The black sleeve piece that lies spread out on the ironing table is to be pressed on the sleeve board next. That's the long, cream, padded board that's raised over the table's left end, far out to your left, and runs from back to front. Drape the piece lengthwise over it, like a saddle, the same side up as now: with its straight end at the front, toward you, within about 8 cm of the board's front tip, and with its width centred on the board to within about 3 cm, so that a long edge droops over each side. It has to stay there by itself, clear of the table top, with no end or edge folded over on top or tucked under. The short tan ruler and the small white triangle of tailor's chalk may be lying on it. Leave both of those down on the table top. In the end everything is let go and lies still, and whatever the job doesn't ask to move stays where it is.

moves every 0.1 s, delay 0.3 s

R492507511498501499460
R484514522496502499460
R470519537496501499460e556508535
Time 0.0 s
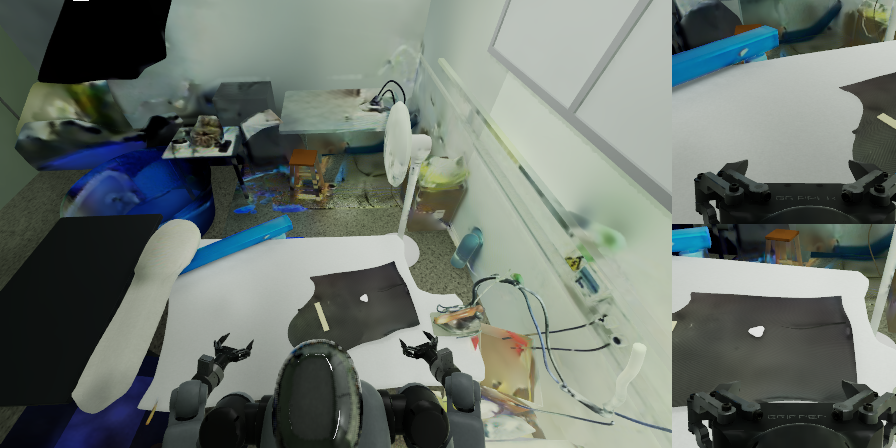C549 R573785353473559576595504531102e579743210 L405781349518556581597503477102e410735200

R465524545495501498479e599488556
R461533543491500496491e613480584
R461536544490500496500e589492604
R462536546490500495500e559505612
R466532547492500494500
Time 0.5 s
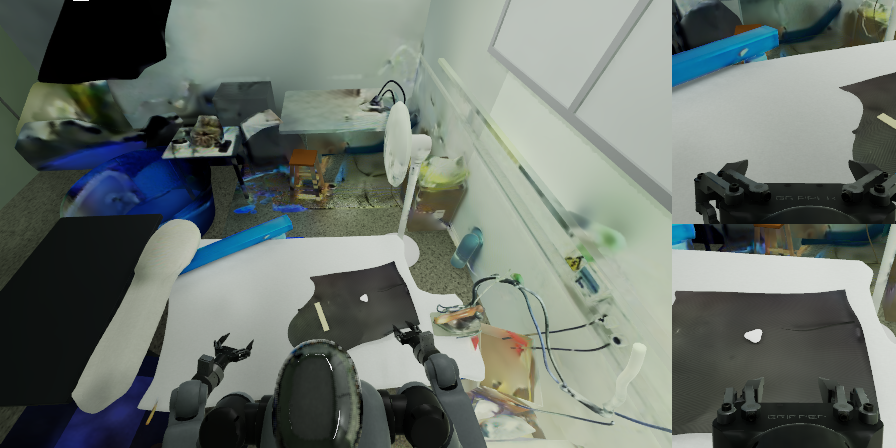C549 R561795370479566572597504525055e598746230 L405781349518556581597503477102e410735200

R466529548493501496500
R466528549493502497500e492517591
R470525546494502497500
R472523543495502497500
R479518532496502498500
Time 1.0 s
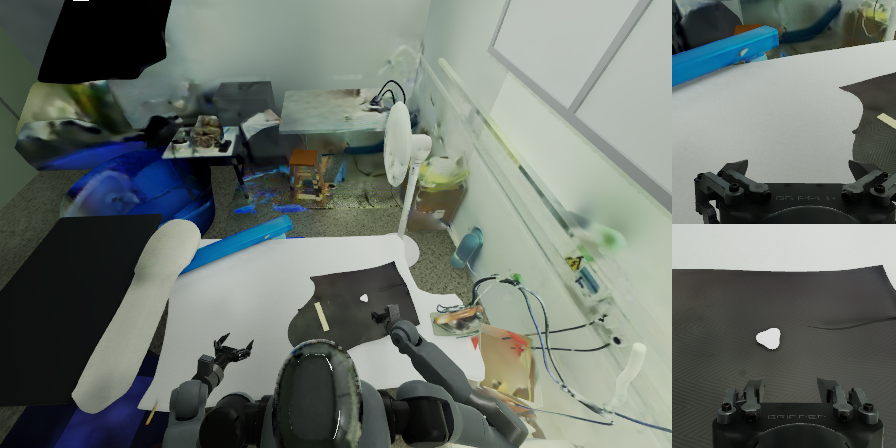C549 R543812391486578561598502521055e615750276 L405781349518556581597503477102e410735200

R486512523497501498500e487501536
R495507511e496497519
R499502505
hold
hold
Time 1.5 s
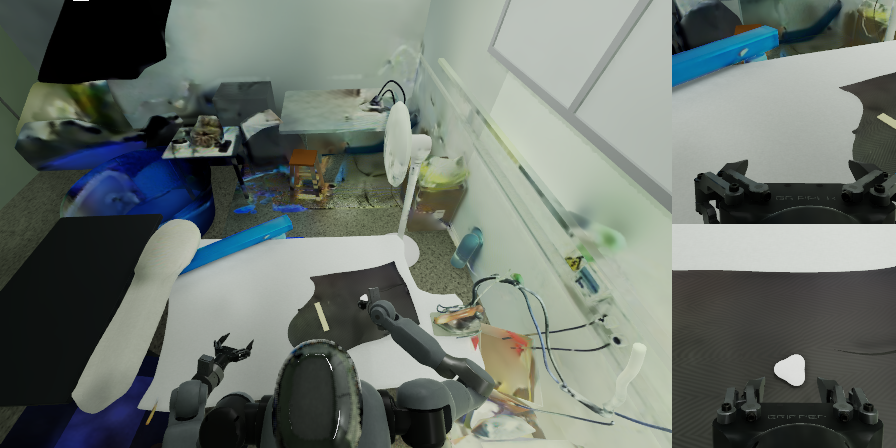C549 R533819405489582556598500518055e608754299 L405781349518556581597503477102e410735200

hold
R500505505
R499510508500501500500
R498511507
R498509505e504489515
R499507505500501500500e508484518
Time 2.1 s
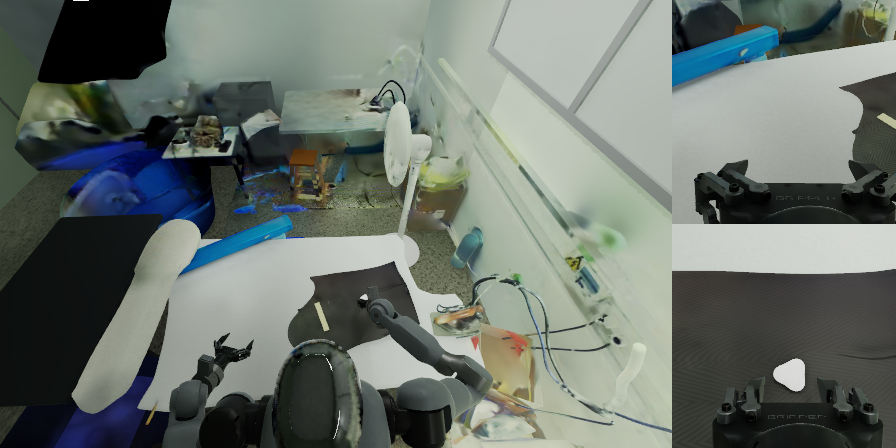C549 R533821407490582557598500518055e607753302 L405781349518556581597503477102e410735200

R503505506
R501505504
R499505503e503490511
R498505503e504487514
R502503504501501499500
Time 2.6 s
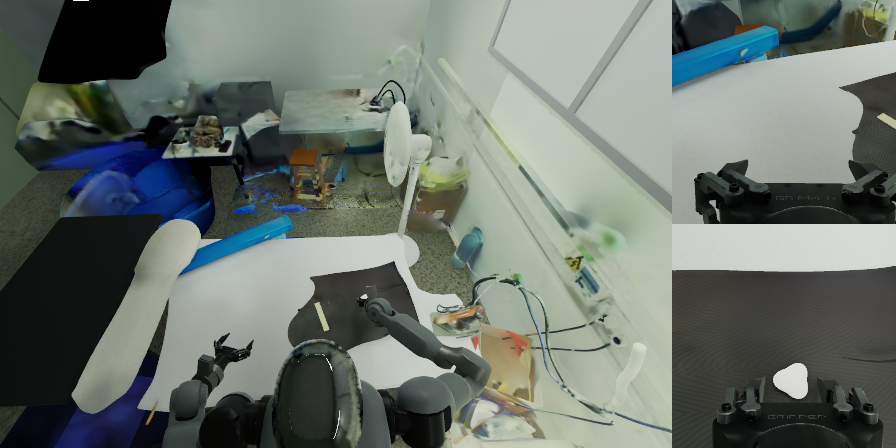C549 R533825409491582556599499516055e608751307 L405781349518556581597503477102e410735200

R502502502
Re501496504
Re502496503
R501502499
hold
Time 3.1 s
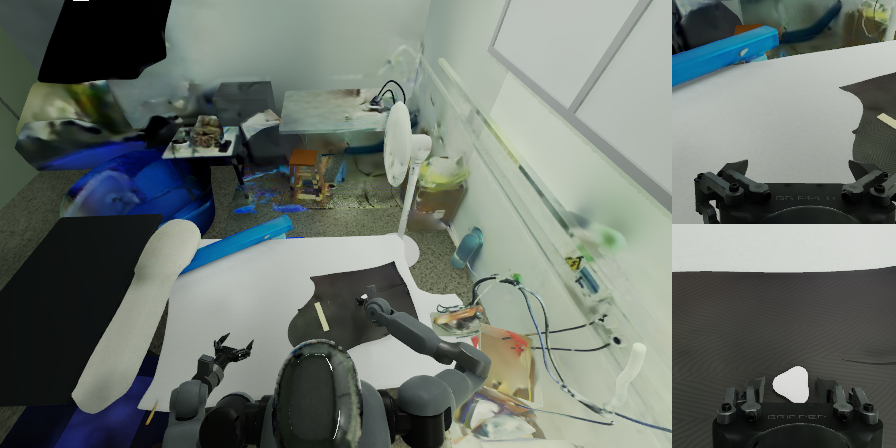C549 R532826410491581557599500515055e608748311 L405781349518556581597503477102e410735200

hold
R500501499499500500492
R500501499499500500492
R500501499500500500484
R500501499500500500484
R500501499499499500484
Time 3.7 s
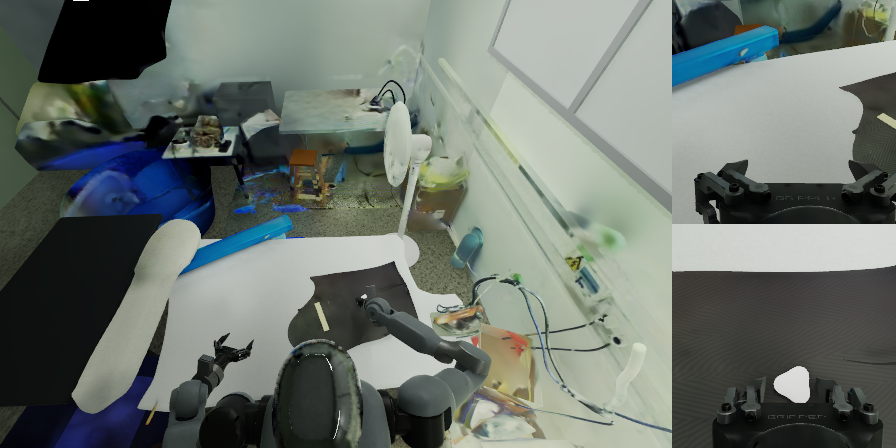C549 R532826410491582557599500515049e609747311 L405781349518556581597503477102e410735200

R499501498499499500487
R500501499500500500491
R500501499500500500492
R500501499500500500492
hold
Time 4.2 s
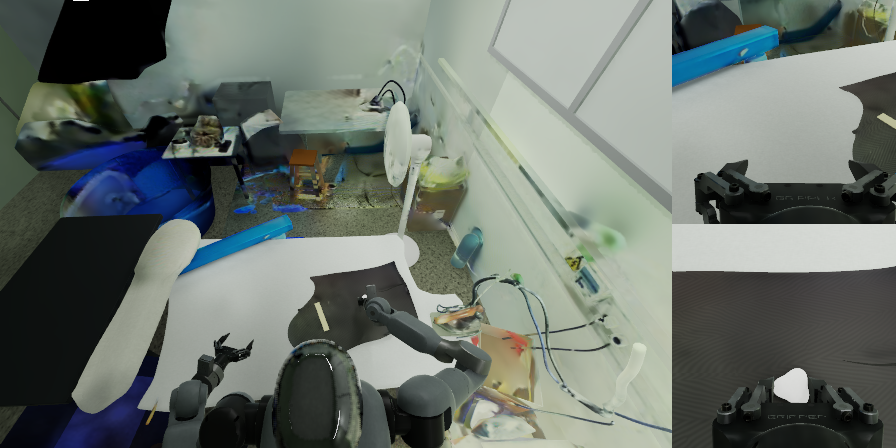C549 R532826410491582557599500515035e609747311 L405781349518556581597503477102e410735200

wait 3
R500486499
R500472499
R504461495501499500490
R508455491503498501490e524470497
R518470474503496501490e534461483
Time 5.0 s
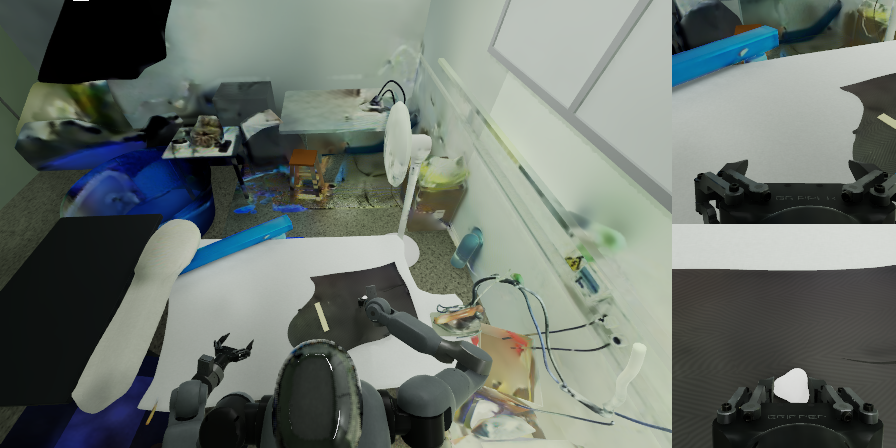C549 R533824407492583555599499516035e612744310 L405781349518556581597503477102e410735200

R525484462503494500490
R528494451501493500490
R527494450501493500490
R527494451501493500490
R526495451500493500490
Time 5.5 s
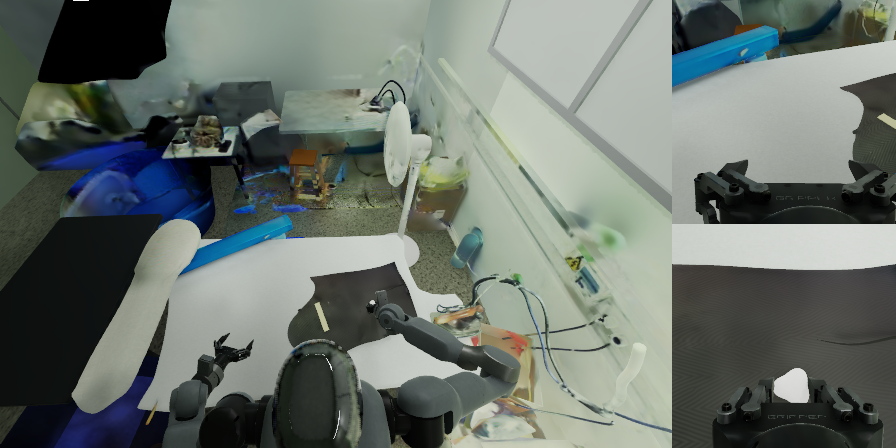C549 R543814392487582555597500523035e624729300 L405781349518556581597503477102e410735200

R528495451501494500490
R528495452501494500490
R530497451500494500490
R532496455501494500490
R536497458500492499490
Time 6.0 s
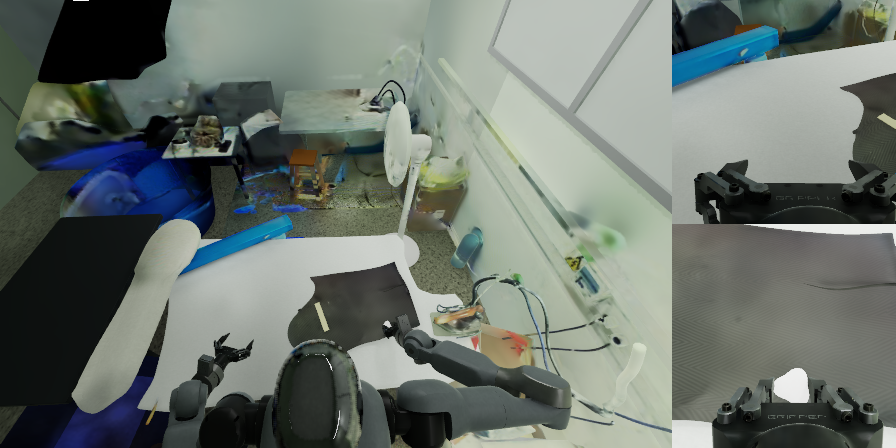C549 R558813366480582554594500535035e635704282 L405781349518556581597503477102e410735200

R539498460500490499490
R545497466501489499490
R551499467500489499490e490455499
R552500470501489499490e491464505
R552501471501488498490
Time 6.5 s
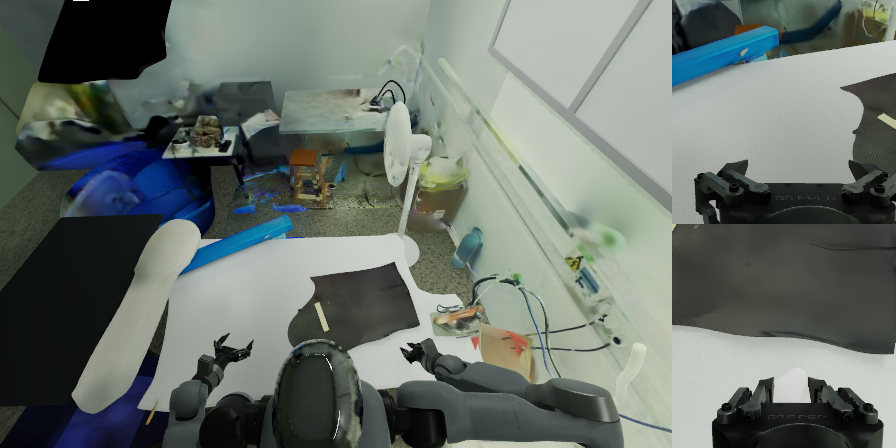C549 R575812344471582550587501550035e635678273 L405781349518556581597503477102e410735200

R538515481500492498490
R525528492500496498490
R505529500
R501524504
R499514507
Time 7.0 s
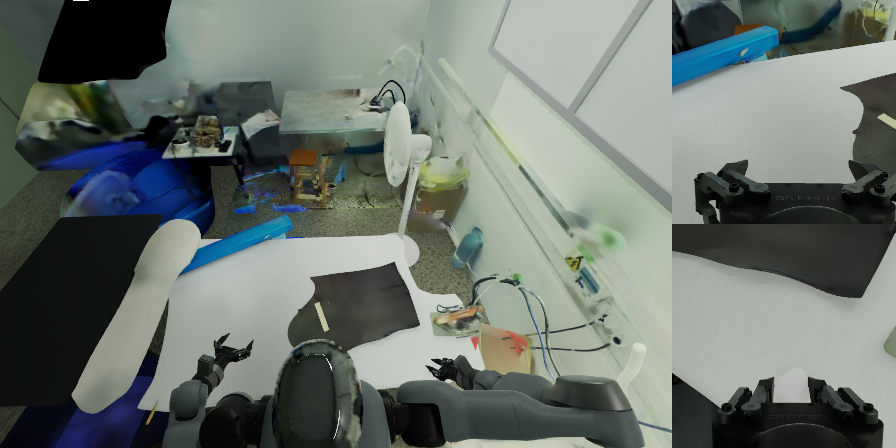C549 R595818331465583544578500562035e632668274 L405781349518556581597503477102e410735200

R499508506
R499502506
R498499506
R498498506
R498498506
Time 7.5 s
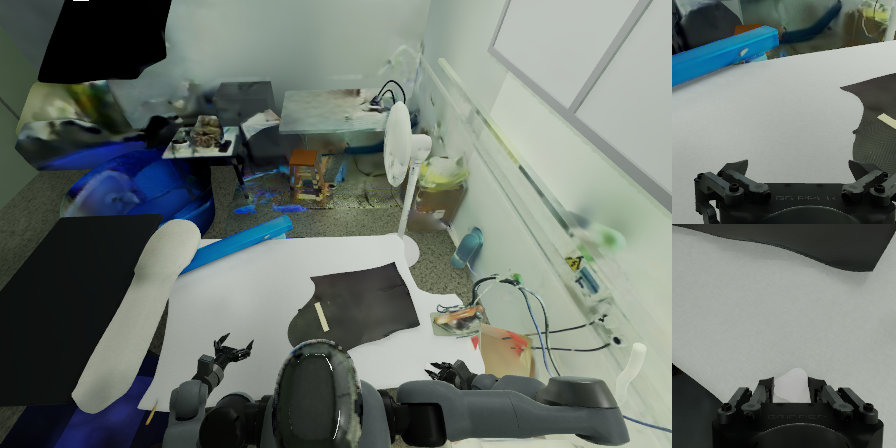C549 R596826331465583544578500563035e635677275 L405781349518556581597503477102e410735200

R498498506
R498498505
R499499504
R499499503
R500499502
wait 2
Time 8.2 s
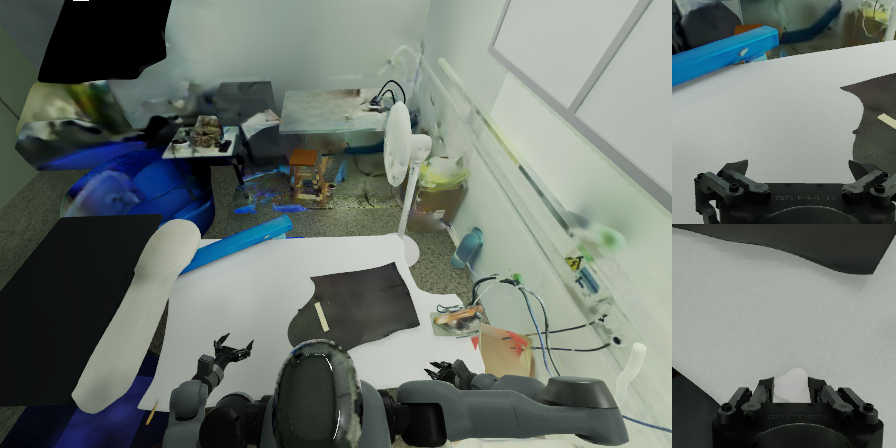C549 R595826332464582544578500563035e635677275 L405781349518556581597503477102e410735200

hold
R500500500501500500516
R500500500501500500516
R500501498500500500513
hold
hold
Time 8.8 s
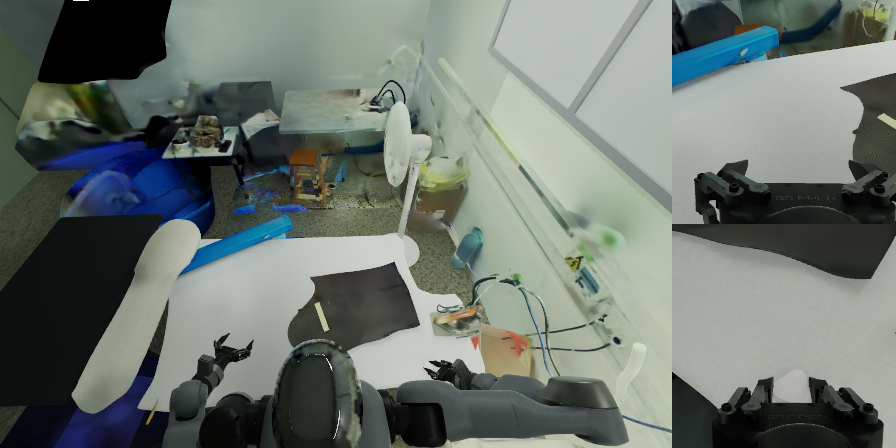C549 R595825332464582545578499563045e635677275 L405781349518556581597503477102e410735200

hold
hold
hold
hold
hold
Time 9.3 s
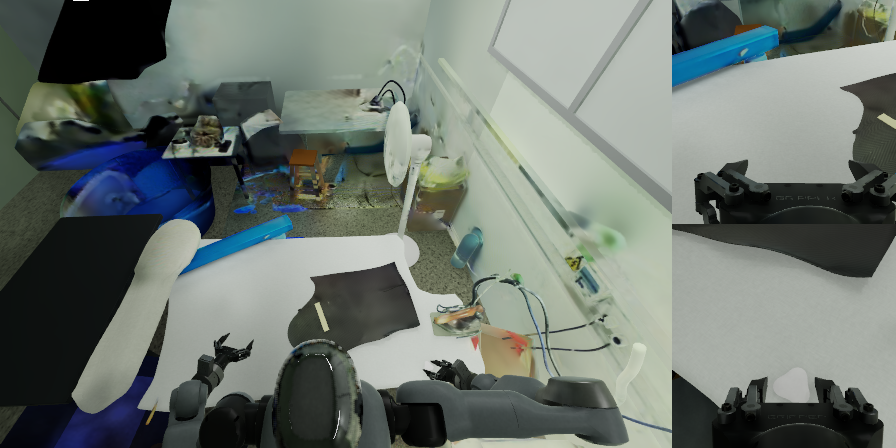C549 R595826332464582545578499563049e634675275 L405781349518556581597503477102e409736201

hold
R500486500 L512506505497497500460
R500471501 L523512511493495499460
R494460506499496499500 L542514518491494498460e452502528
R487458512499491499500 L549518522489491499469e402481555
R477465522499482498500 L558526519485491499481e393489588
R472474527499476496500 L562533518482490499490e411515619
R469477533500475496500 L564538517479489501500e442540639
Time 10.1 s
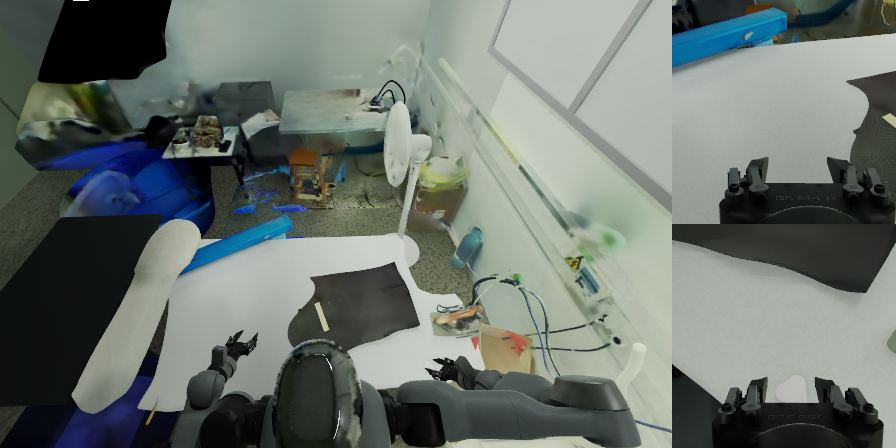C549 R594813333463583541574500567049e633668273 L415786356511563577599499488052e399741211

R468478532499475496500 L564541516477488502500e481561644
R468478533499475496500e508525508 L564543517475488504500e520574639
R468477534500475497500e510537510 L566541520476489504500e546571634
R472480530500477497500 L570536524478490503500e501494685
R474482528500480497500 L568530527481491502500e489440697
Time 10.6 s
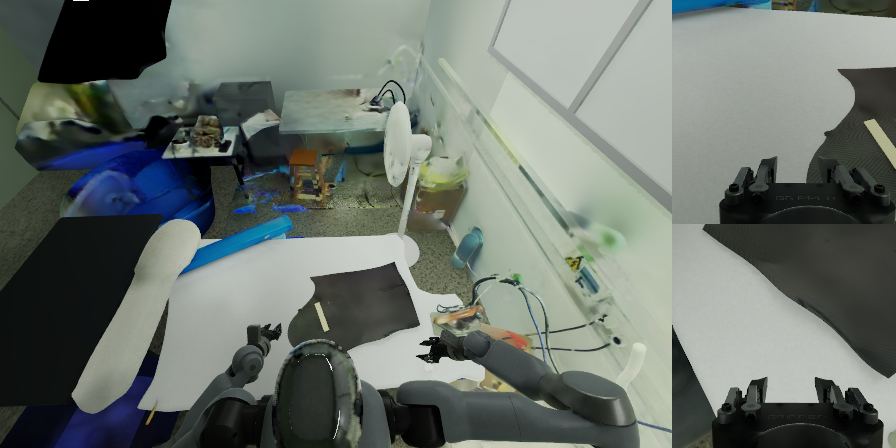C549 R579803344456588518537499593049e633673273 L437797366503578563599491507043e378748252

R479485523500485498500 L547533526480488506500e502418681
R483487519501490500500 L538538528479484508500e531428650
R492493511501496500500 L530533533482484508500e548447612
R497496506 L527525535487487506500e552471571
R500498502 L519518523492491503500
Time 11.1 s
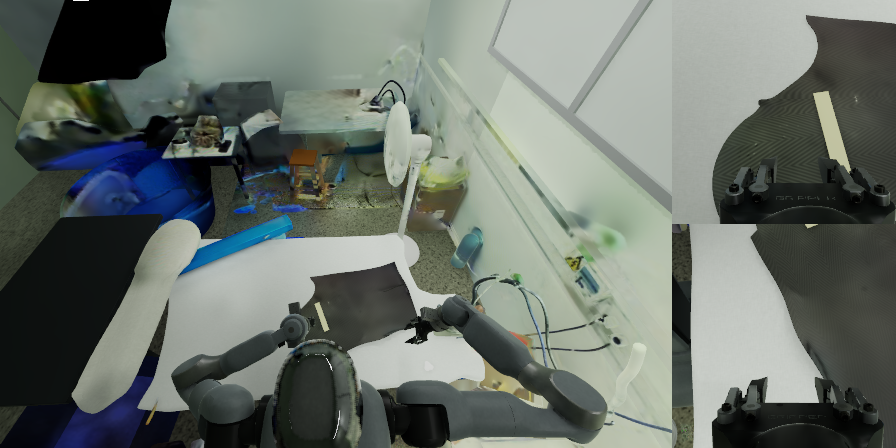C549 R569796354458591502505501600049e636693277 L470811374500593536597491523043e385749308

R500498501 L515514513495494501500
R500498501 L506507506497497501500e512493511
L501502503e503491508
L498499503
hold
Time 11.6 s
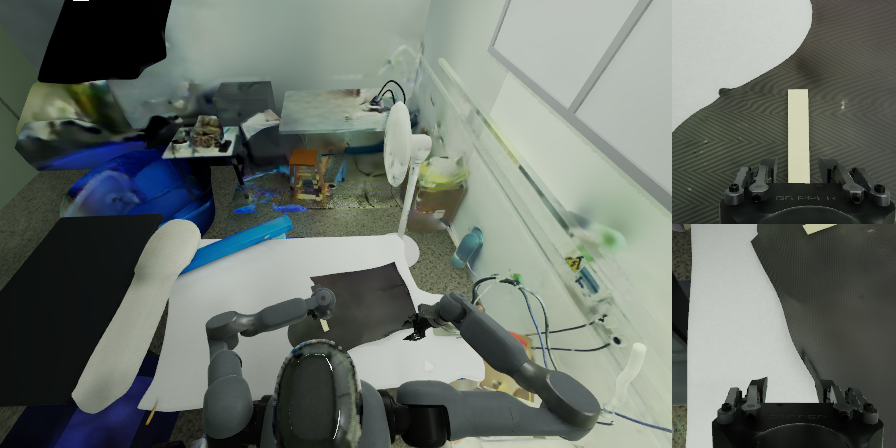C549 R568795355458591502505500600049e636698278 L481819383492598521593500537043e401739335

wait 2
L500506502
L500511503
L500513503e501490507
L500512501e501485510
L499506504
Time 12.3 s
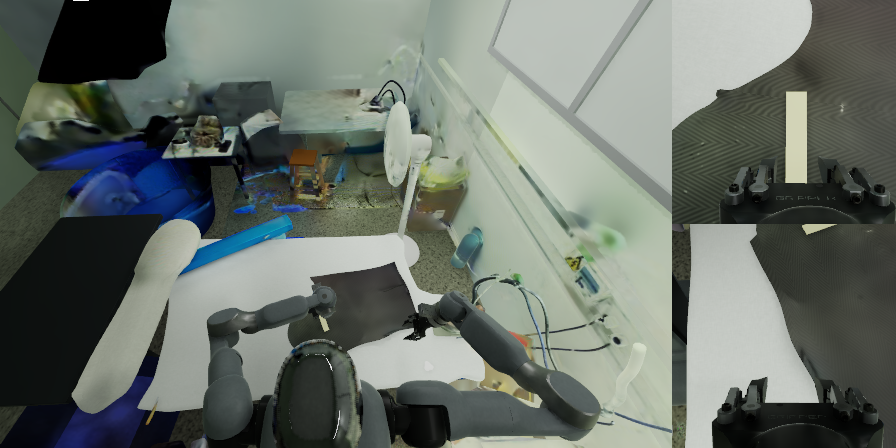C549 R568795356458591502505500600049e636698278 L480820385492597521593500537043e402736337

L500506502
L501506501e502489507
L500507501e502485509
L499505504
L499505502
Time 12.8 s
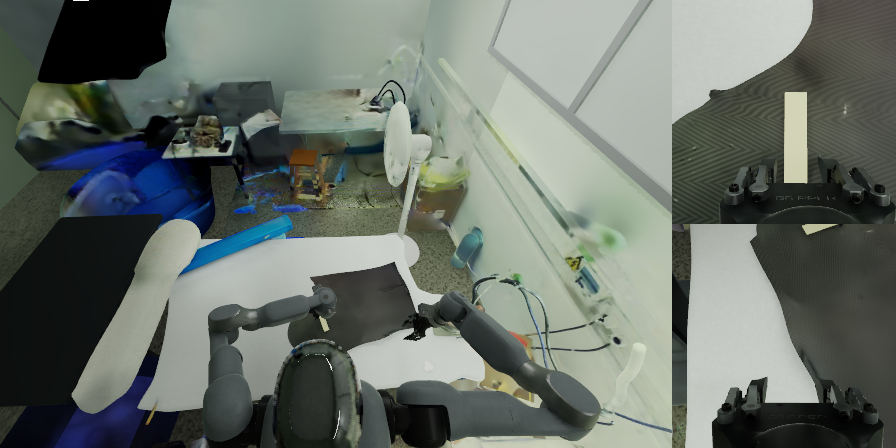C549 R568795355458591502505500600049e636698278 L481825385492598520593500537043e402733340

L499504500
L499503499e500494503
L499503499e500494503
L499503499
L499503499
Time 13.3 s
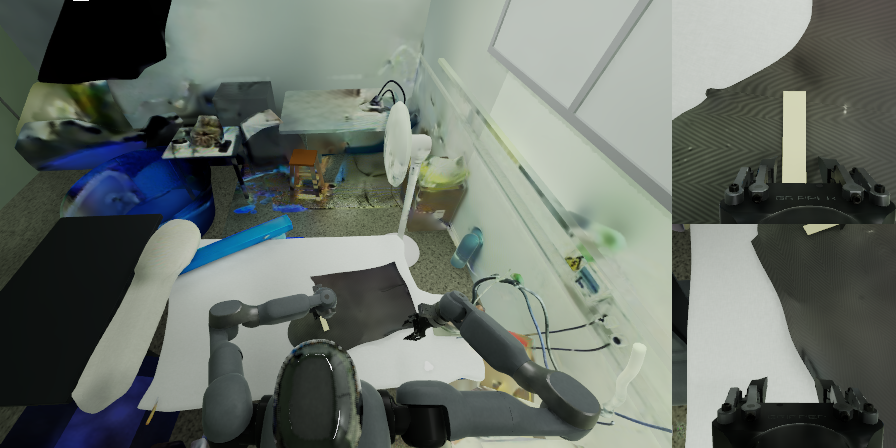C549 R568795355458591502505500600049e636698278 L481826386492597521593500537043e403730342

L499503499
L499503499
L499503499
L499503499
L499503499
L499503499
L499503499
L499503499
L499503499500500500492
L499503499500500500492
L499503498500500500484
L498503498500500501484
L498503497500501501484
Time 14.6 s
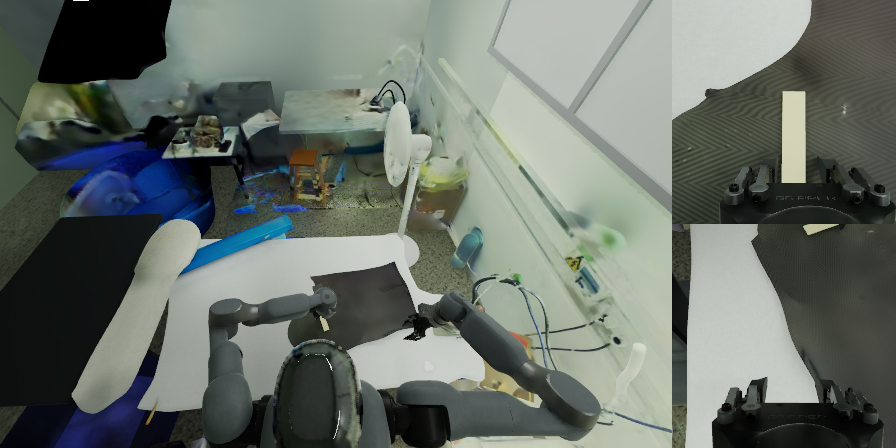C549 R568795355458591502505500600049e636698278 L481826387492597522593499537038e403728343

L498504497499501501487
L499503497499500500491
L498503497499500500492
L499503497499500500492
L499503497
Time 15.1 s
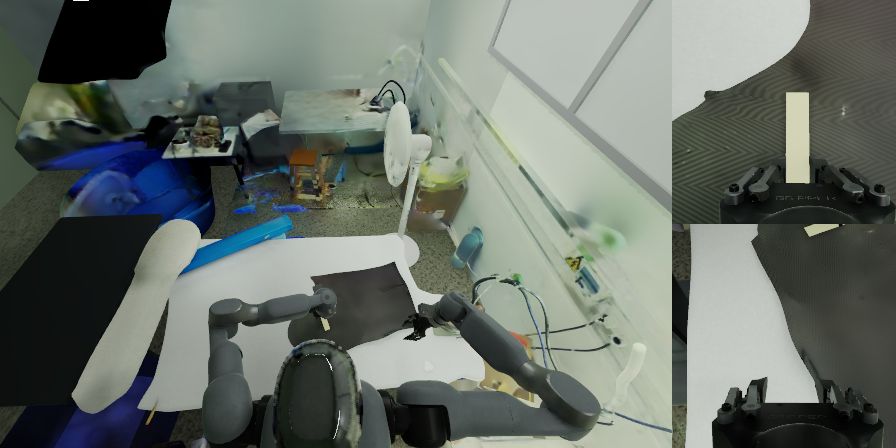C549 R568795355458591502505500600049e636698278 L481826387492597522593499537024e403728343

L499503497
L499503497
L499503497
L499503497
L499503497
L499503497
L499503497
L499503497
L499503497
L499503497
L499503497
L499503497
L499488497
L499473497
L490464495500502500490
L483463493501503500490e475472498
L465478483501505500490e461474486
L455490477501508499490
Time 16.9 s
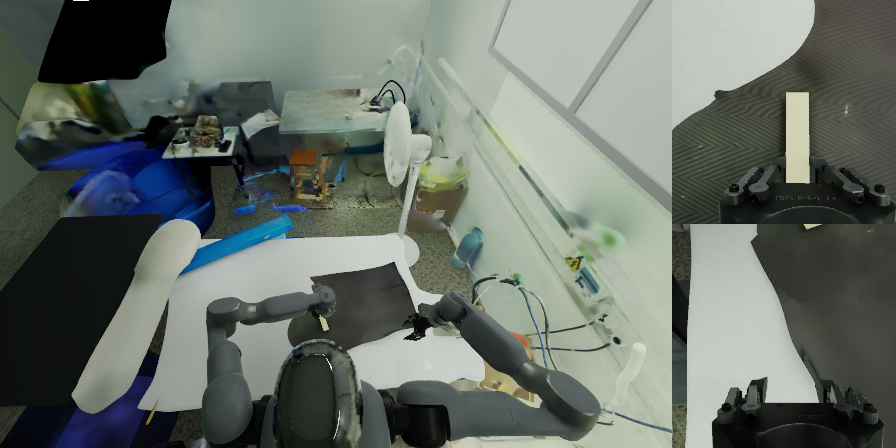C549 R568795355458591502505500600049e636698278 L479818385492597521593500536024e398724341

L446500470500508500490
L450498471500508500490
L451498470500509500490
L449498472500508500490
L449498471500508499490
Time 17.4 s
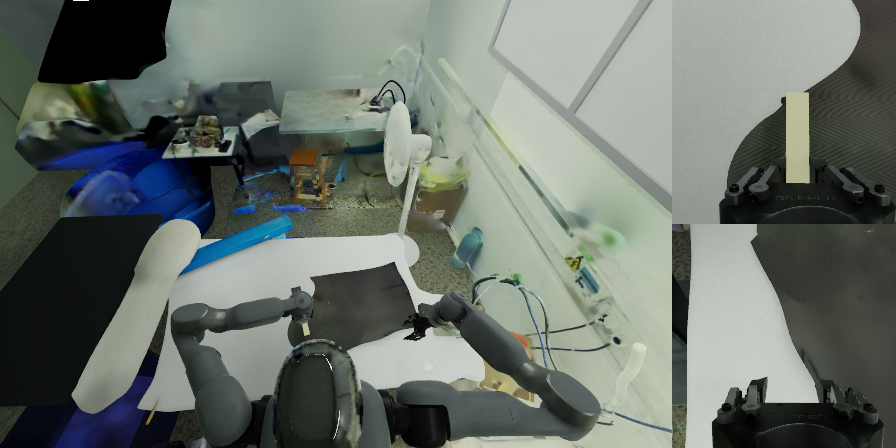C549 R568795355458591502505500600049e636698278 L455813374494597522596500527024e377714327

L450498473500508499490
L449498472500507500490
L449498473500507500490
L449499472500507500490e480481434
L448499473500507500490
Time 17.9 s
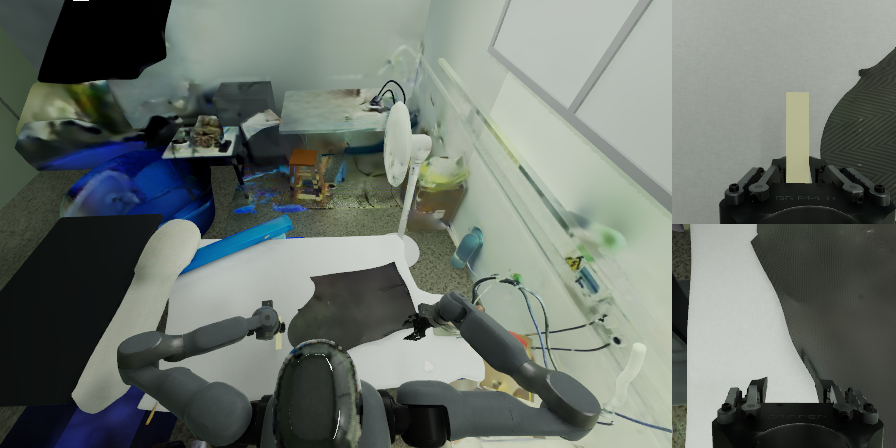C549 R568795355458591502505500600049e636698278 L428813360497597523599500513024e359705300

L463513480500505500490
L477526489
L491530492
L495526498
L500517500
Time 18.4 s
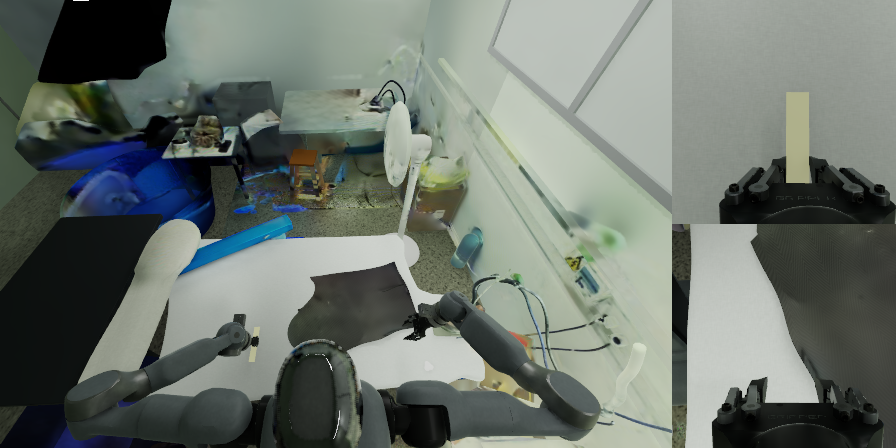C549 R568795355458591502505500600049e636698278 L407818349500597524600500503024e352697277

L500511500
L500504501
hold
hold
hold
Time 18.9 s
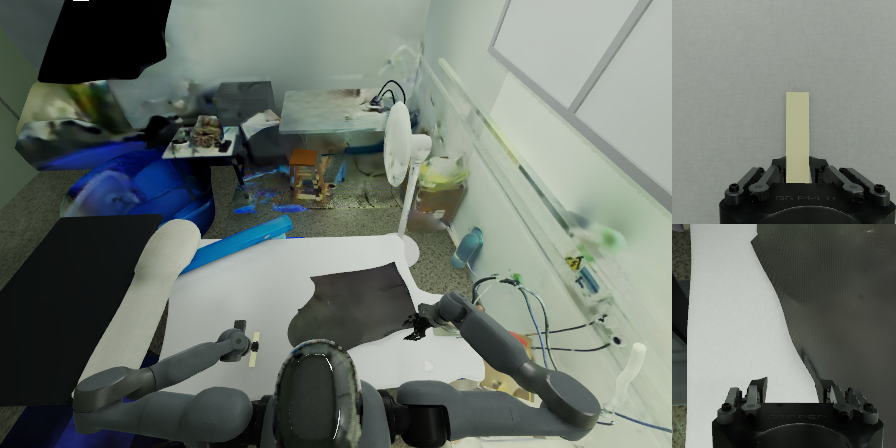C549 R568795355458591502505500600049e636698278 L406826349499597523600500504024e352699280

L501500500500501500515
L500500500500501500515
L500500500500501500512
hold
hold
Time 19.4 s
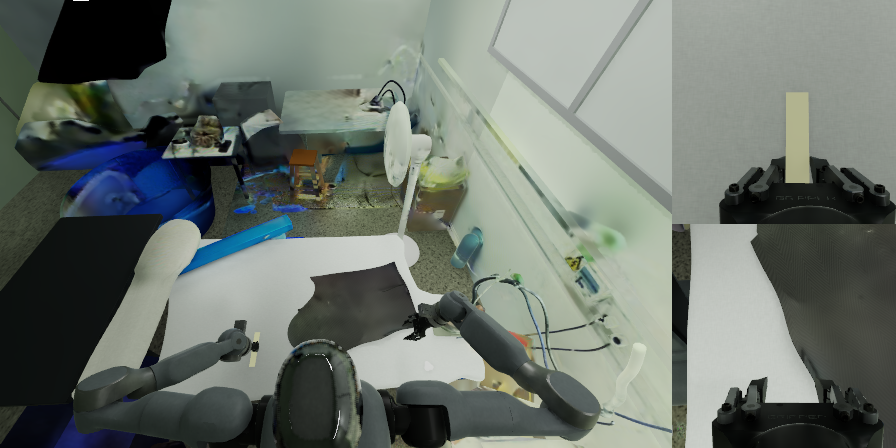C549 R568795355458591502505500600049e636698278 L406826349499597523600500503034e352699280

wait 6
R502502510501492499492 L500484500
R503503519501485497492 L500468500
R501502535503479497484 L501457503509503499500
R502502543504474496484 L502455502516507498500
R502503546504472496484 L502461495521509497500
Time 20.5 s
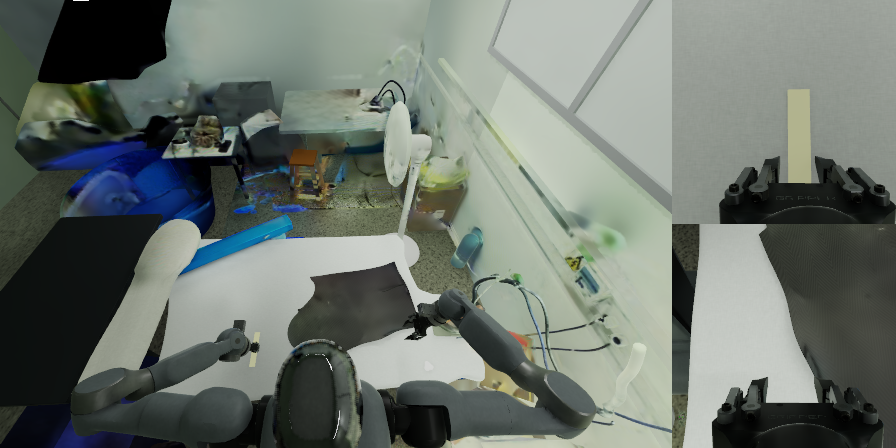C549 R569796357461592497493500600044e634705283 L405820348499598522600500503037e353696274

R502503545503472496487e487494561 L504467495525511496500
R508504543503472494491 L502475488522511496500
R510505543503472493495 L501477490520509496500e513463470
R510507540503472493500 L500484493515506497500e509472486
R511508539503472493500 L500490494510505499500
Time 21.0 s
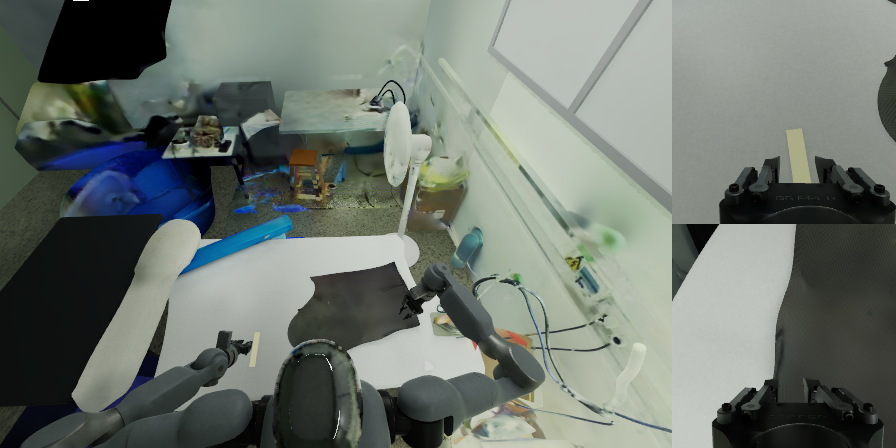C549 R570798377473595486444496583022e626720306 L404801349509581558599500485037e355683251

R513511537506473494500 L500495497505502500500
R515513536509473494500 L499500497
R516515532510473495500e494464520
R514517529511473497500e478392539
R526518530512471494500e465383544
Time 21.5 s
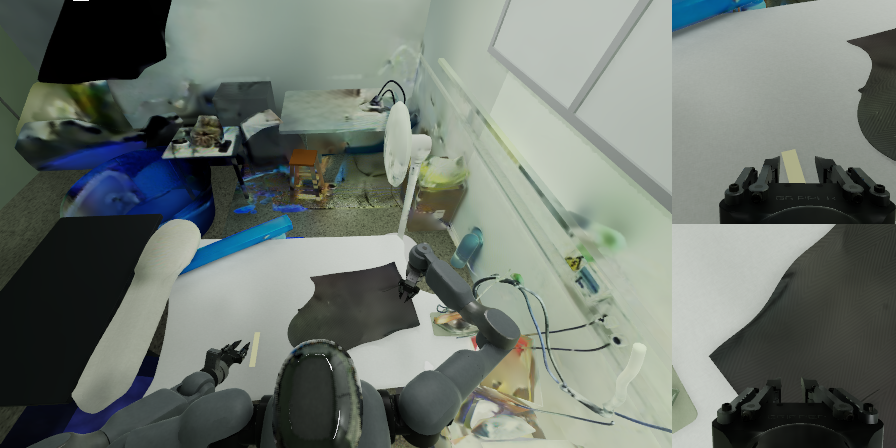C549 R576802397492599487410498543020e617709327 L404796347515570569598501479037e359673244

R541520532515466492500e467408534
R554518531515464491500e475436521
R554516528514465491500e484462512
R539513519509473493500e488479508
R521510509504483496500
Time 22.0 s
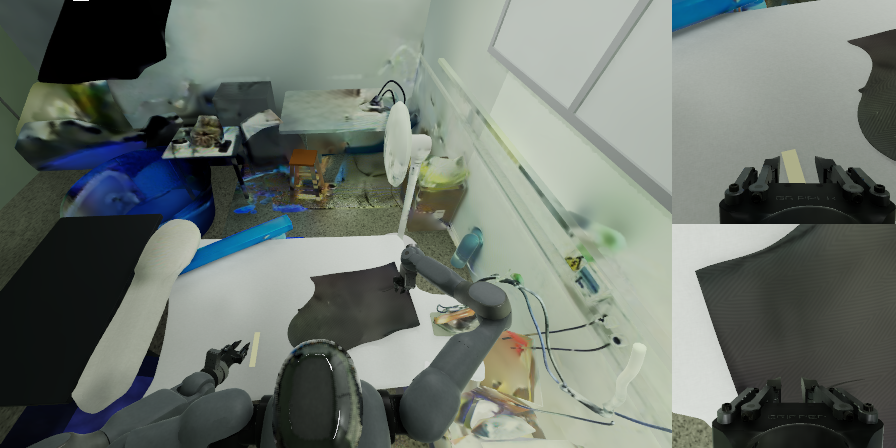C549 R577811411497600505400496506020e611690338 L404796347515570570598501479037e359673244

R507504506502493499500
R502501503
Re497497503
Re496497503
hold
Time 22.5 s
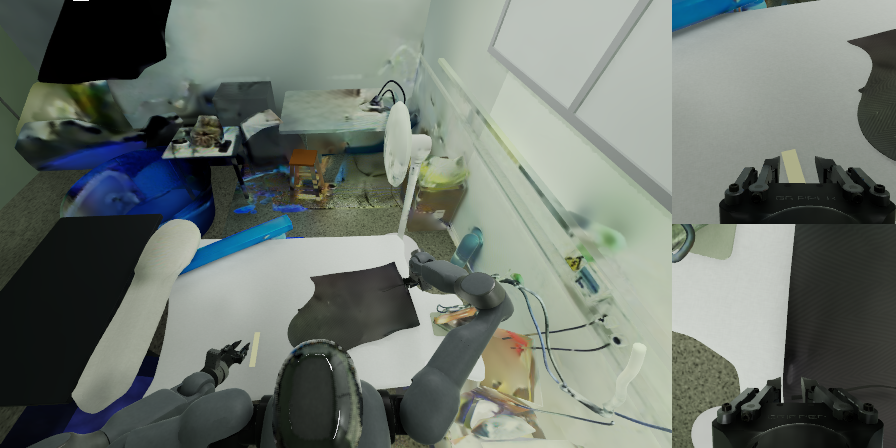C549 R587815417500599514402503479020e607682340 L404796347515570570598501479037e359673244

hold
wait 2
R500507501
R501513501
R501515499
R501512500e486497511
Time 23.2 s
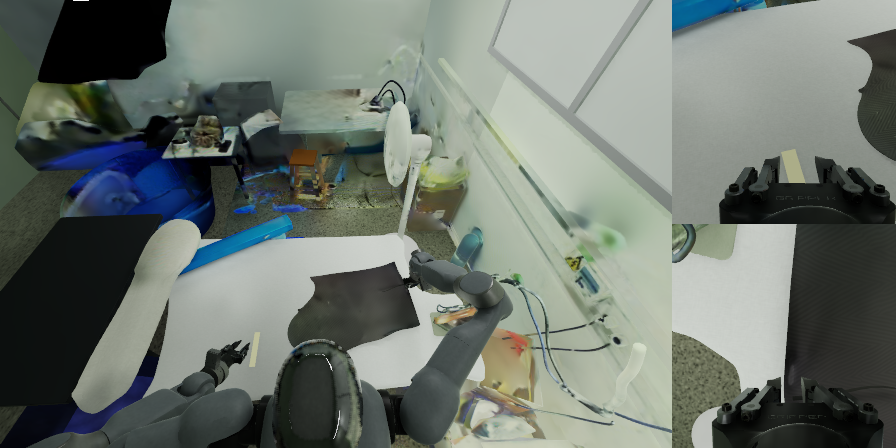C549 R587816418500599514402503479020e605682341 L404796347515570570598501479037e359673244

R500510501e484494512
R503507500
R503506500
R502507499
R501507499e489497508
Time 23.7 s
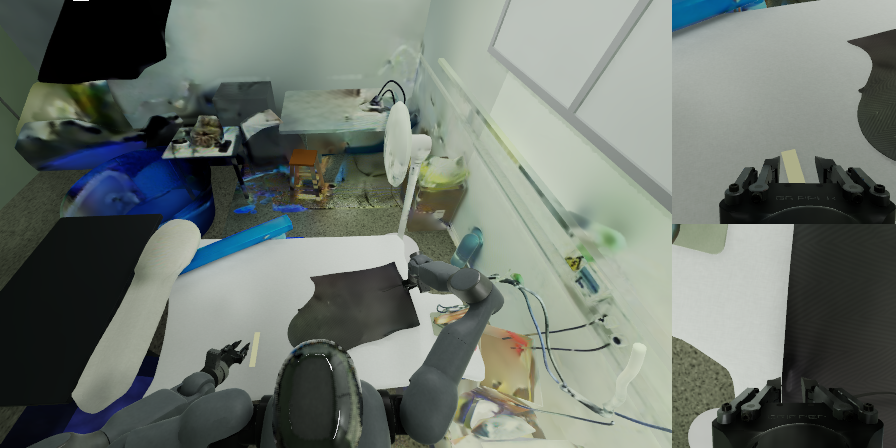C549 R587821418500599514402503478020e601682345 L404796347515570570598501479037e359674244

R500508499e487496509
R503507497
R503506495
R503506495
R504506495
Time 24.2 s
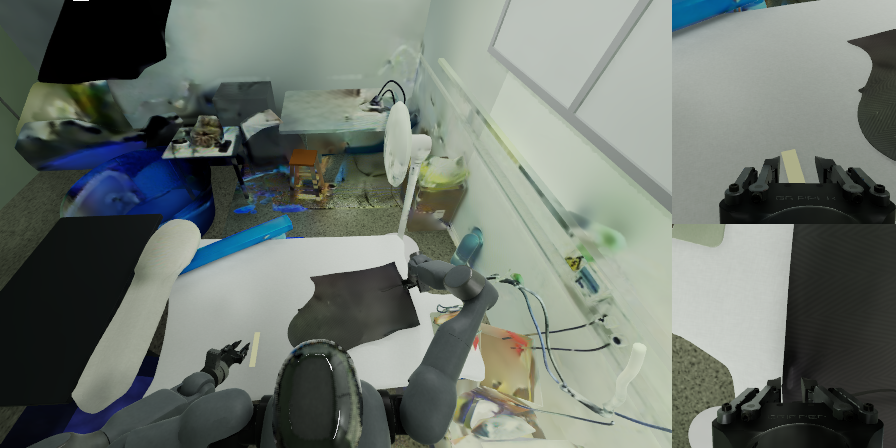C549 R587822419499599515402502479020e598681347 L404796347515570570598501479037e359674244

R503506495
R503506494
R503506494
R504506495
R504506495
R503506494
R503507494
R504506495
R504506494
R503507494499500499480
R503506494499500499480
R503506493499500499486
R501506492499500499491
R501505493499500499491
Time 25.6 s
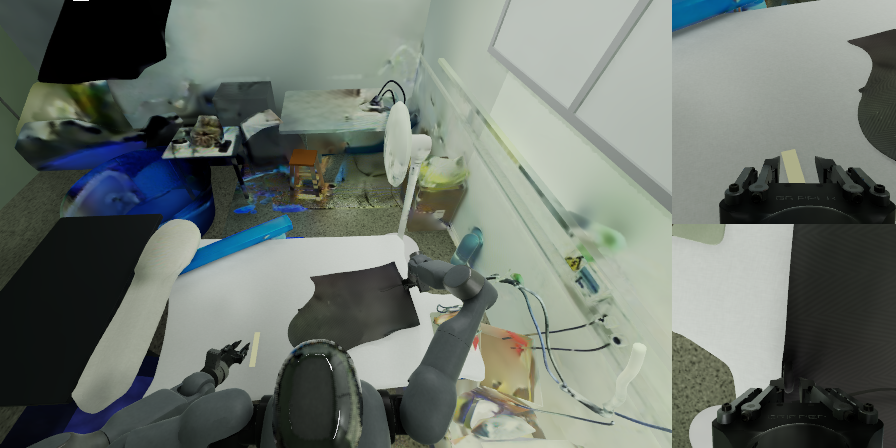C549 R587822420500599515402503479010e598681347 L404796347515570570598501479037e359674244

R501505493499500500491
R501505493
R500505492
R500505492
R501506493
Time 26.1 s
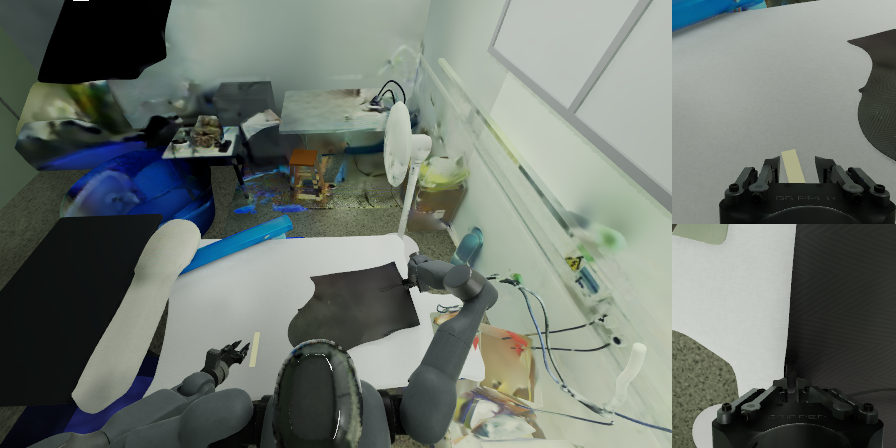C549 R587822420500599516402503479010e598681347 L404796347515570570598501479037e359674244

R501506493
R500505493
R500505493
R501505493
R501505493
R500506493
R500506493
R501505493
R501505492
R498499484497505499491
R495492476497509499491
R486494459497514499491
R479497448497519498491e509484489
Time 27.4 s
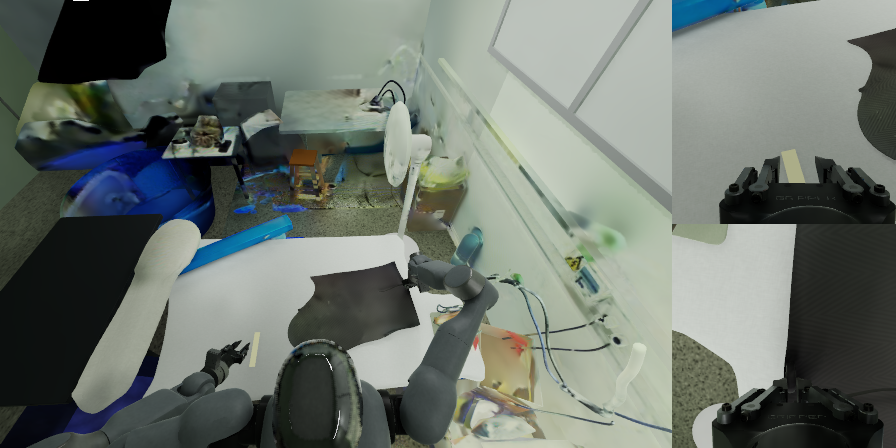C549 R588822418501599515402504482010e599680346 L404796347515570570598501479037e359674244

R472502440495520499491e508489490
R473501441495519499491
R473501443496520500491
R471500444496520500491
R472500449496519500491
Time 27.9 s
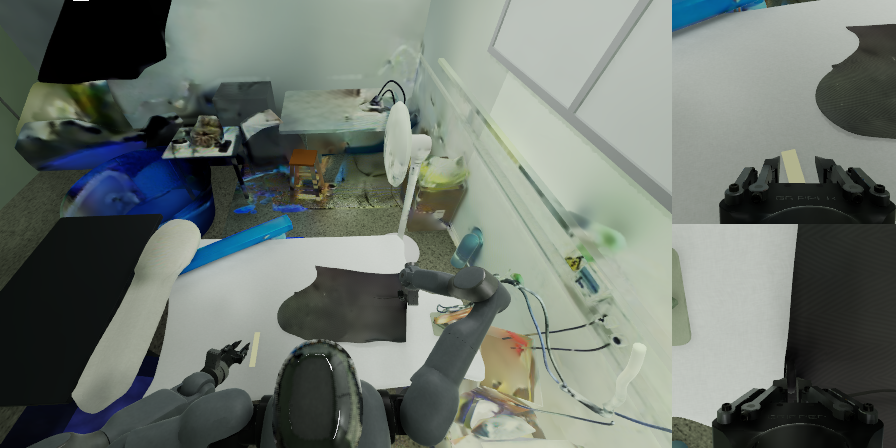C549 R580820395509599508402508516010e603675342 L404796347515570570598501479037e359674244

R474500455496517500491e509509495
R481501467497512500491e508510495
R484502476497508501491
R492501487498504501491
R497501494
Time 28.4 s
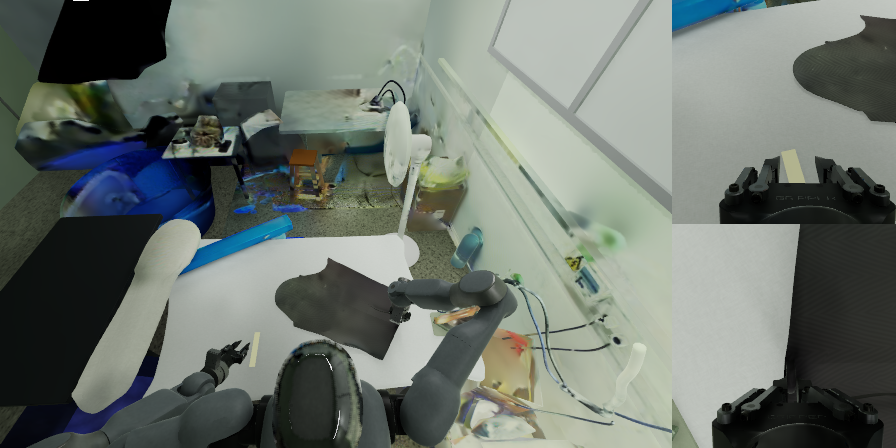C549 R569820373511599500412510546009e606675340 L404796347515570570598501479037e359674244

R499501497
R499500497
R499500497
R499500497
R500500498
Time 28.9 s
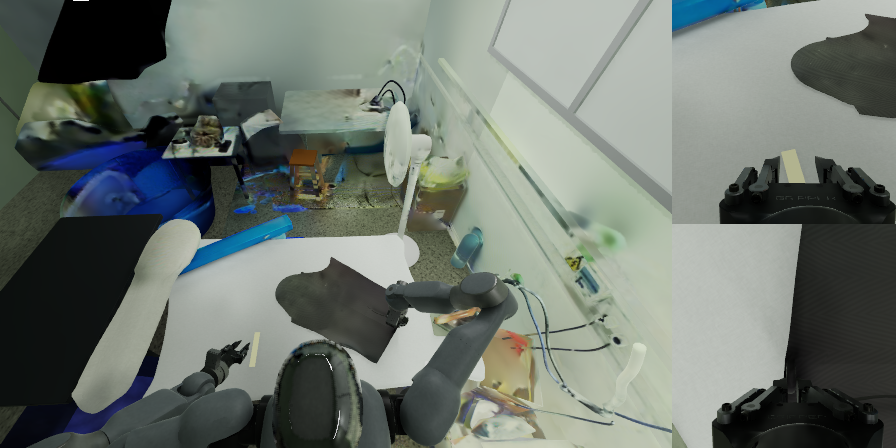C549 R567820370510599498413510549009e607677339 L404796347515570570598501479037e359674244

hold
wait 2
R493500488499505499491
R486500477498510499491
R474501466497515500491
R468501461496520501491
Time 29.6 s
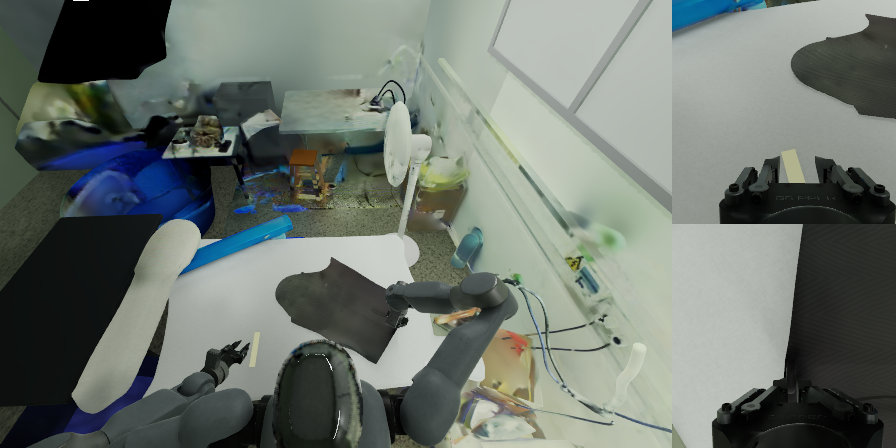C549 R567820369511599497416511552009e607678339 L404796347515570570598501479037e359674244

R464501460496521501491
R463501463496520501491e504522501
R461500466496520502492e504525501
R459500468496521503492
R458501473497521503491
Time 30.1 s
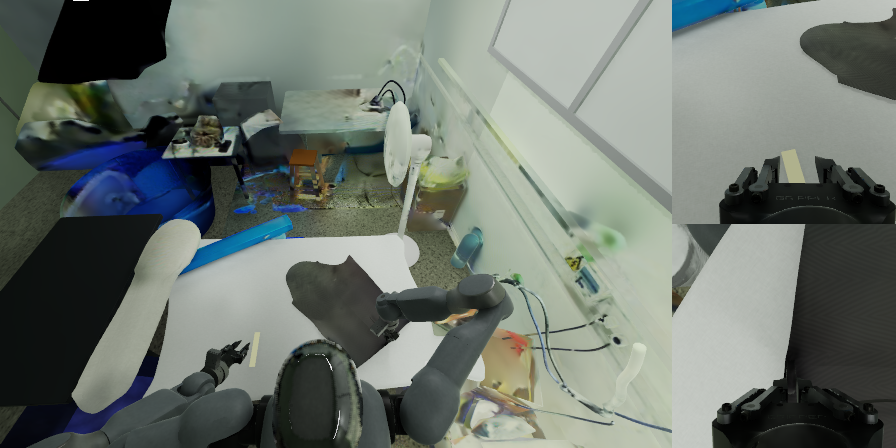C549 R552820351509599488438515577009e606683341 L404796347515570570598501479037e359674244

R457501475497521503491
R456501478497521503491
R459501484498520501491e451471534
R462501490499520500491e458482526
R461501492499520501491
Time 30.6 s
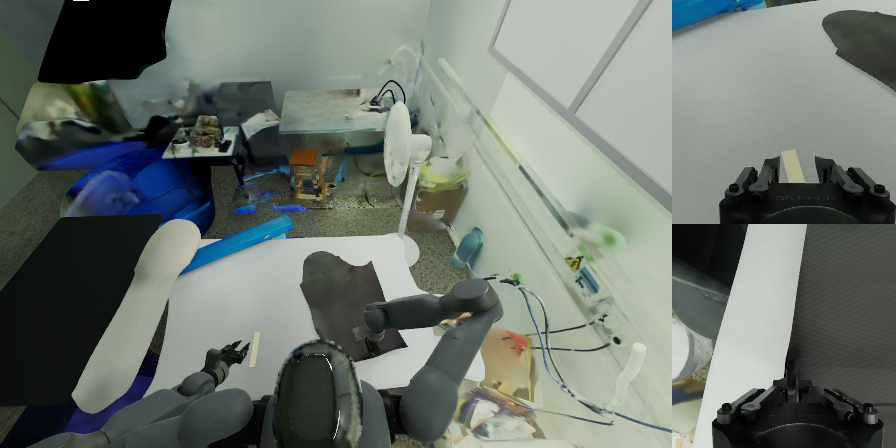C549 R530820335496598479474519595010e602690344 L404796347515570570598501479037e359674244

R458501494499520502491
R455501495498521503491e486516509
R454501500499520502491
R456501505501520501491
R455501509501521501491
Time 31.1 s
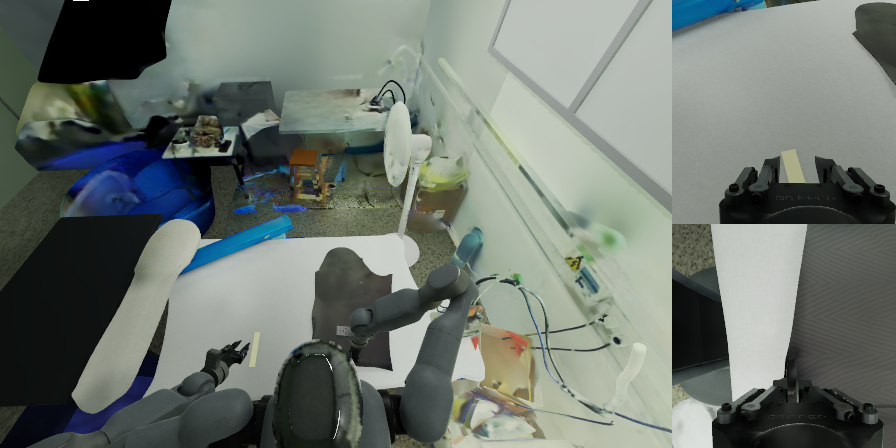C549 R509820330485597479512523597009e588689354 L404796347515570570598501479037e359674244

R455501510501521501491e469507513
R457501516501521500491e463500514
R461501520501520499491
R462501526502521500491
R462501527501521500491
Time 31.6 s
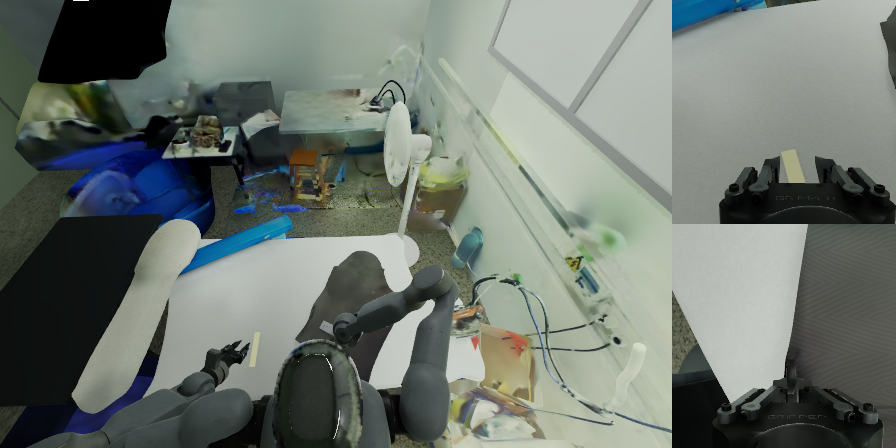C549 R487820333477596486548523585009e578697358 L404796347515570570598501479037e359674244

R465501530501521500491
R467501535501521500491
R471501538501521500491e491529499
R473501541501522500491e494535496
R476502542500523501491
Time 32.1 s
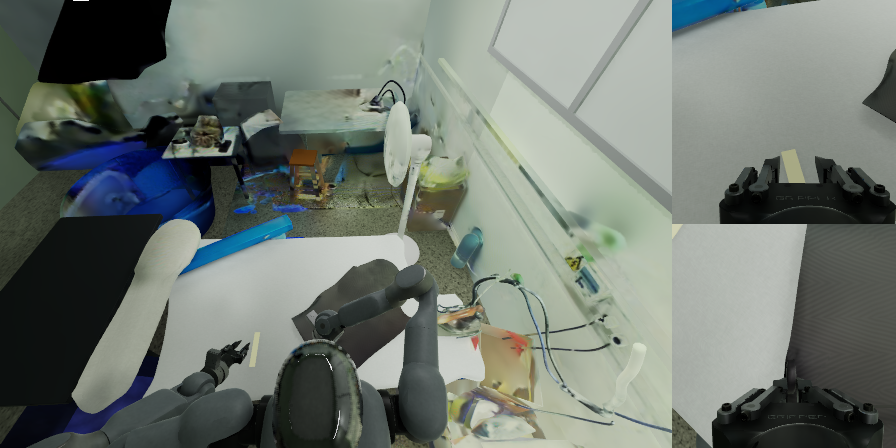C549 R469821345475597496577522560009e566703361 L404796347515570570598501479037e359674244

R479502546501522500491
R485502547501520500491e493533493
R488502545501518500491e497539490
R494504532499515501491
R496502525500511500491
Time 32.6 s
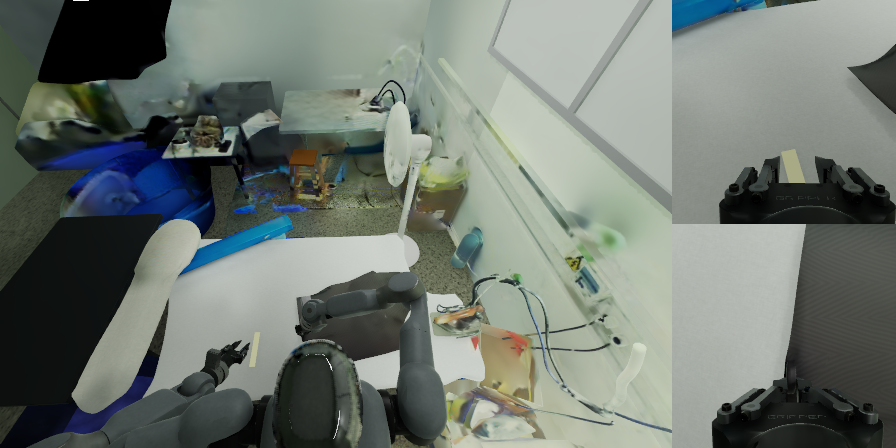C549 R457821366476597508593521529009e561714360 L404796347515570570598501479037e359674244

R499502514500505499491
R500502506e500511496
R501501502e503511496
hold
R502501501
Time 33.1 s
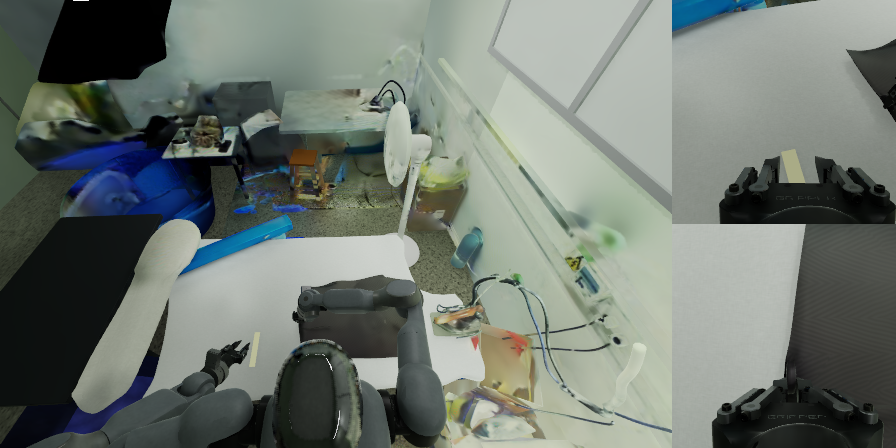C549 R455822376477597511597522514009e560722358 L404796347515570570598501479037e359674244

R502501501
R502501501
R502501501
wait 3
R501500500500500500515 L500500500500500500492
R500500500500500500515 L500500500500500500492
R500485500500500500513 L500500500500500500484
R500471499500500500506e507505497 L500500500500500500486
R508459502502500501500e518503495 L500500500500500500490
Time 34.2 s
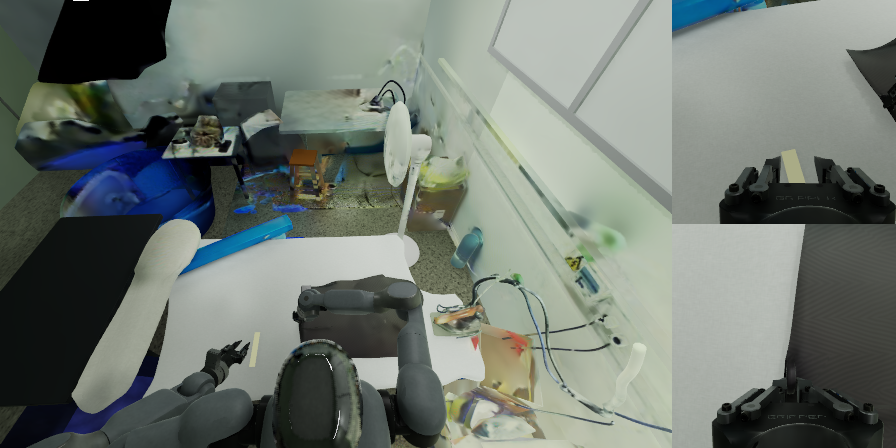C549 R455821377476597511597522514018e562725357 L404796347515570570598501479031e359674244

R517458500502500501500
R537469502504500499500
R548476505506500499500
R556483504506500498500e552492483
R556483504506500498500e551492479
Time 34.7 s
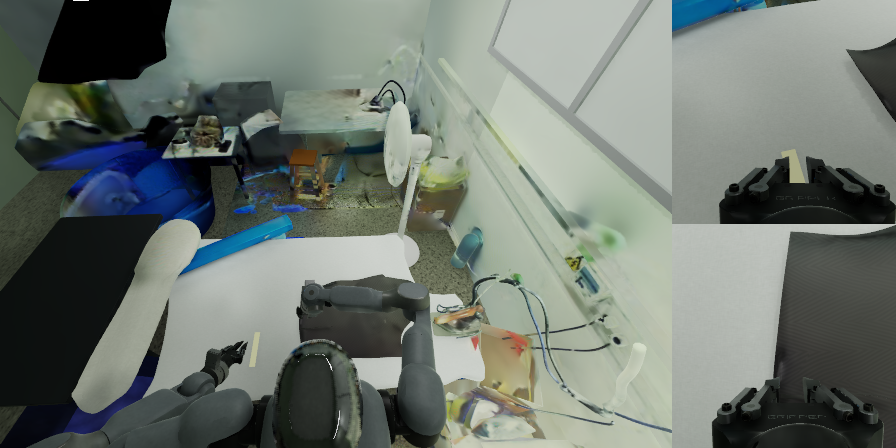C549 R465807378479597514597519513024e572723355 L404796347515570570598501479018e359674244

R554482502506500499500
R555482503506500498500
R555482504506500498500 L512506506500498496500
R555483504506500498500 L525511512500496493500
R555483504506500498500 L539518518501494491500
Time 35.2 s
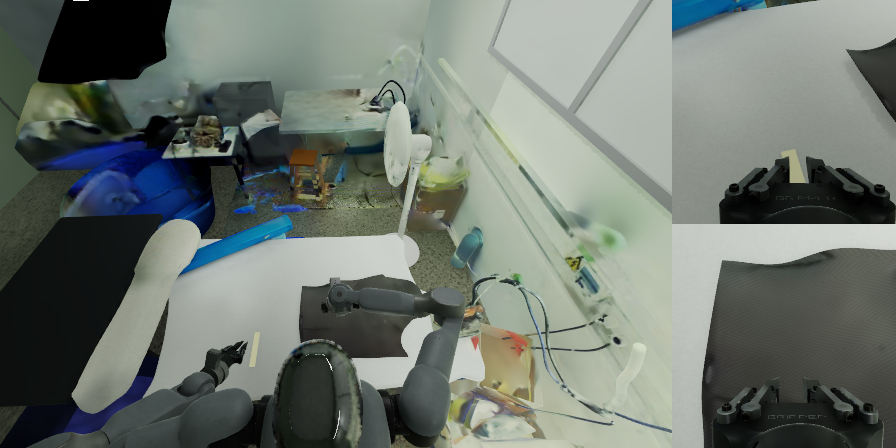C549 R496800382485596525598512513024e596717345 L404796347515570570598501479018e357676247

R555483504506500498500 L546522521502492489500
R555483504506500498500 L552524521501492487500
R556484504506500498500 L550525522501491488500
R556484504507501498500e533489449 L550524523501491488500
R556484504506501498500e529490448 L550526521501492488500
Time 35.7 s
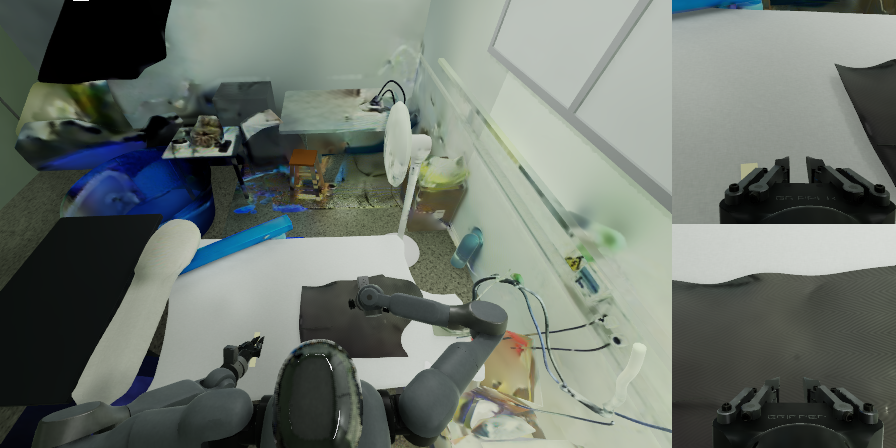C549 R525793386489593535599506514024e617709328 L424804357518566573598483491018e354692266

R549485503505500499500 L543524519501492490500e518553540
R546485505505501499500 L539522519501493491500e520551526
R533489503504501499500 L528516515500494493500
R522491503503500499500 L519511512501496495500
R507494501 L507506506501498498500
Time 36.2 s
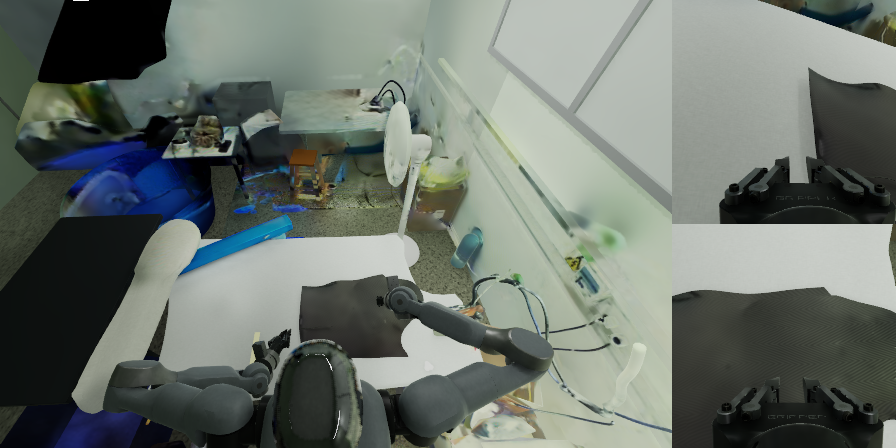C549 R553786389494590544599500513024e630703307 L449815368520560578593463504018e358715293

R500496501 L500504501e501506496
R495497501 L497501501e499502494
R495497501 L498501501
R495497501 L498500501
R495497501
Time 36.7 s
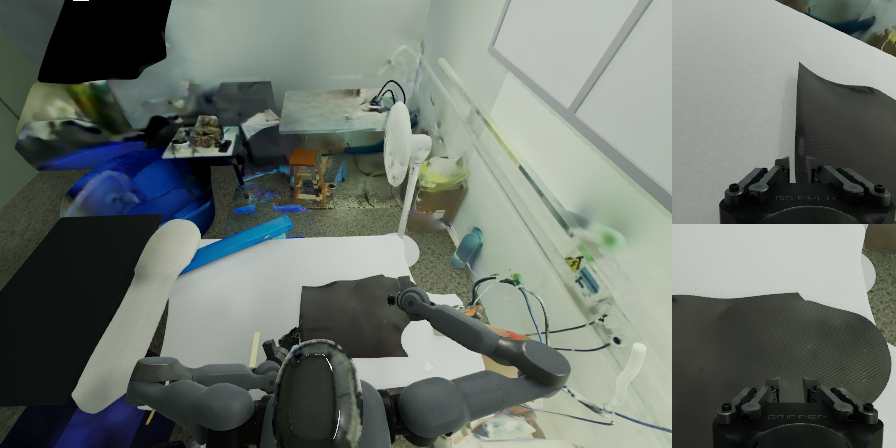C549 R560785389496589546599499512024e633701299 L454818371520558579591459507018e362725297

R496498500
R498499500
hold
hold
hold
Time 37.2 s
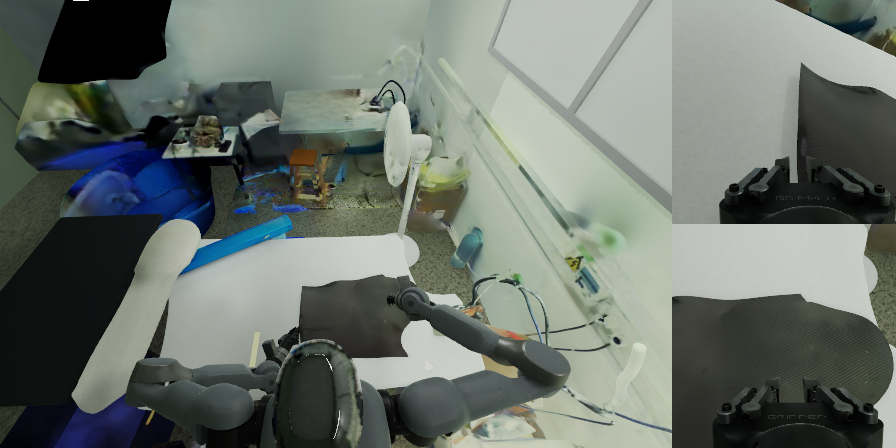C549 R559784389495588546599499513024e633701299 L453818371520558579591460507018e362725296

L502503507
L504506511
L505506513
L503504511e503509497
L503503510500499499500e502509494
L502504506
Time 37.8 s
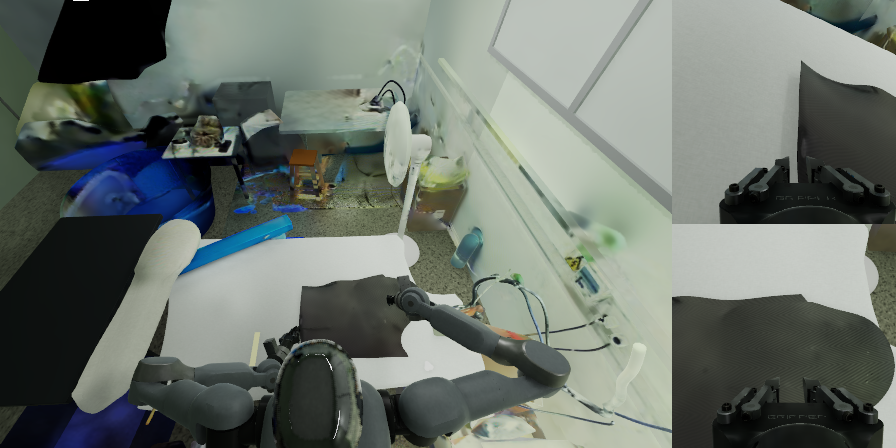C549 R559784389495588546599499513024e633701299 L454820374520559579591460507018e363727297

L503503506
L502503505
L503502505
L502502506e501506496
L502500504e500505495
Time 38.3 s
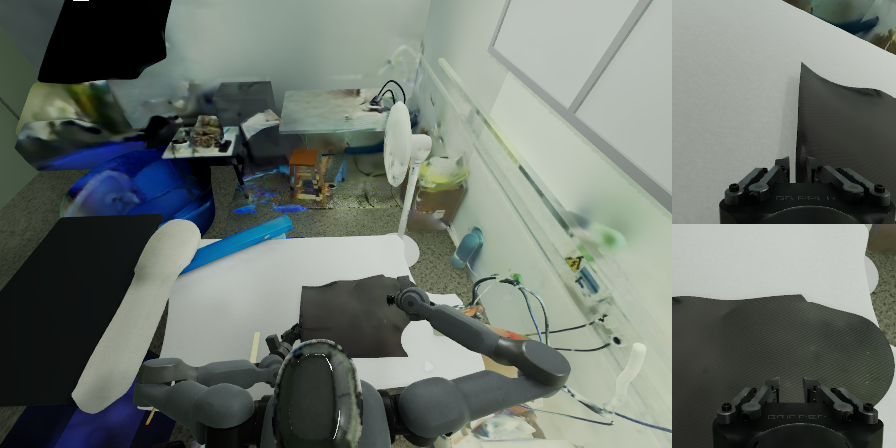C549 R559784389495588546599499513024e633701299 L455822377519558579591459508018e364730296

L500501501
hold
hold
hold
L501500500500500500482
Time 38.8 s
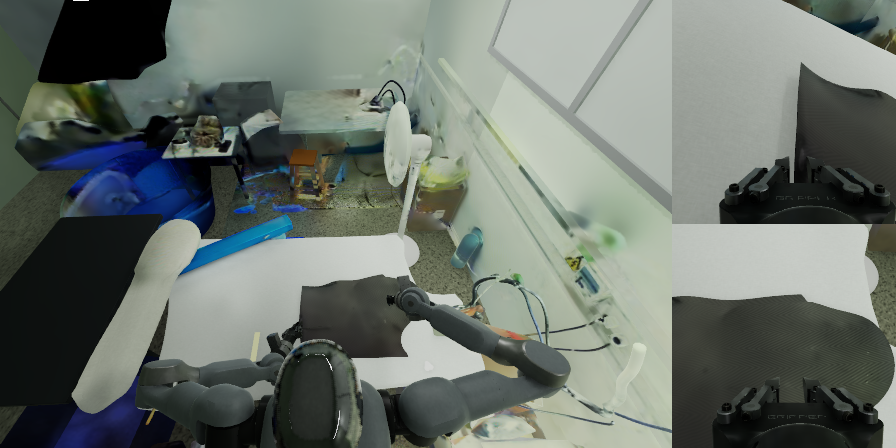C549 R559784389495588546599499513024e633701299 L455822379519558579591459508018e364731296

L501500500500500500482
L500500500500500500489
L500500500500500500489
L500500500500500500489
hold
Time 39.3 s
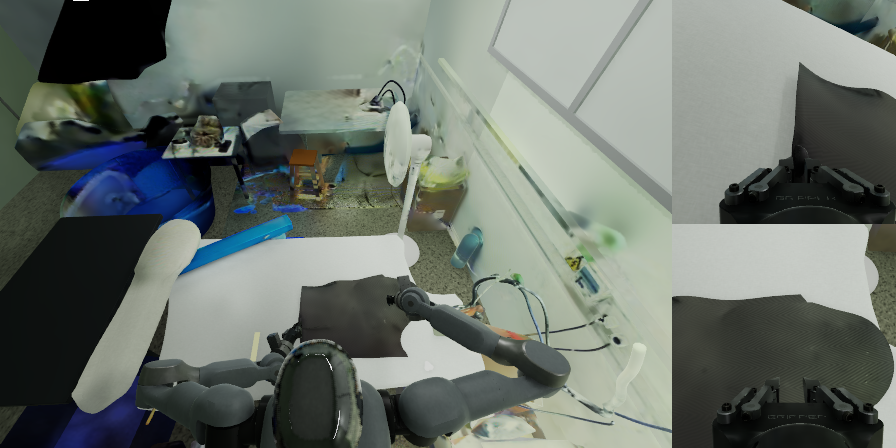C549 R559784389495588546599499513024e633701299 L456822379519558579591459508012e364730295

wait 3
L498486501500500496490
L496472503500500493490
L493453506501499490490
L495441508502499486490
L493437509503498485490e482466469
L491439510503498486490e485467469
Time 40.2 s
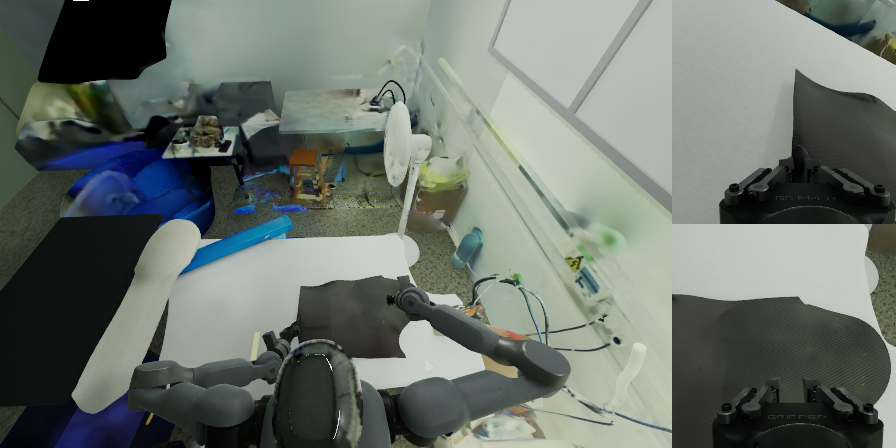C549 R559784389495588546599499513024e633701299 L454813379524557579587451509011e360724291

L488443511502498487490
L483444514503497488490
L479446517503496490491
L476448519503494492491
L474449522504493492491
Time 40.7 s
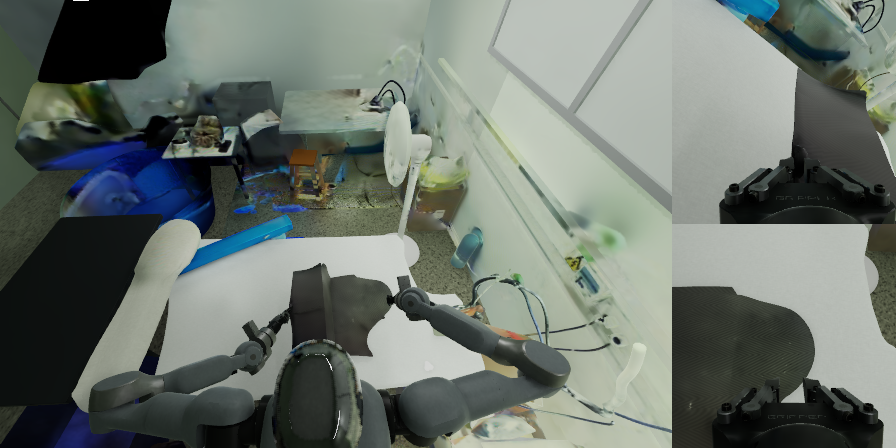C549 R559784389495588546599499513024e633701299 L447785384533547582572431511010e353707279

L472451523504494492491
L469452524503494492491
L468451525504493493491
L468451525504493493491
L468452524503493492491
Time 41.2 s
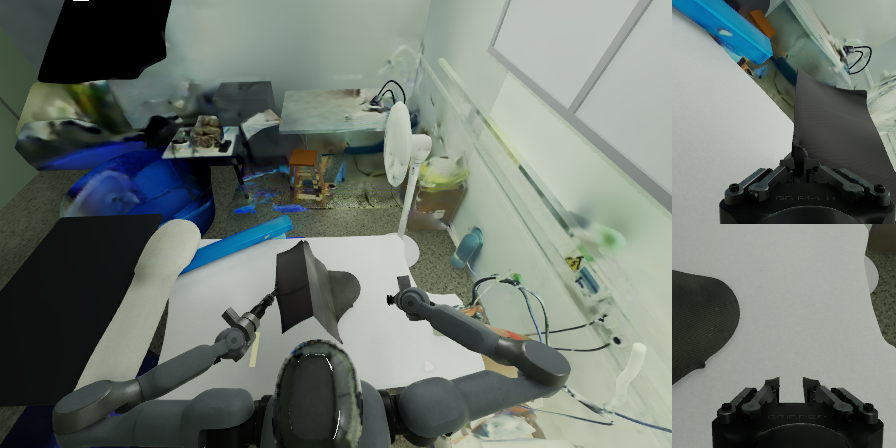C549 R559784389495588546599499513024e633701299 L433761394530539587558420515010e352692269

L466451525504493492491
L467451525504493493491e502486491
L469456523503494494491e502489494
L473460520503495494491
L479471515502495495491
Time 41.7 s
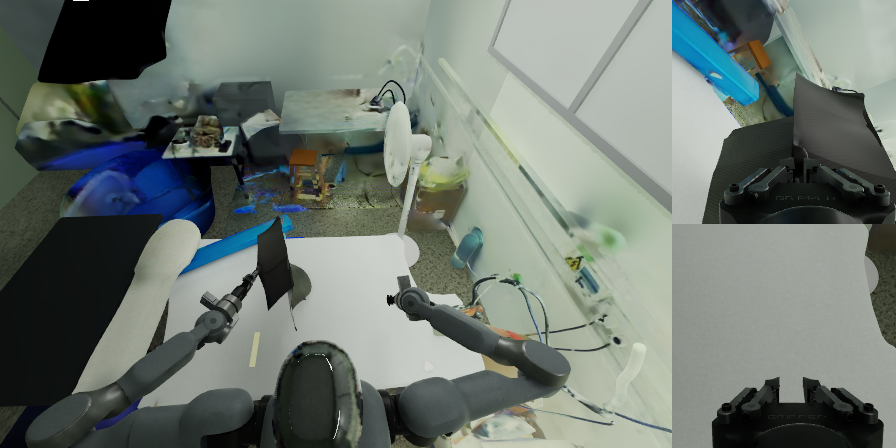C549 R559784389495588546599499513024e633701299 L417738406524531592544412518010e353685262

L484477512502496497491
L492488506
L496494502
L500498500
L500498500
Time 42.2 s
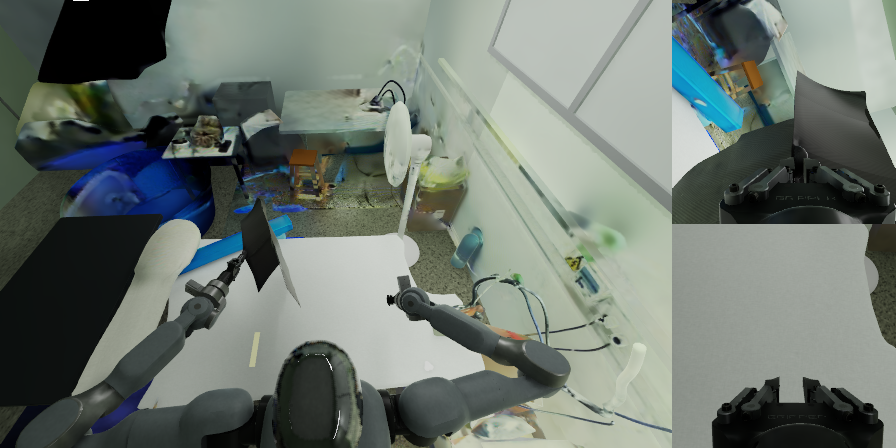C549 R559784389495588546599499513024e633701299 L408726412520527594537409518010e353683260

L500498500
L500498500
hold
hold
hold
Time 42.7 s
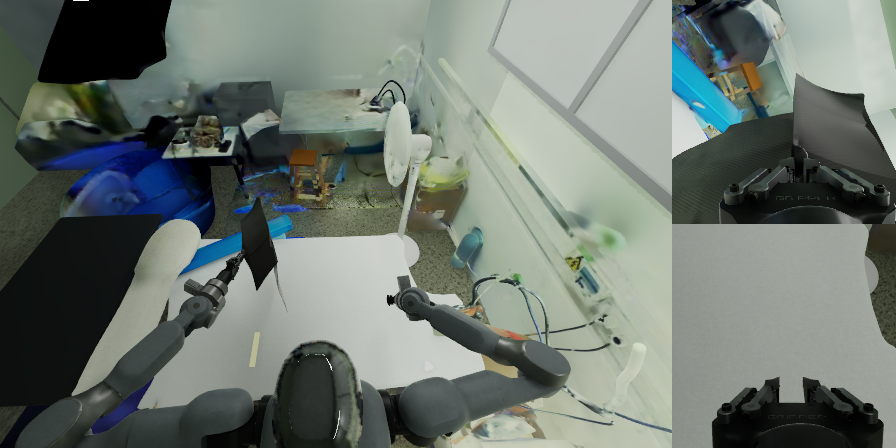C549 R559784389495588546599499513024e633701299 L408725412520527594536409518010e353683260

hold
hold
hold
hold
hold
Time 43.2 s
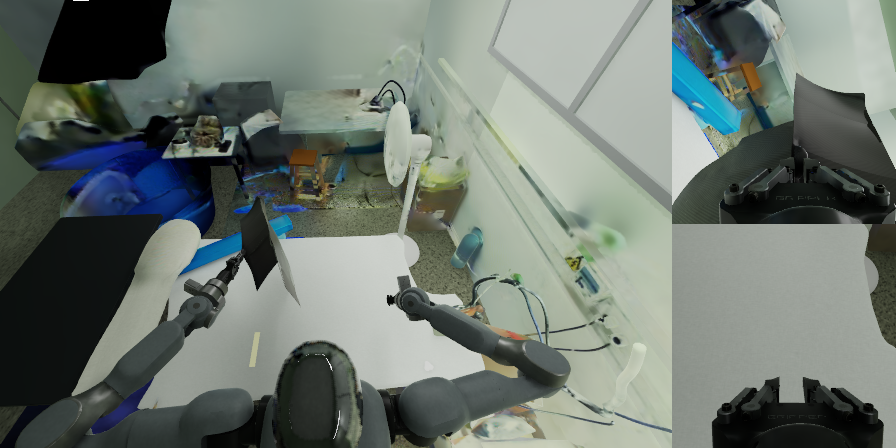C549 R559784389495588546599499513024e633701299 L408725412520526594536409518010e353683260

hold
hold
hold
hold
hold
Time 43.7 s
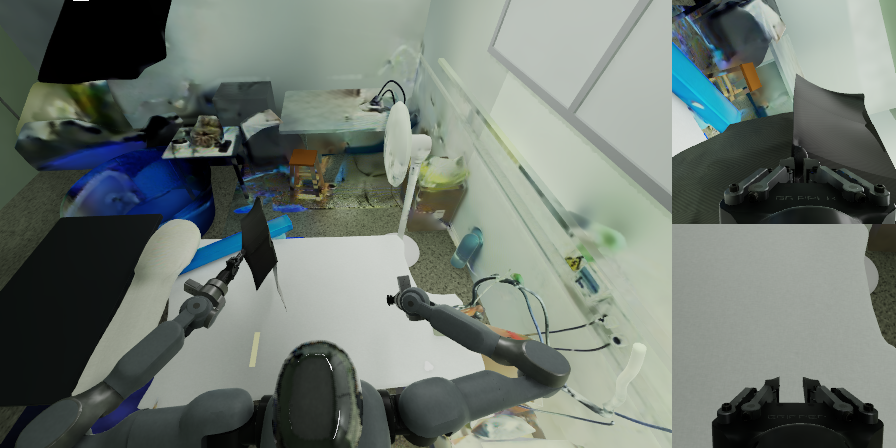C549 R559784389495588546599499513024e633701299 L408725412520526594536409518010e353683260

hold
hold
hold
hold
hold
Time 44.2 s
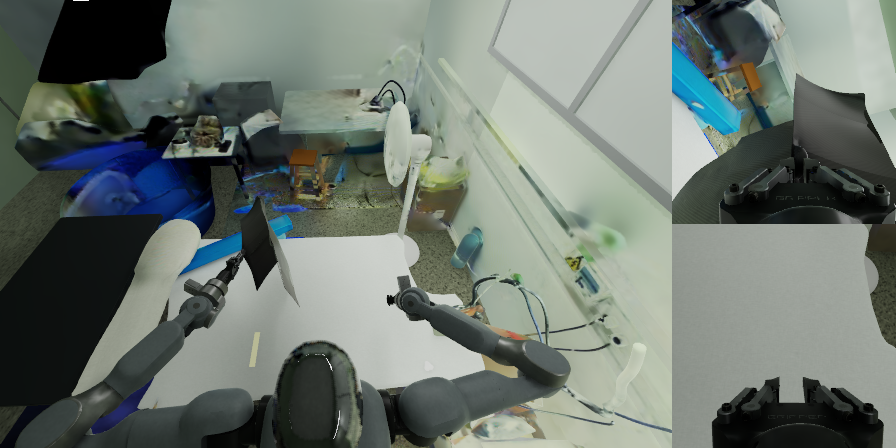C549 R559784389495588546599499513024e633701299 L408725412520526594536409518010e353683260

hold
hold
hold
hold
hold
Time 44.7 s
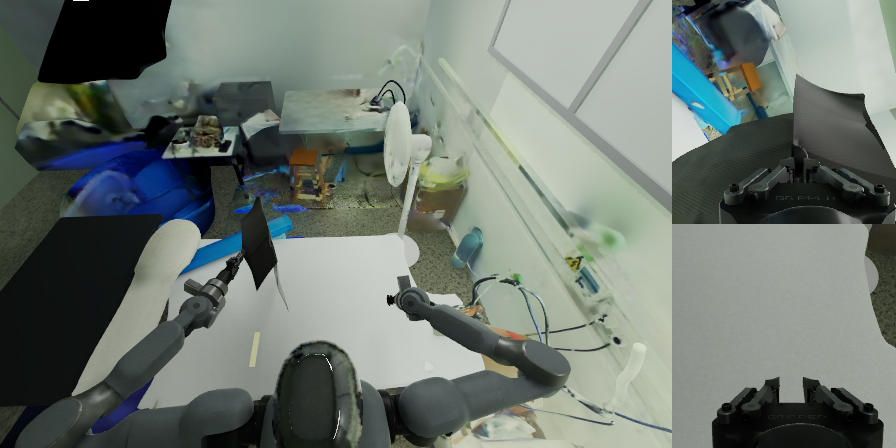C549 R559784389495588546599499513024e633701299 L408725412520526594536409518010e353683260

hold
hold
hold
hold
hold
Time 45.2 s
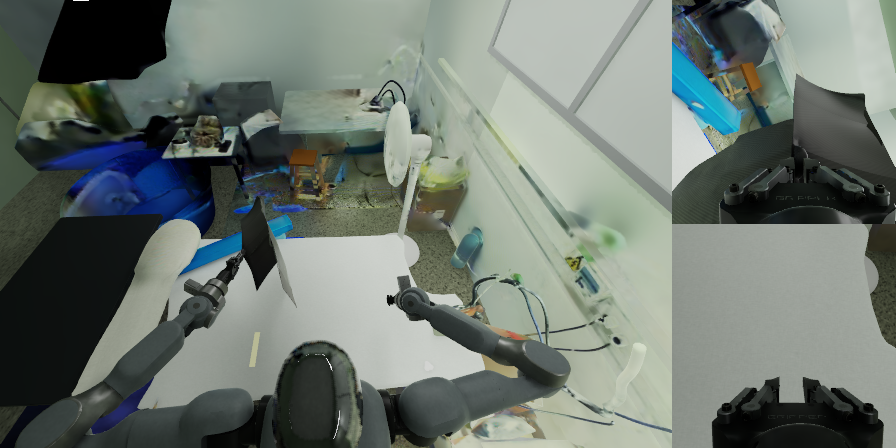C549 R559784389495588546599499513024e633701299 L408725412520526594536409518010e353683261

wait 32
L489492508500498500508
L479485515500496500500
L467474524501493500500
L461469529501492500500
L457465531501491500500
L455466531501490500500
L455468529501491500500
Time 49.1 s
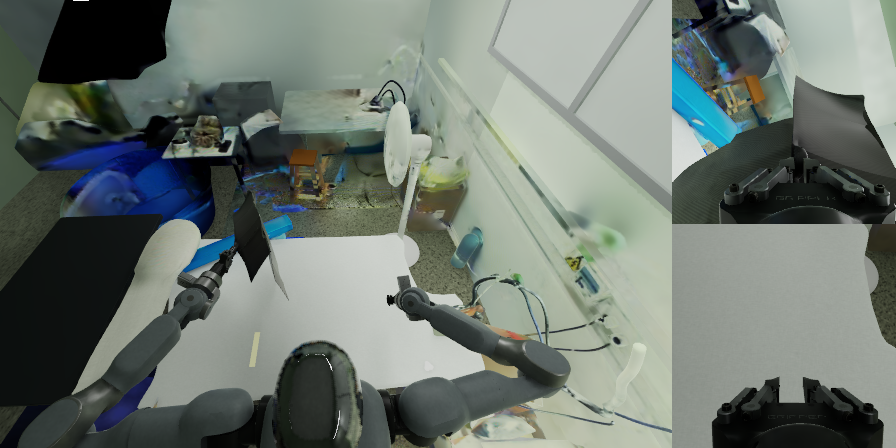C549 R559784390495588546599499513024e633701299 L397717420512527596535409521010e353687263

L454470528501491500500
L450474525500490500500
L450477523500491499500
L447481520501490500500
L444484518501488500500
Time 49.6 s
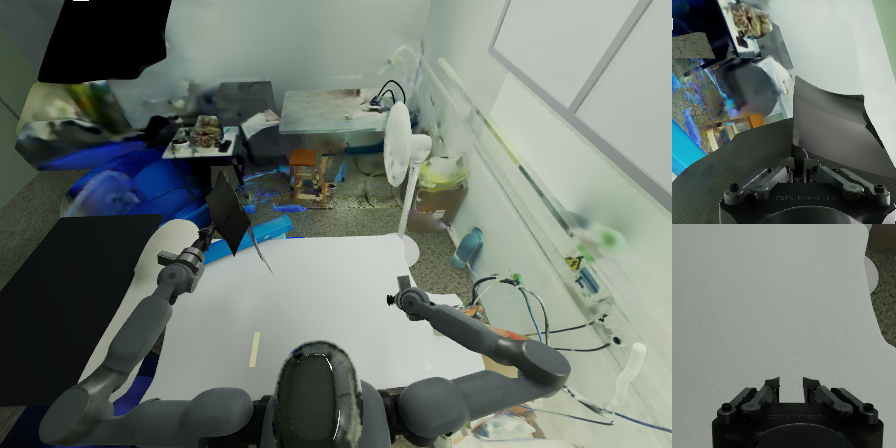C549 R559784390495588546599499513024e633701299 L375703433497527596532409527010e352695272

L443489515500488499500
L442491513500488499500
L439495510500488500500e505518519
L439498508500488500500e506519519
L437503507500487499500
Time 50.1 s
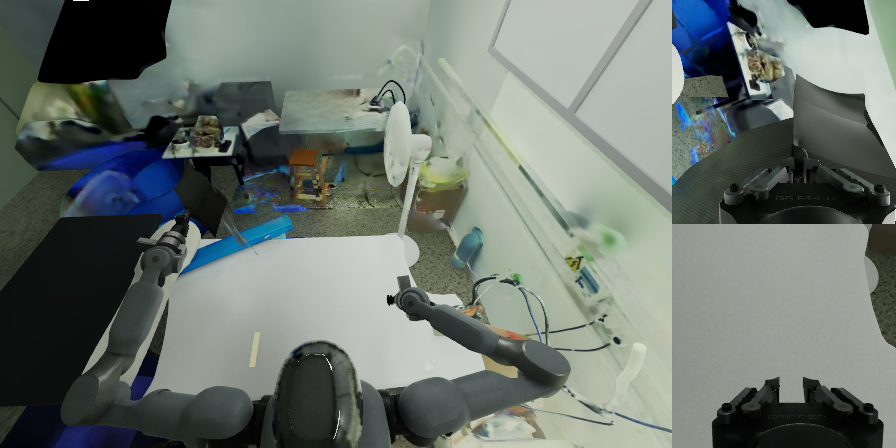C549 R559784390495588546599499513024e633701299 L348696441479526594526409532010e353702282

L437503507500487499500
L440503504500488499500
L442506501500488499500
L447510494499488499500e505509513
L453512490499488499500e504510508
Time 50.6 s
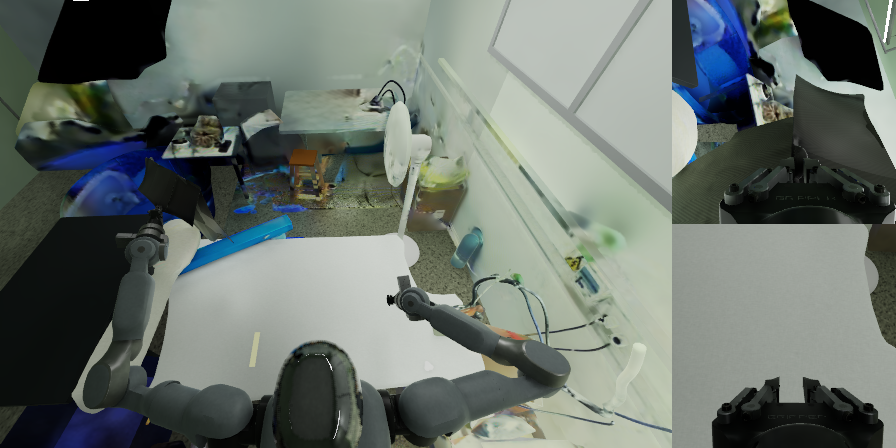C549 R559784390495588546599499513024e633701299 L318695444459525588520409536010e355708291

L460516482500488499500
L465520476500487500500
L472524468499487500500
L479524464500488500500
L484526460500488501500
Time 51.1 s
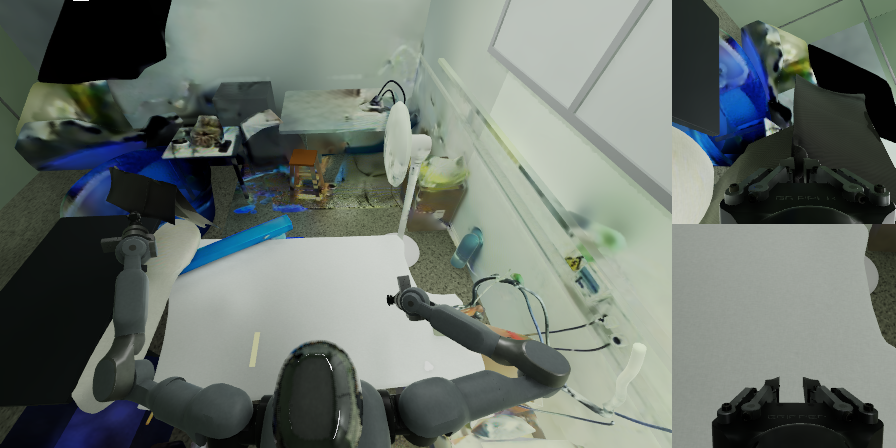C549 R559784390495588546599499513024e633701299 L295701437441526576510409539010e356710292

L487528458499488501500
L491529457497490500500e493482469
L493528455496491501500e494471469
L496527454492495501500
L498529454487499501500
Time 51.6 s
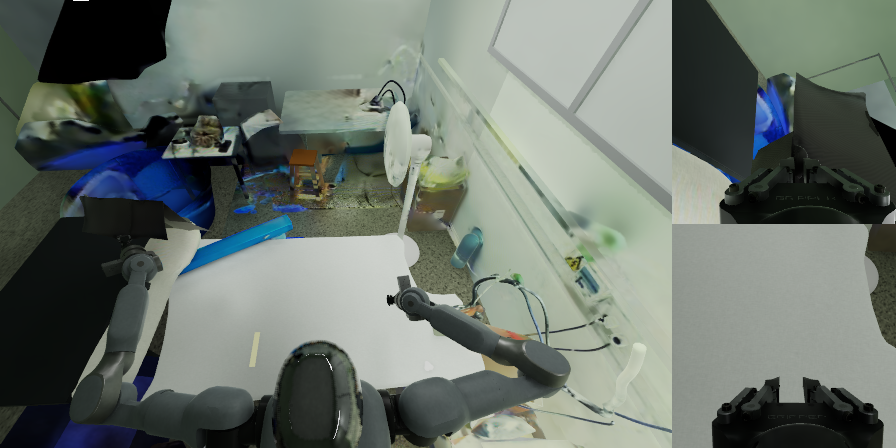C549 R559784390495588546599499513024e633701299 L285715415426527561500409541010e353701278

L497527451486500502500
L500534449485500501500
L503536449486500499500
L501531449487500499500
L501532449486500499500
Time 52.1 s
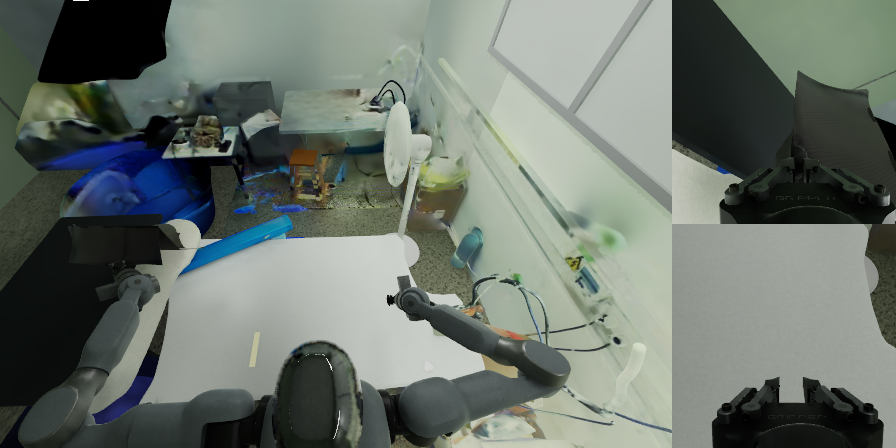C549 R559784390495588546599499513024e633701299 L284729390422537551499418558010e354680263

L502533448486499500500
L502532449486499500500
L502533449486499499500
L501532448486499499500e507492481
L501533447486500500500e507496481
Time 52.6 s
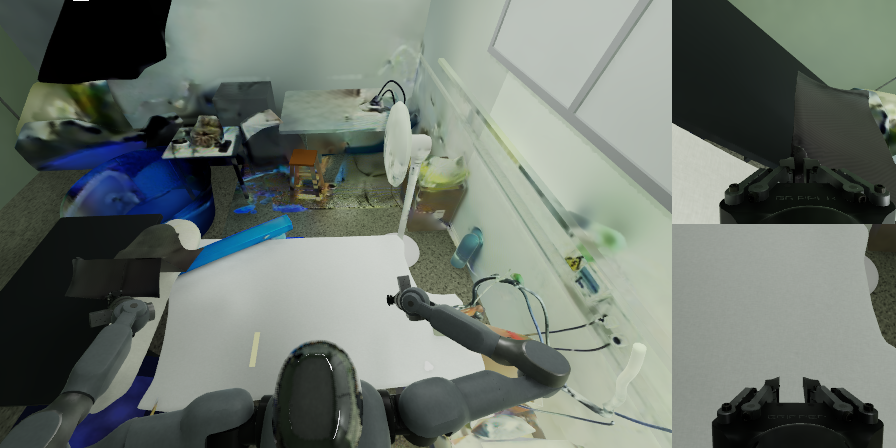C549 R559784390495588546599499513024e633701299 L284744364422548540497434575010e357671251

L501532449487500499500
L501531448486499499500
L501527449487499500500
L501526450487499500500e506497487
L500520452490500500500e507500481
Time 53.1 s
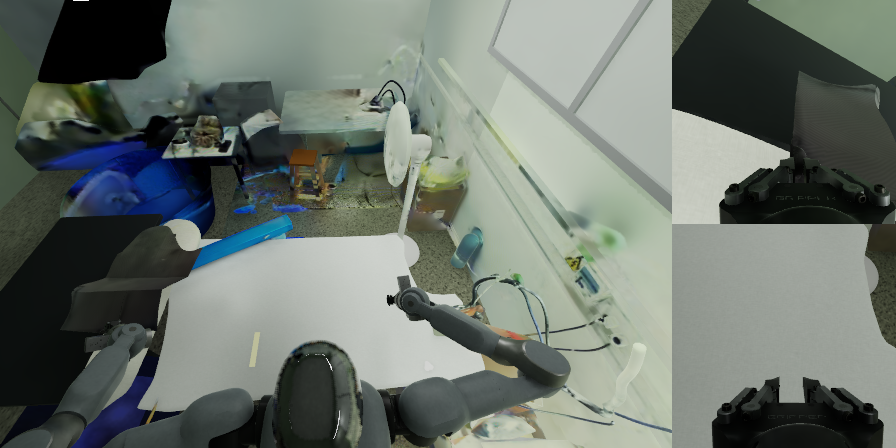C549 R559784390495588546599499513024e633701299 L284759338422557526495453588010e361666243

L501516455493500499500
L500511456494500499500
L501510458494500499500e511497479
L501509457494500500500e511501476
L501509457494499499500
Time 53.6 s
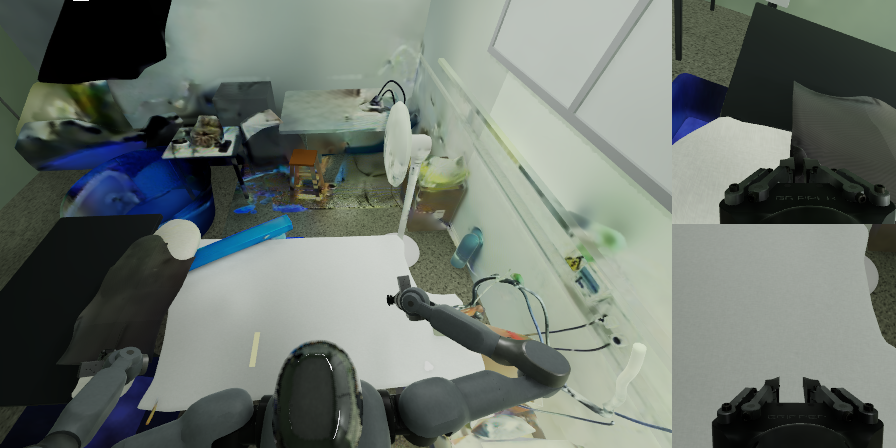C549 R559784390495588546599499513024e633701299 L284768315422561517495468594010e366662236

L501509461494500499500
L500507465495500500500
L501508471496500499500e508504484
L502508478496500499500e506508484
L502506489
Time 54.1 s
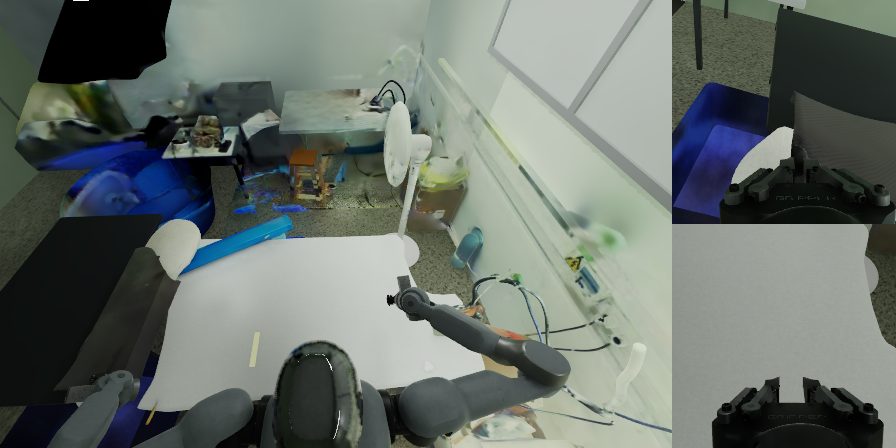C549 R559784390495588546599499513024e633701299 L284770296422562511495476597010e371660228

L503504495
L503503497
L502503498
L502503498
L502503498
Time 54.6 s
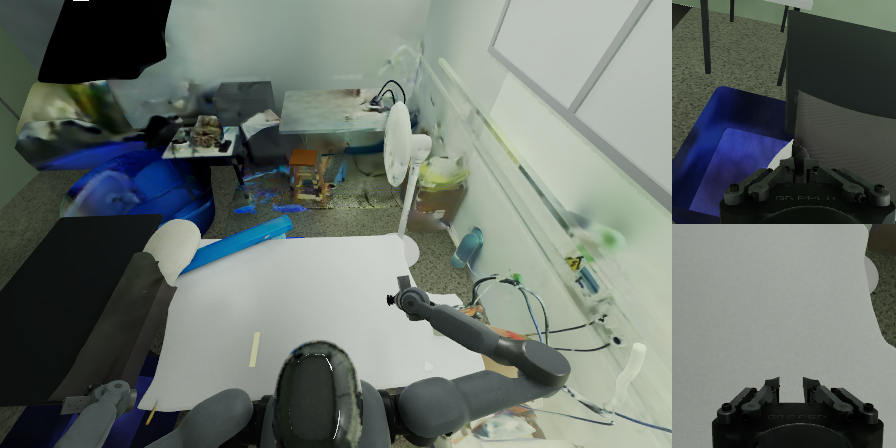C549 R559784390495588546599499513024e633701299 L284771291422562510495479598010e373660224

L502503498
L501502499
L501502499
hold
hold
hold
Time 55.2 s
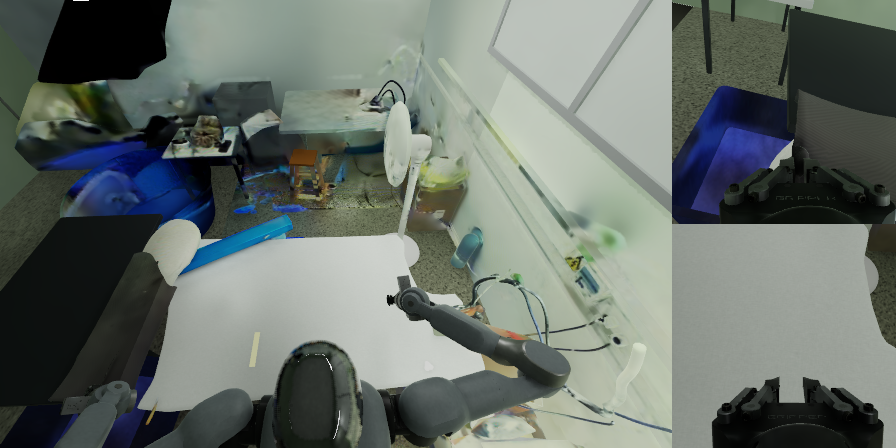C549 R559784390495588546599499513024e633701299 L284772290422562509495479598010e373660224

hold
L501501500500500500540
L501501500500500500540
L500500502500500500536
L499498502501500500517
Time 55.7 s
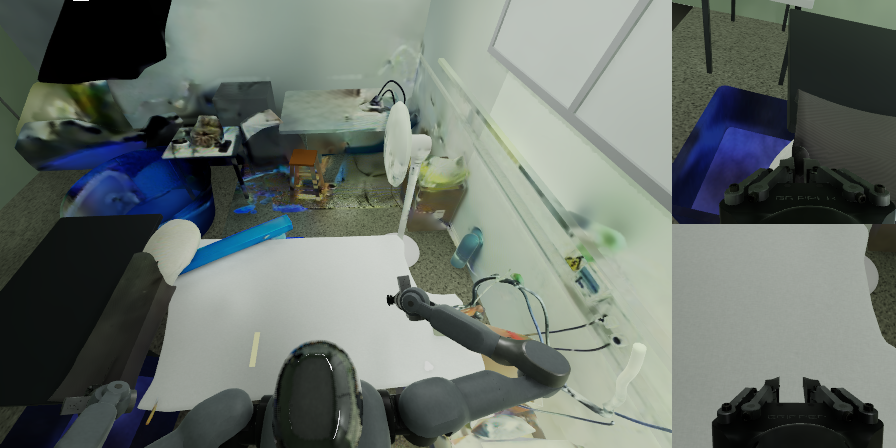C549 R559784390495588546599499513024e633701299 L284772290422563509495479598019e373660224

L498496501501500501506
L497496501
L498498501
L499498501
L499499501
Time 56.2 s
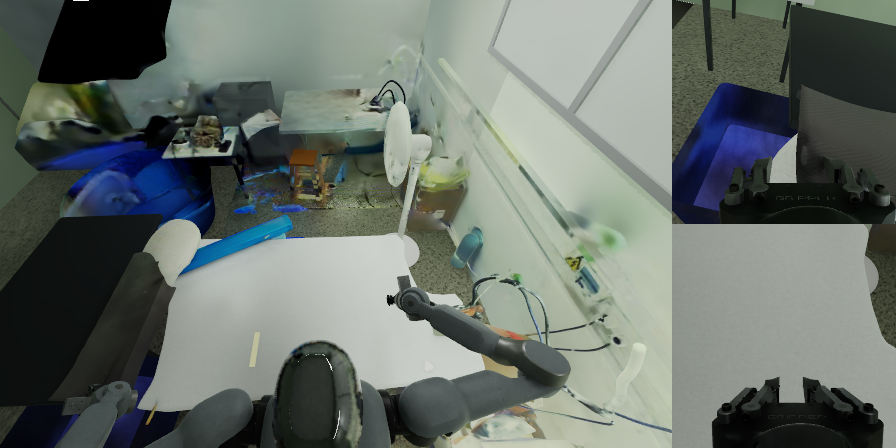C549 R559784390495588546599499513024e633701299 L285773290423563509495480598054e373660224

L500498500
L503497499
L513488498
L523480497e517492482
L532469497e526487477
L538464498
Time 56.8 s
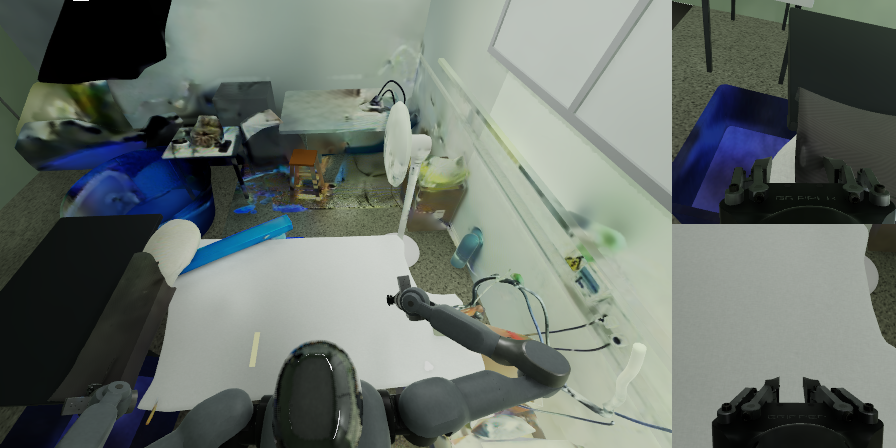C549 R559784390495588546599499513024e633701299 L287770290423563509495479598054e376659222

L540460499
L541460498
L526476500
L511493502e508500494
L503502500e500504498
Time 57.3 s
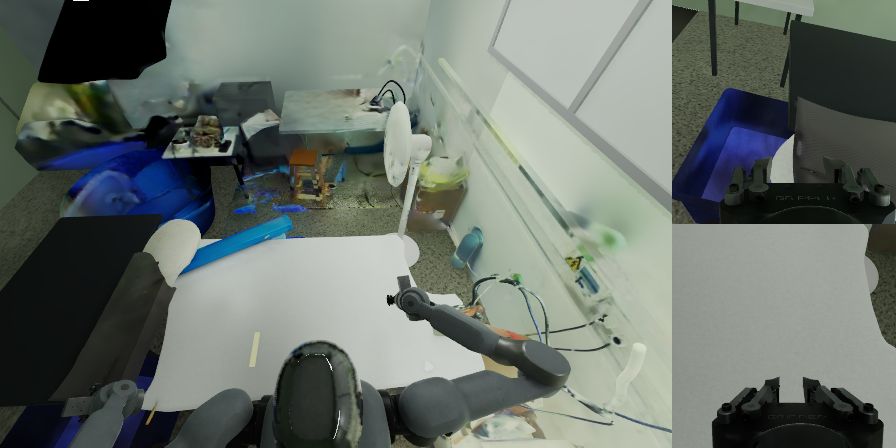C549 R559784390495588546599499513024e633701299 L303752288422562509494479598054e388652213

hold
hold
hold
hold
hold
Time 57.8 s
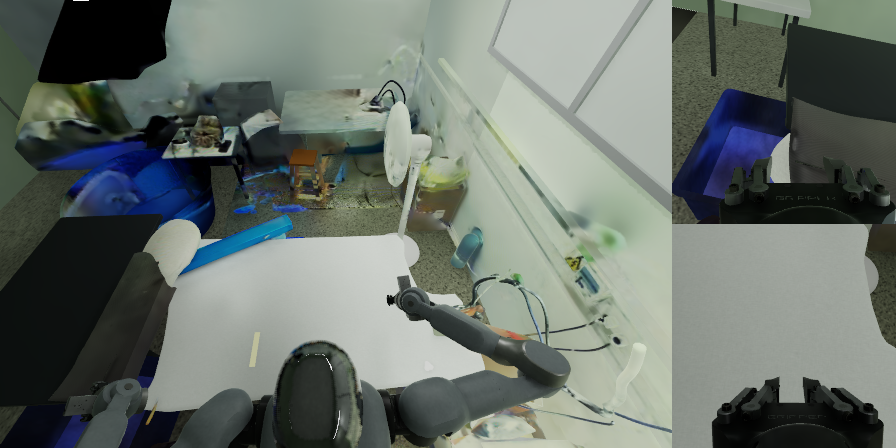C549 R559784390495588546599499513024e633701299 L306749288422562509495479598054e393650210

hold
hold
hold
hold
hold
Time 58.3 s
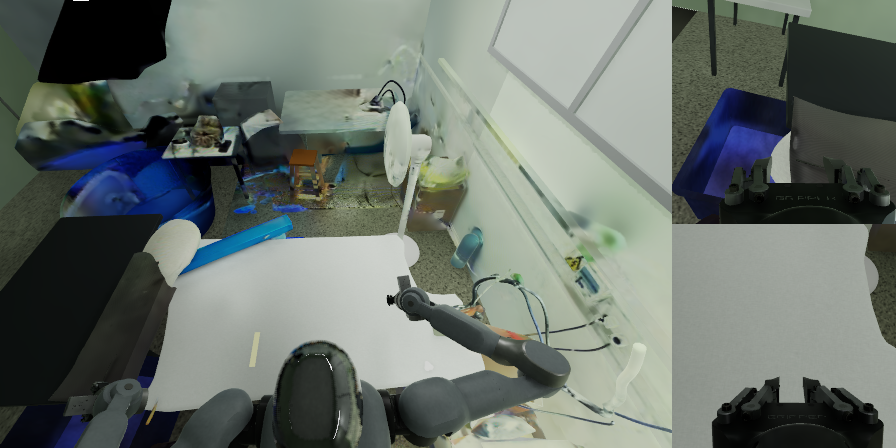C549 R559784390495588546599499513024e633701299 L306750288423563509495479598054e393650210

hold
hold
hold
hold
hold
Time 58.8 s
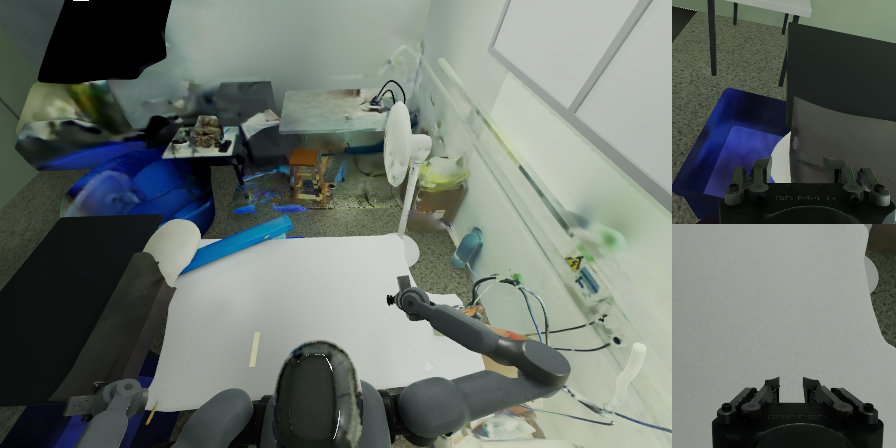C549 R559784390495588546599499513024e633701299 L306750288423563509495479598054e393650210

done
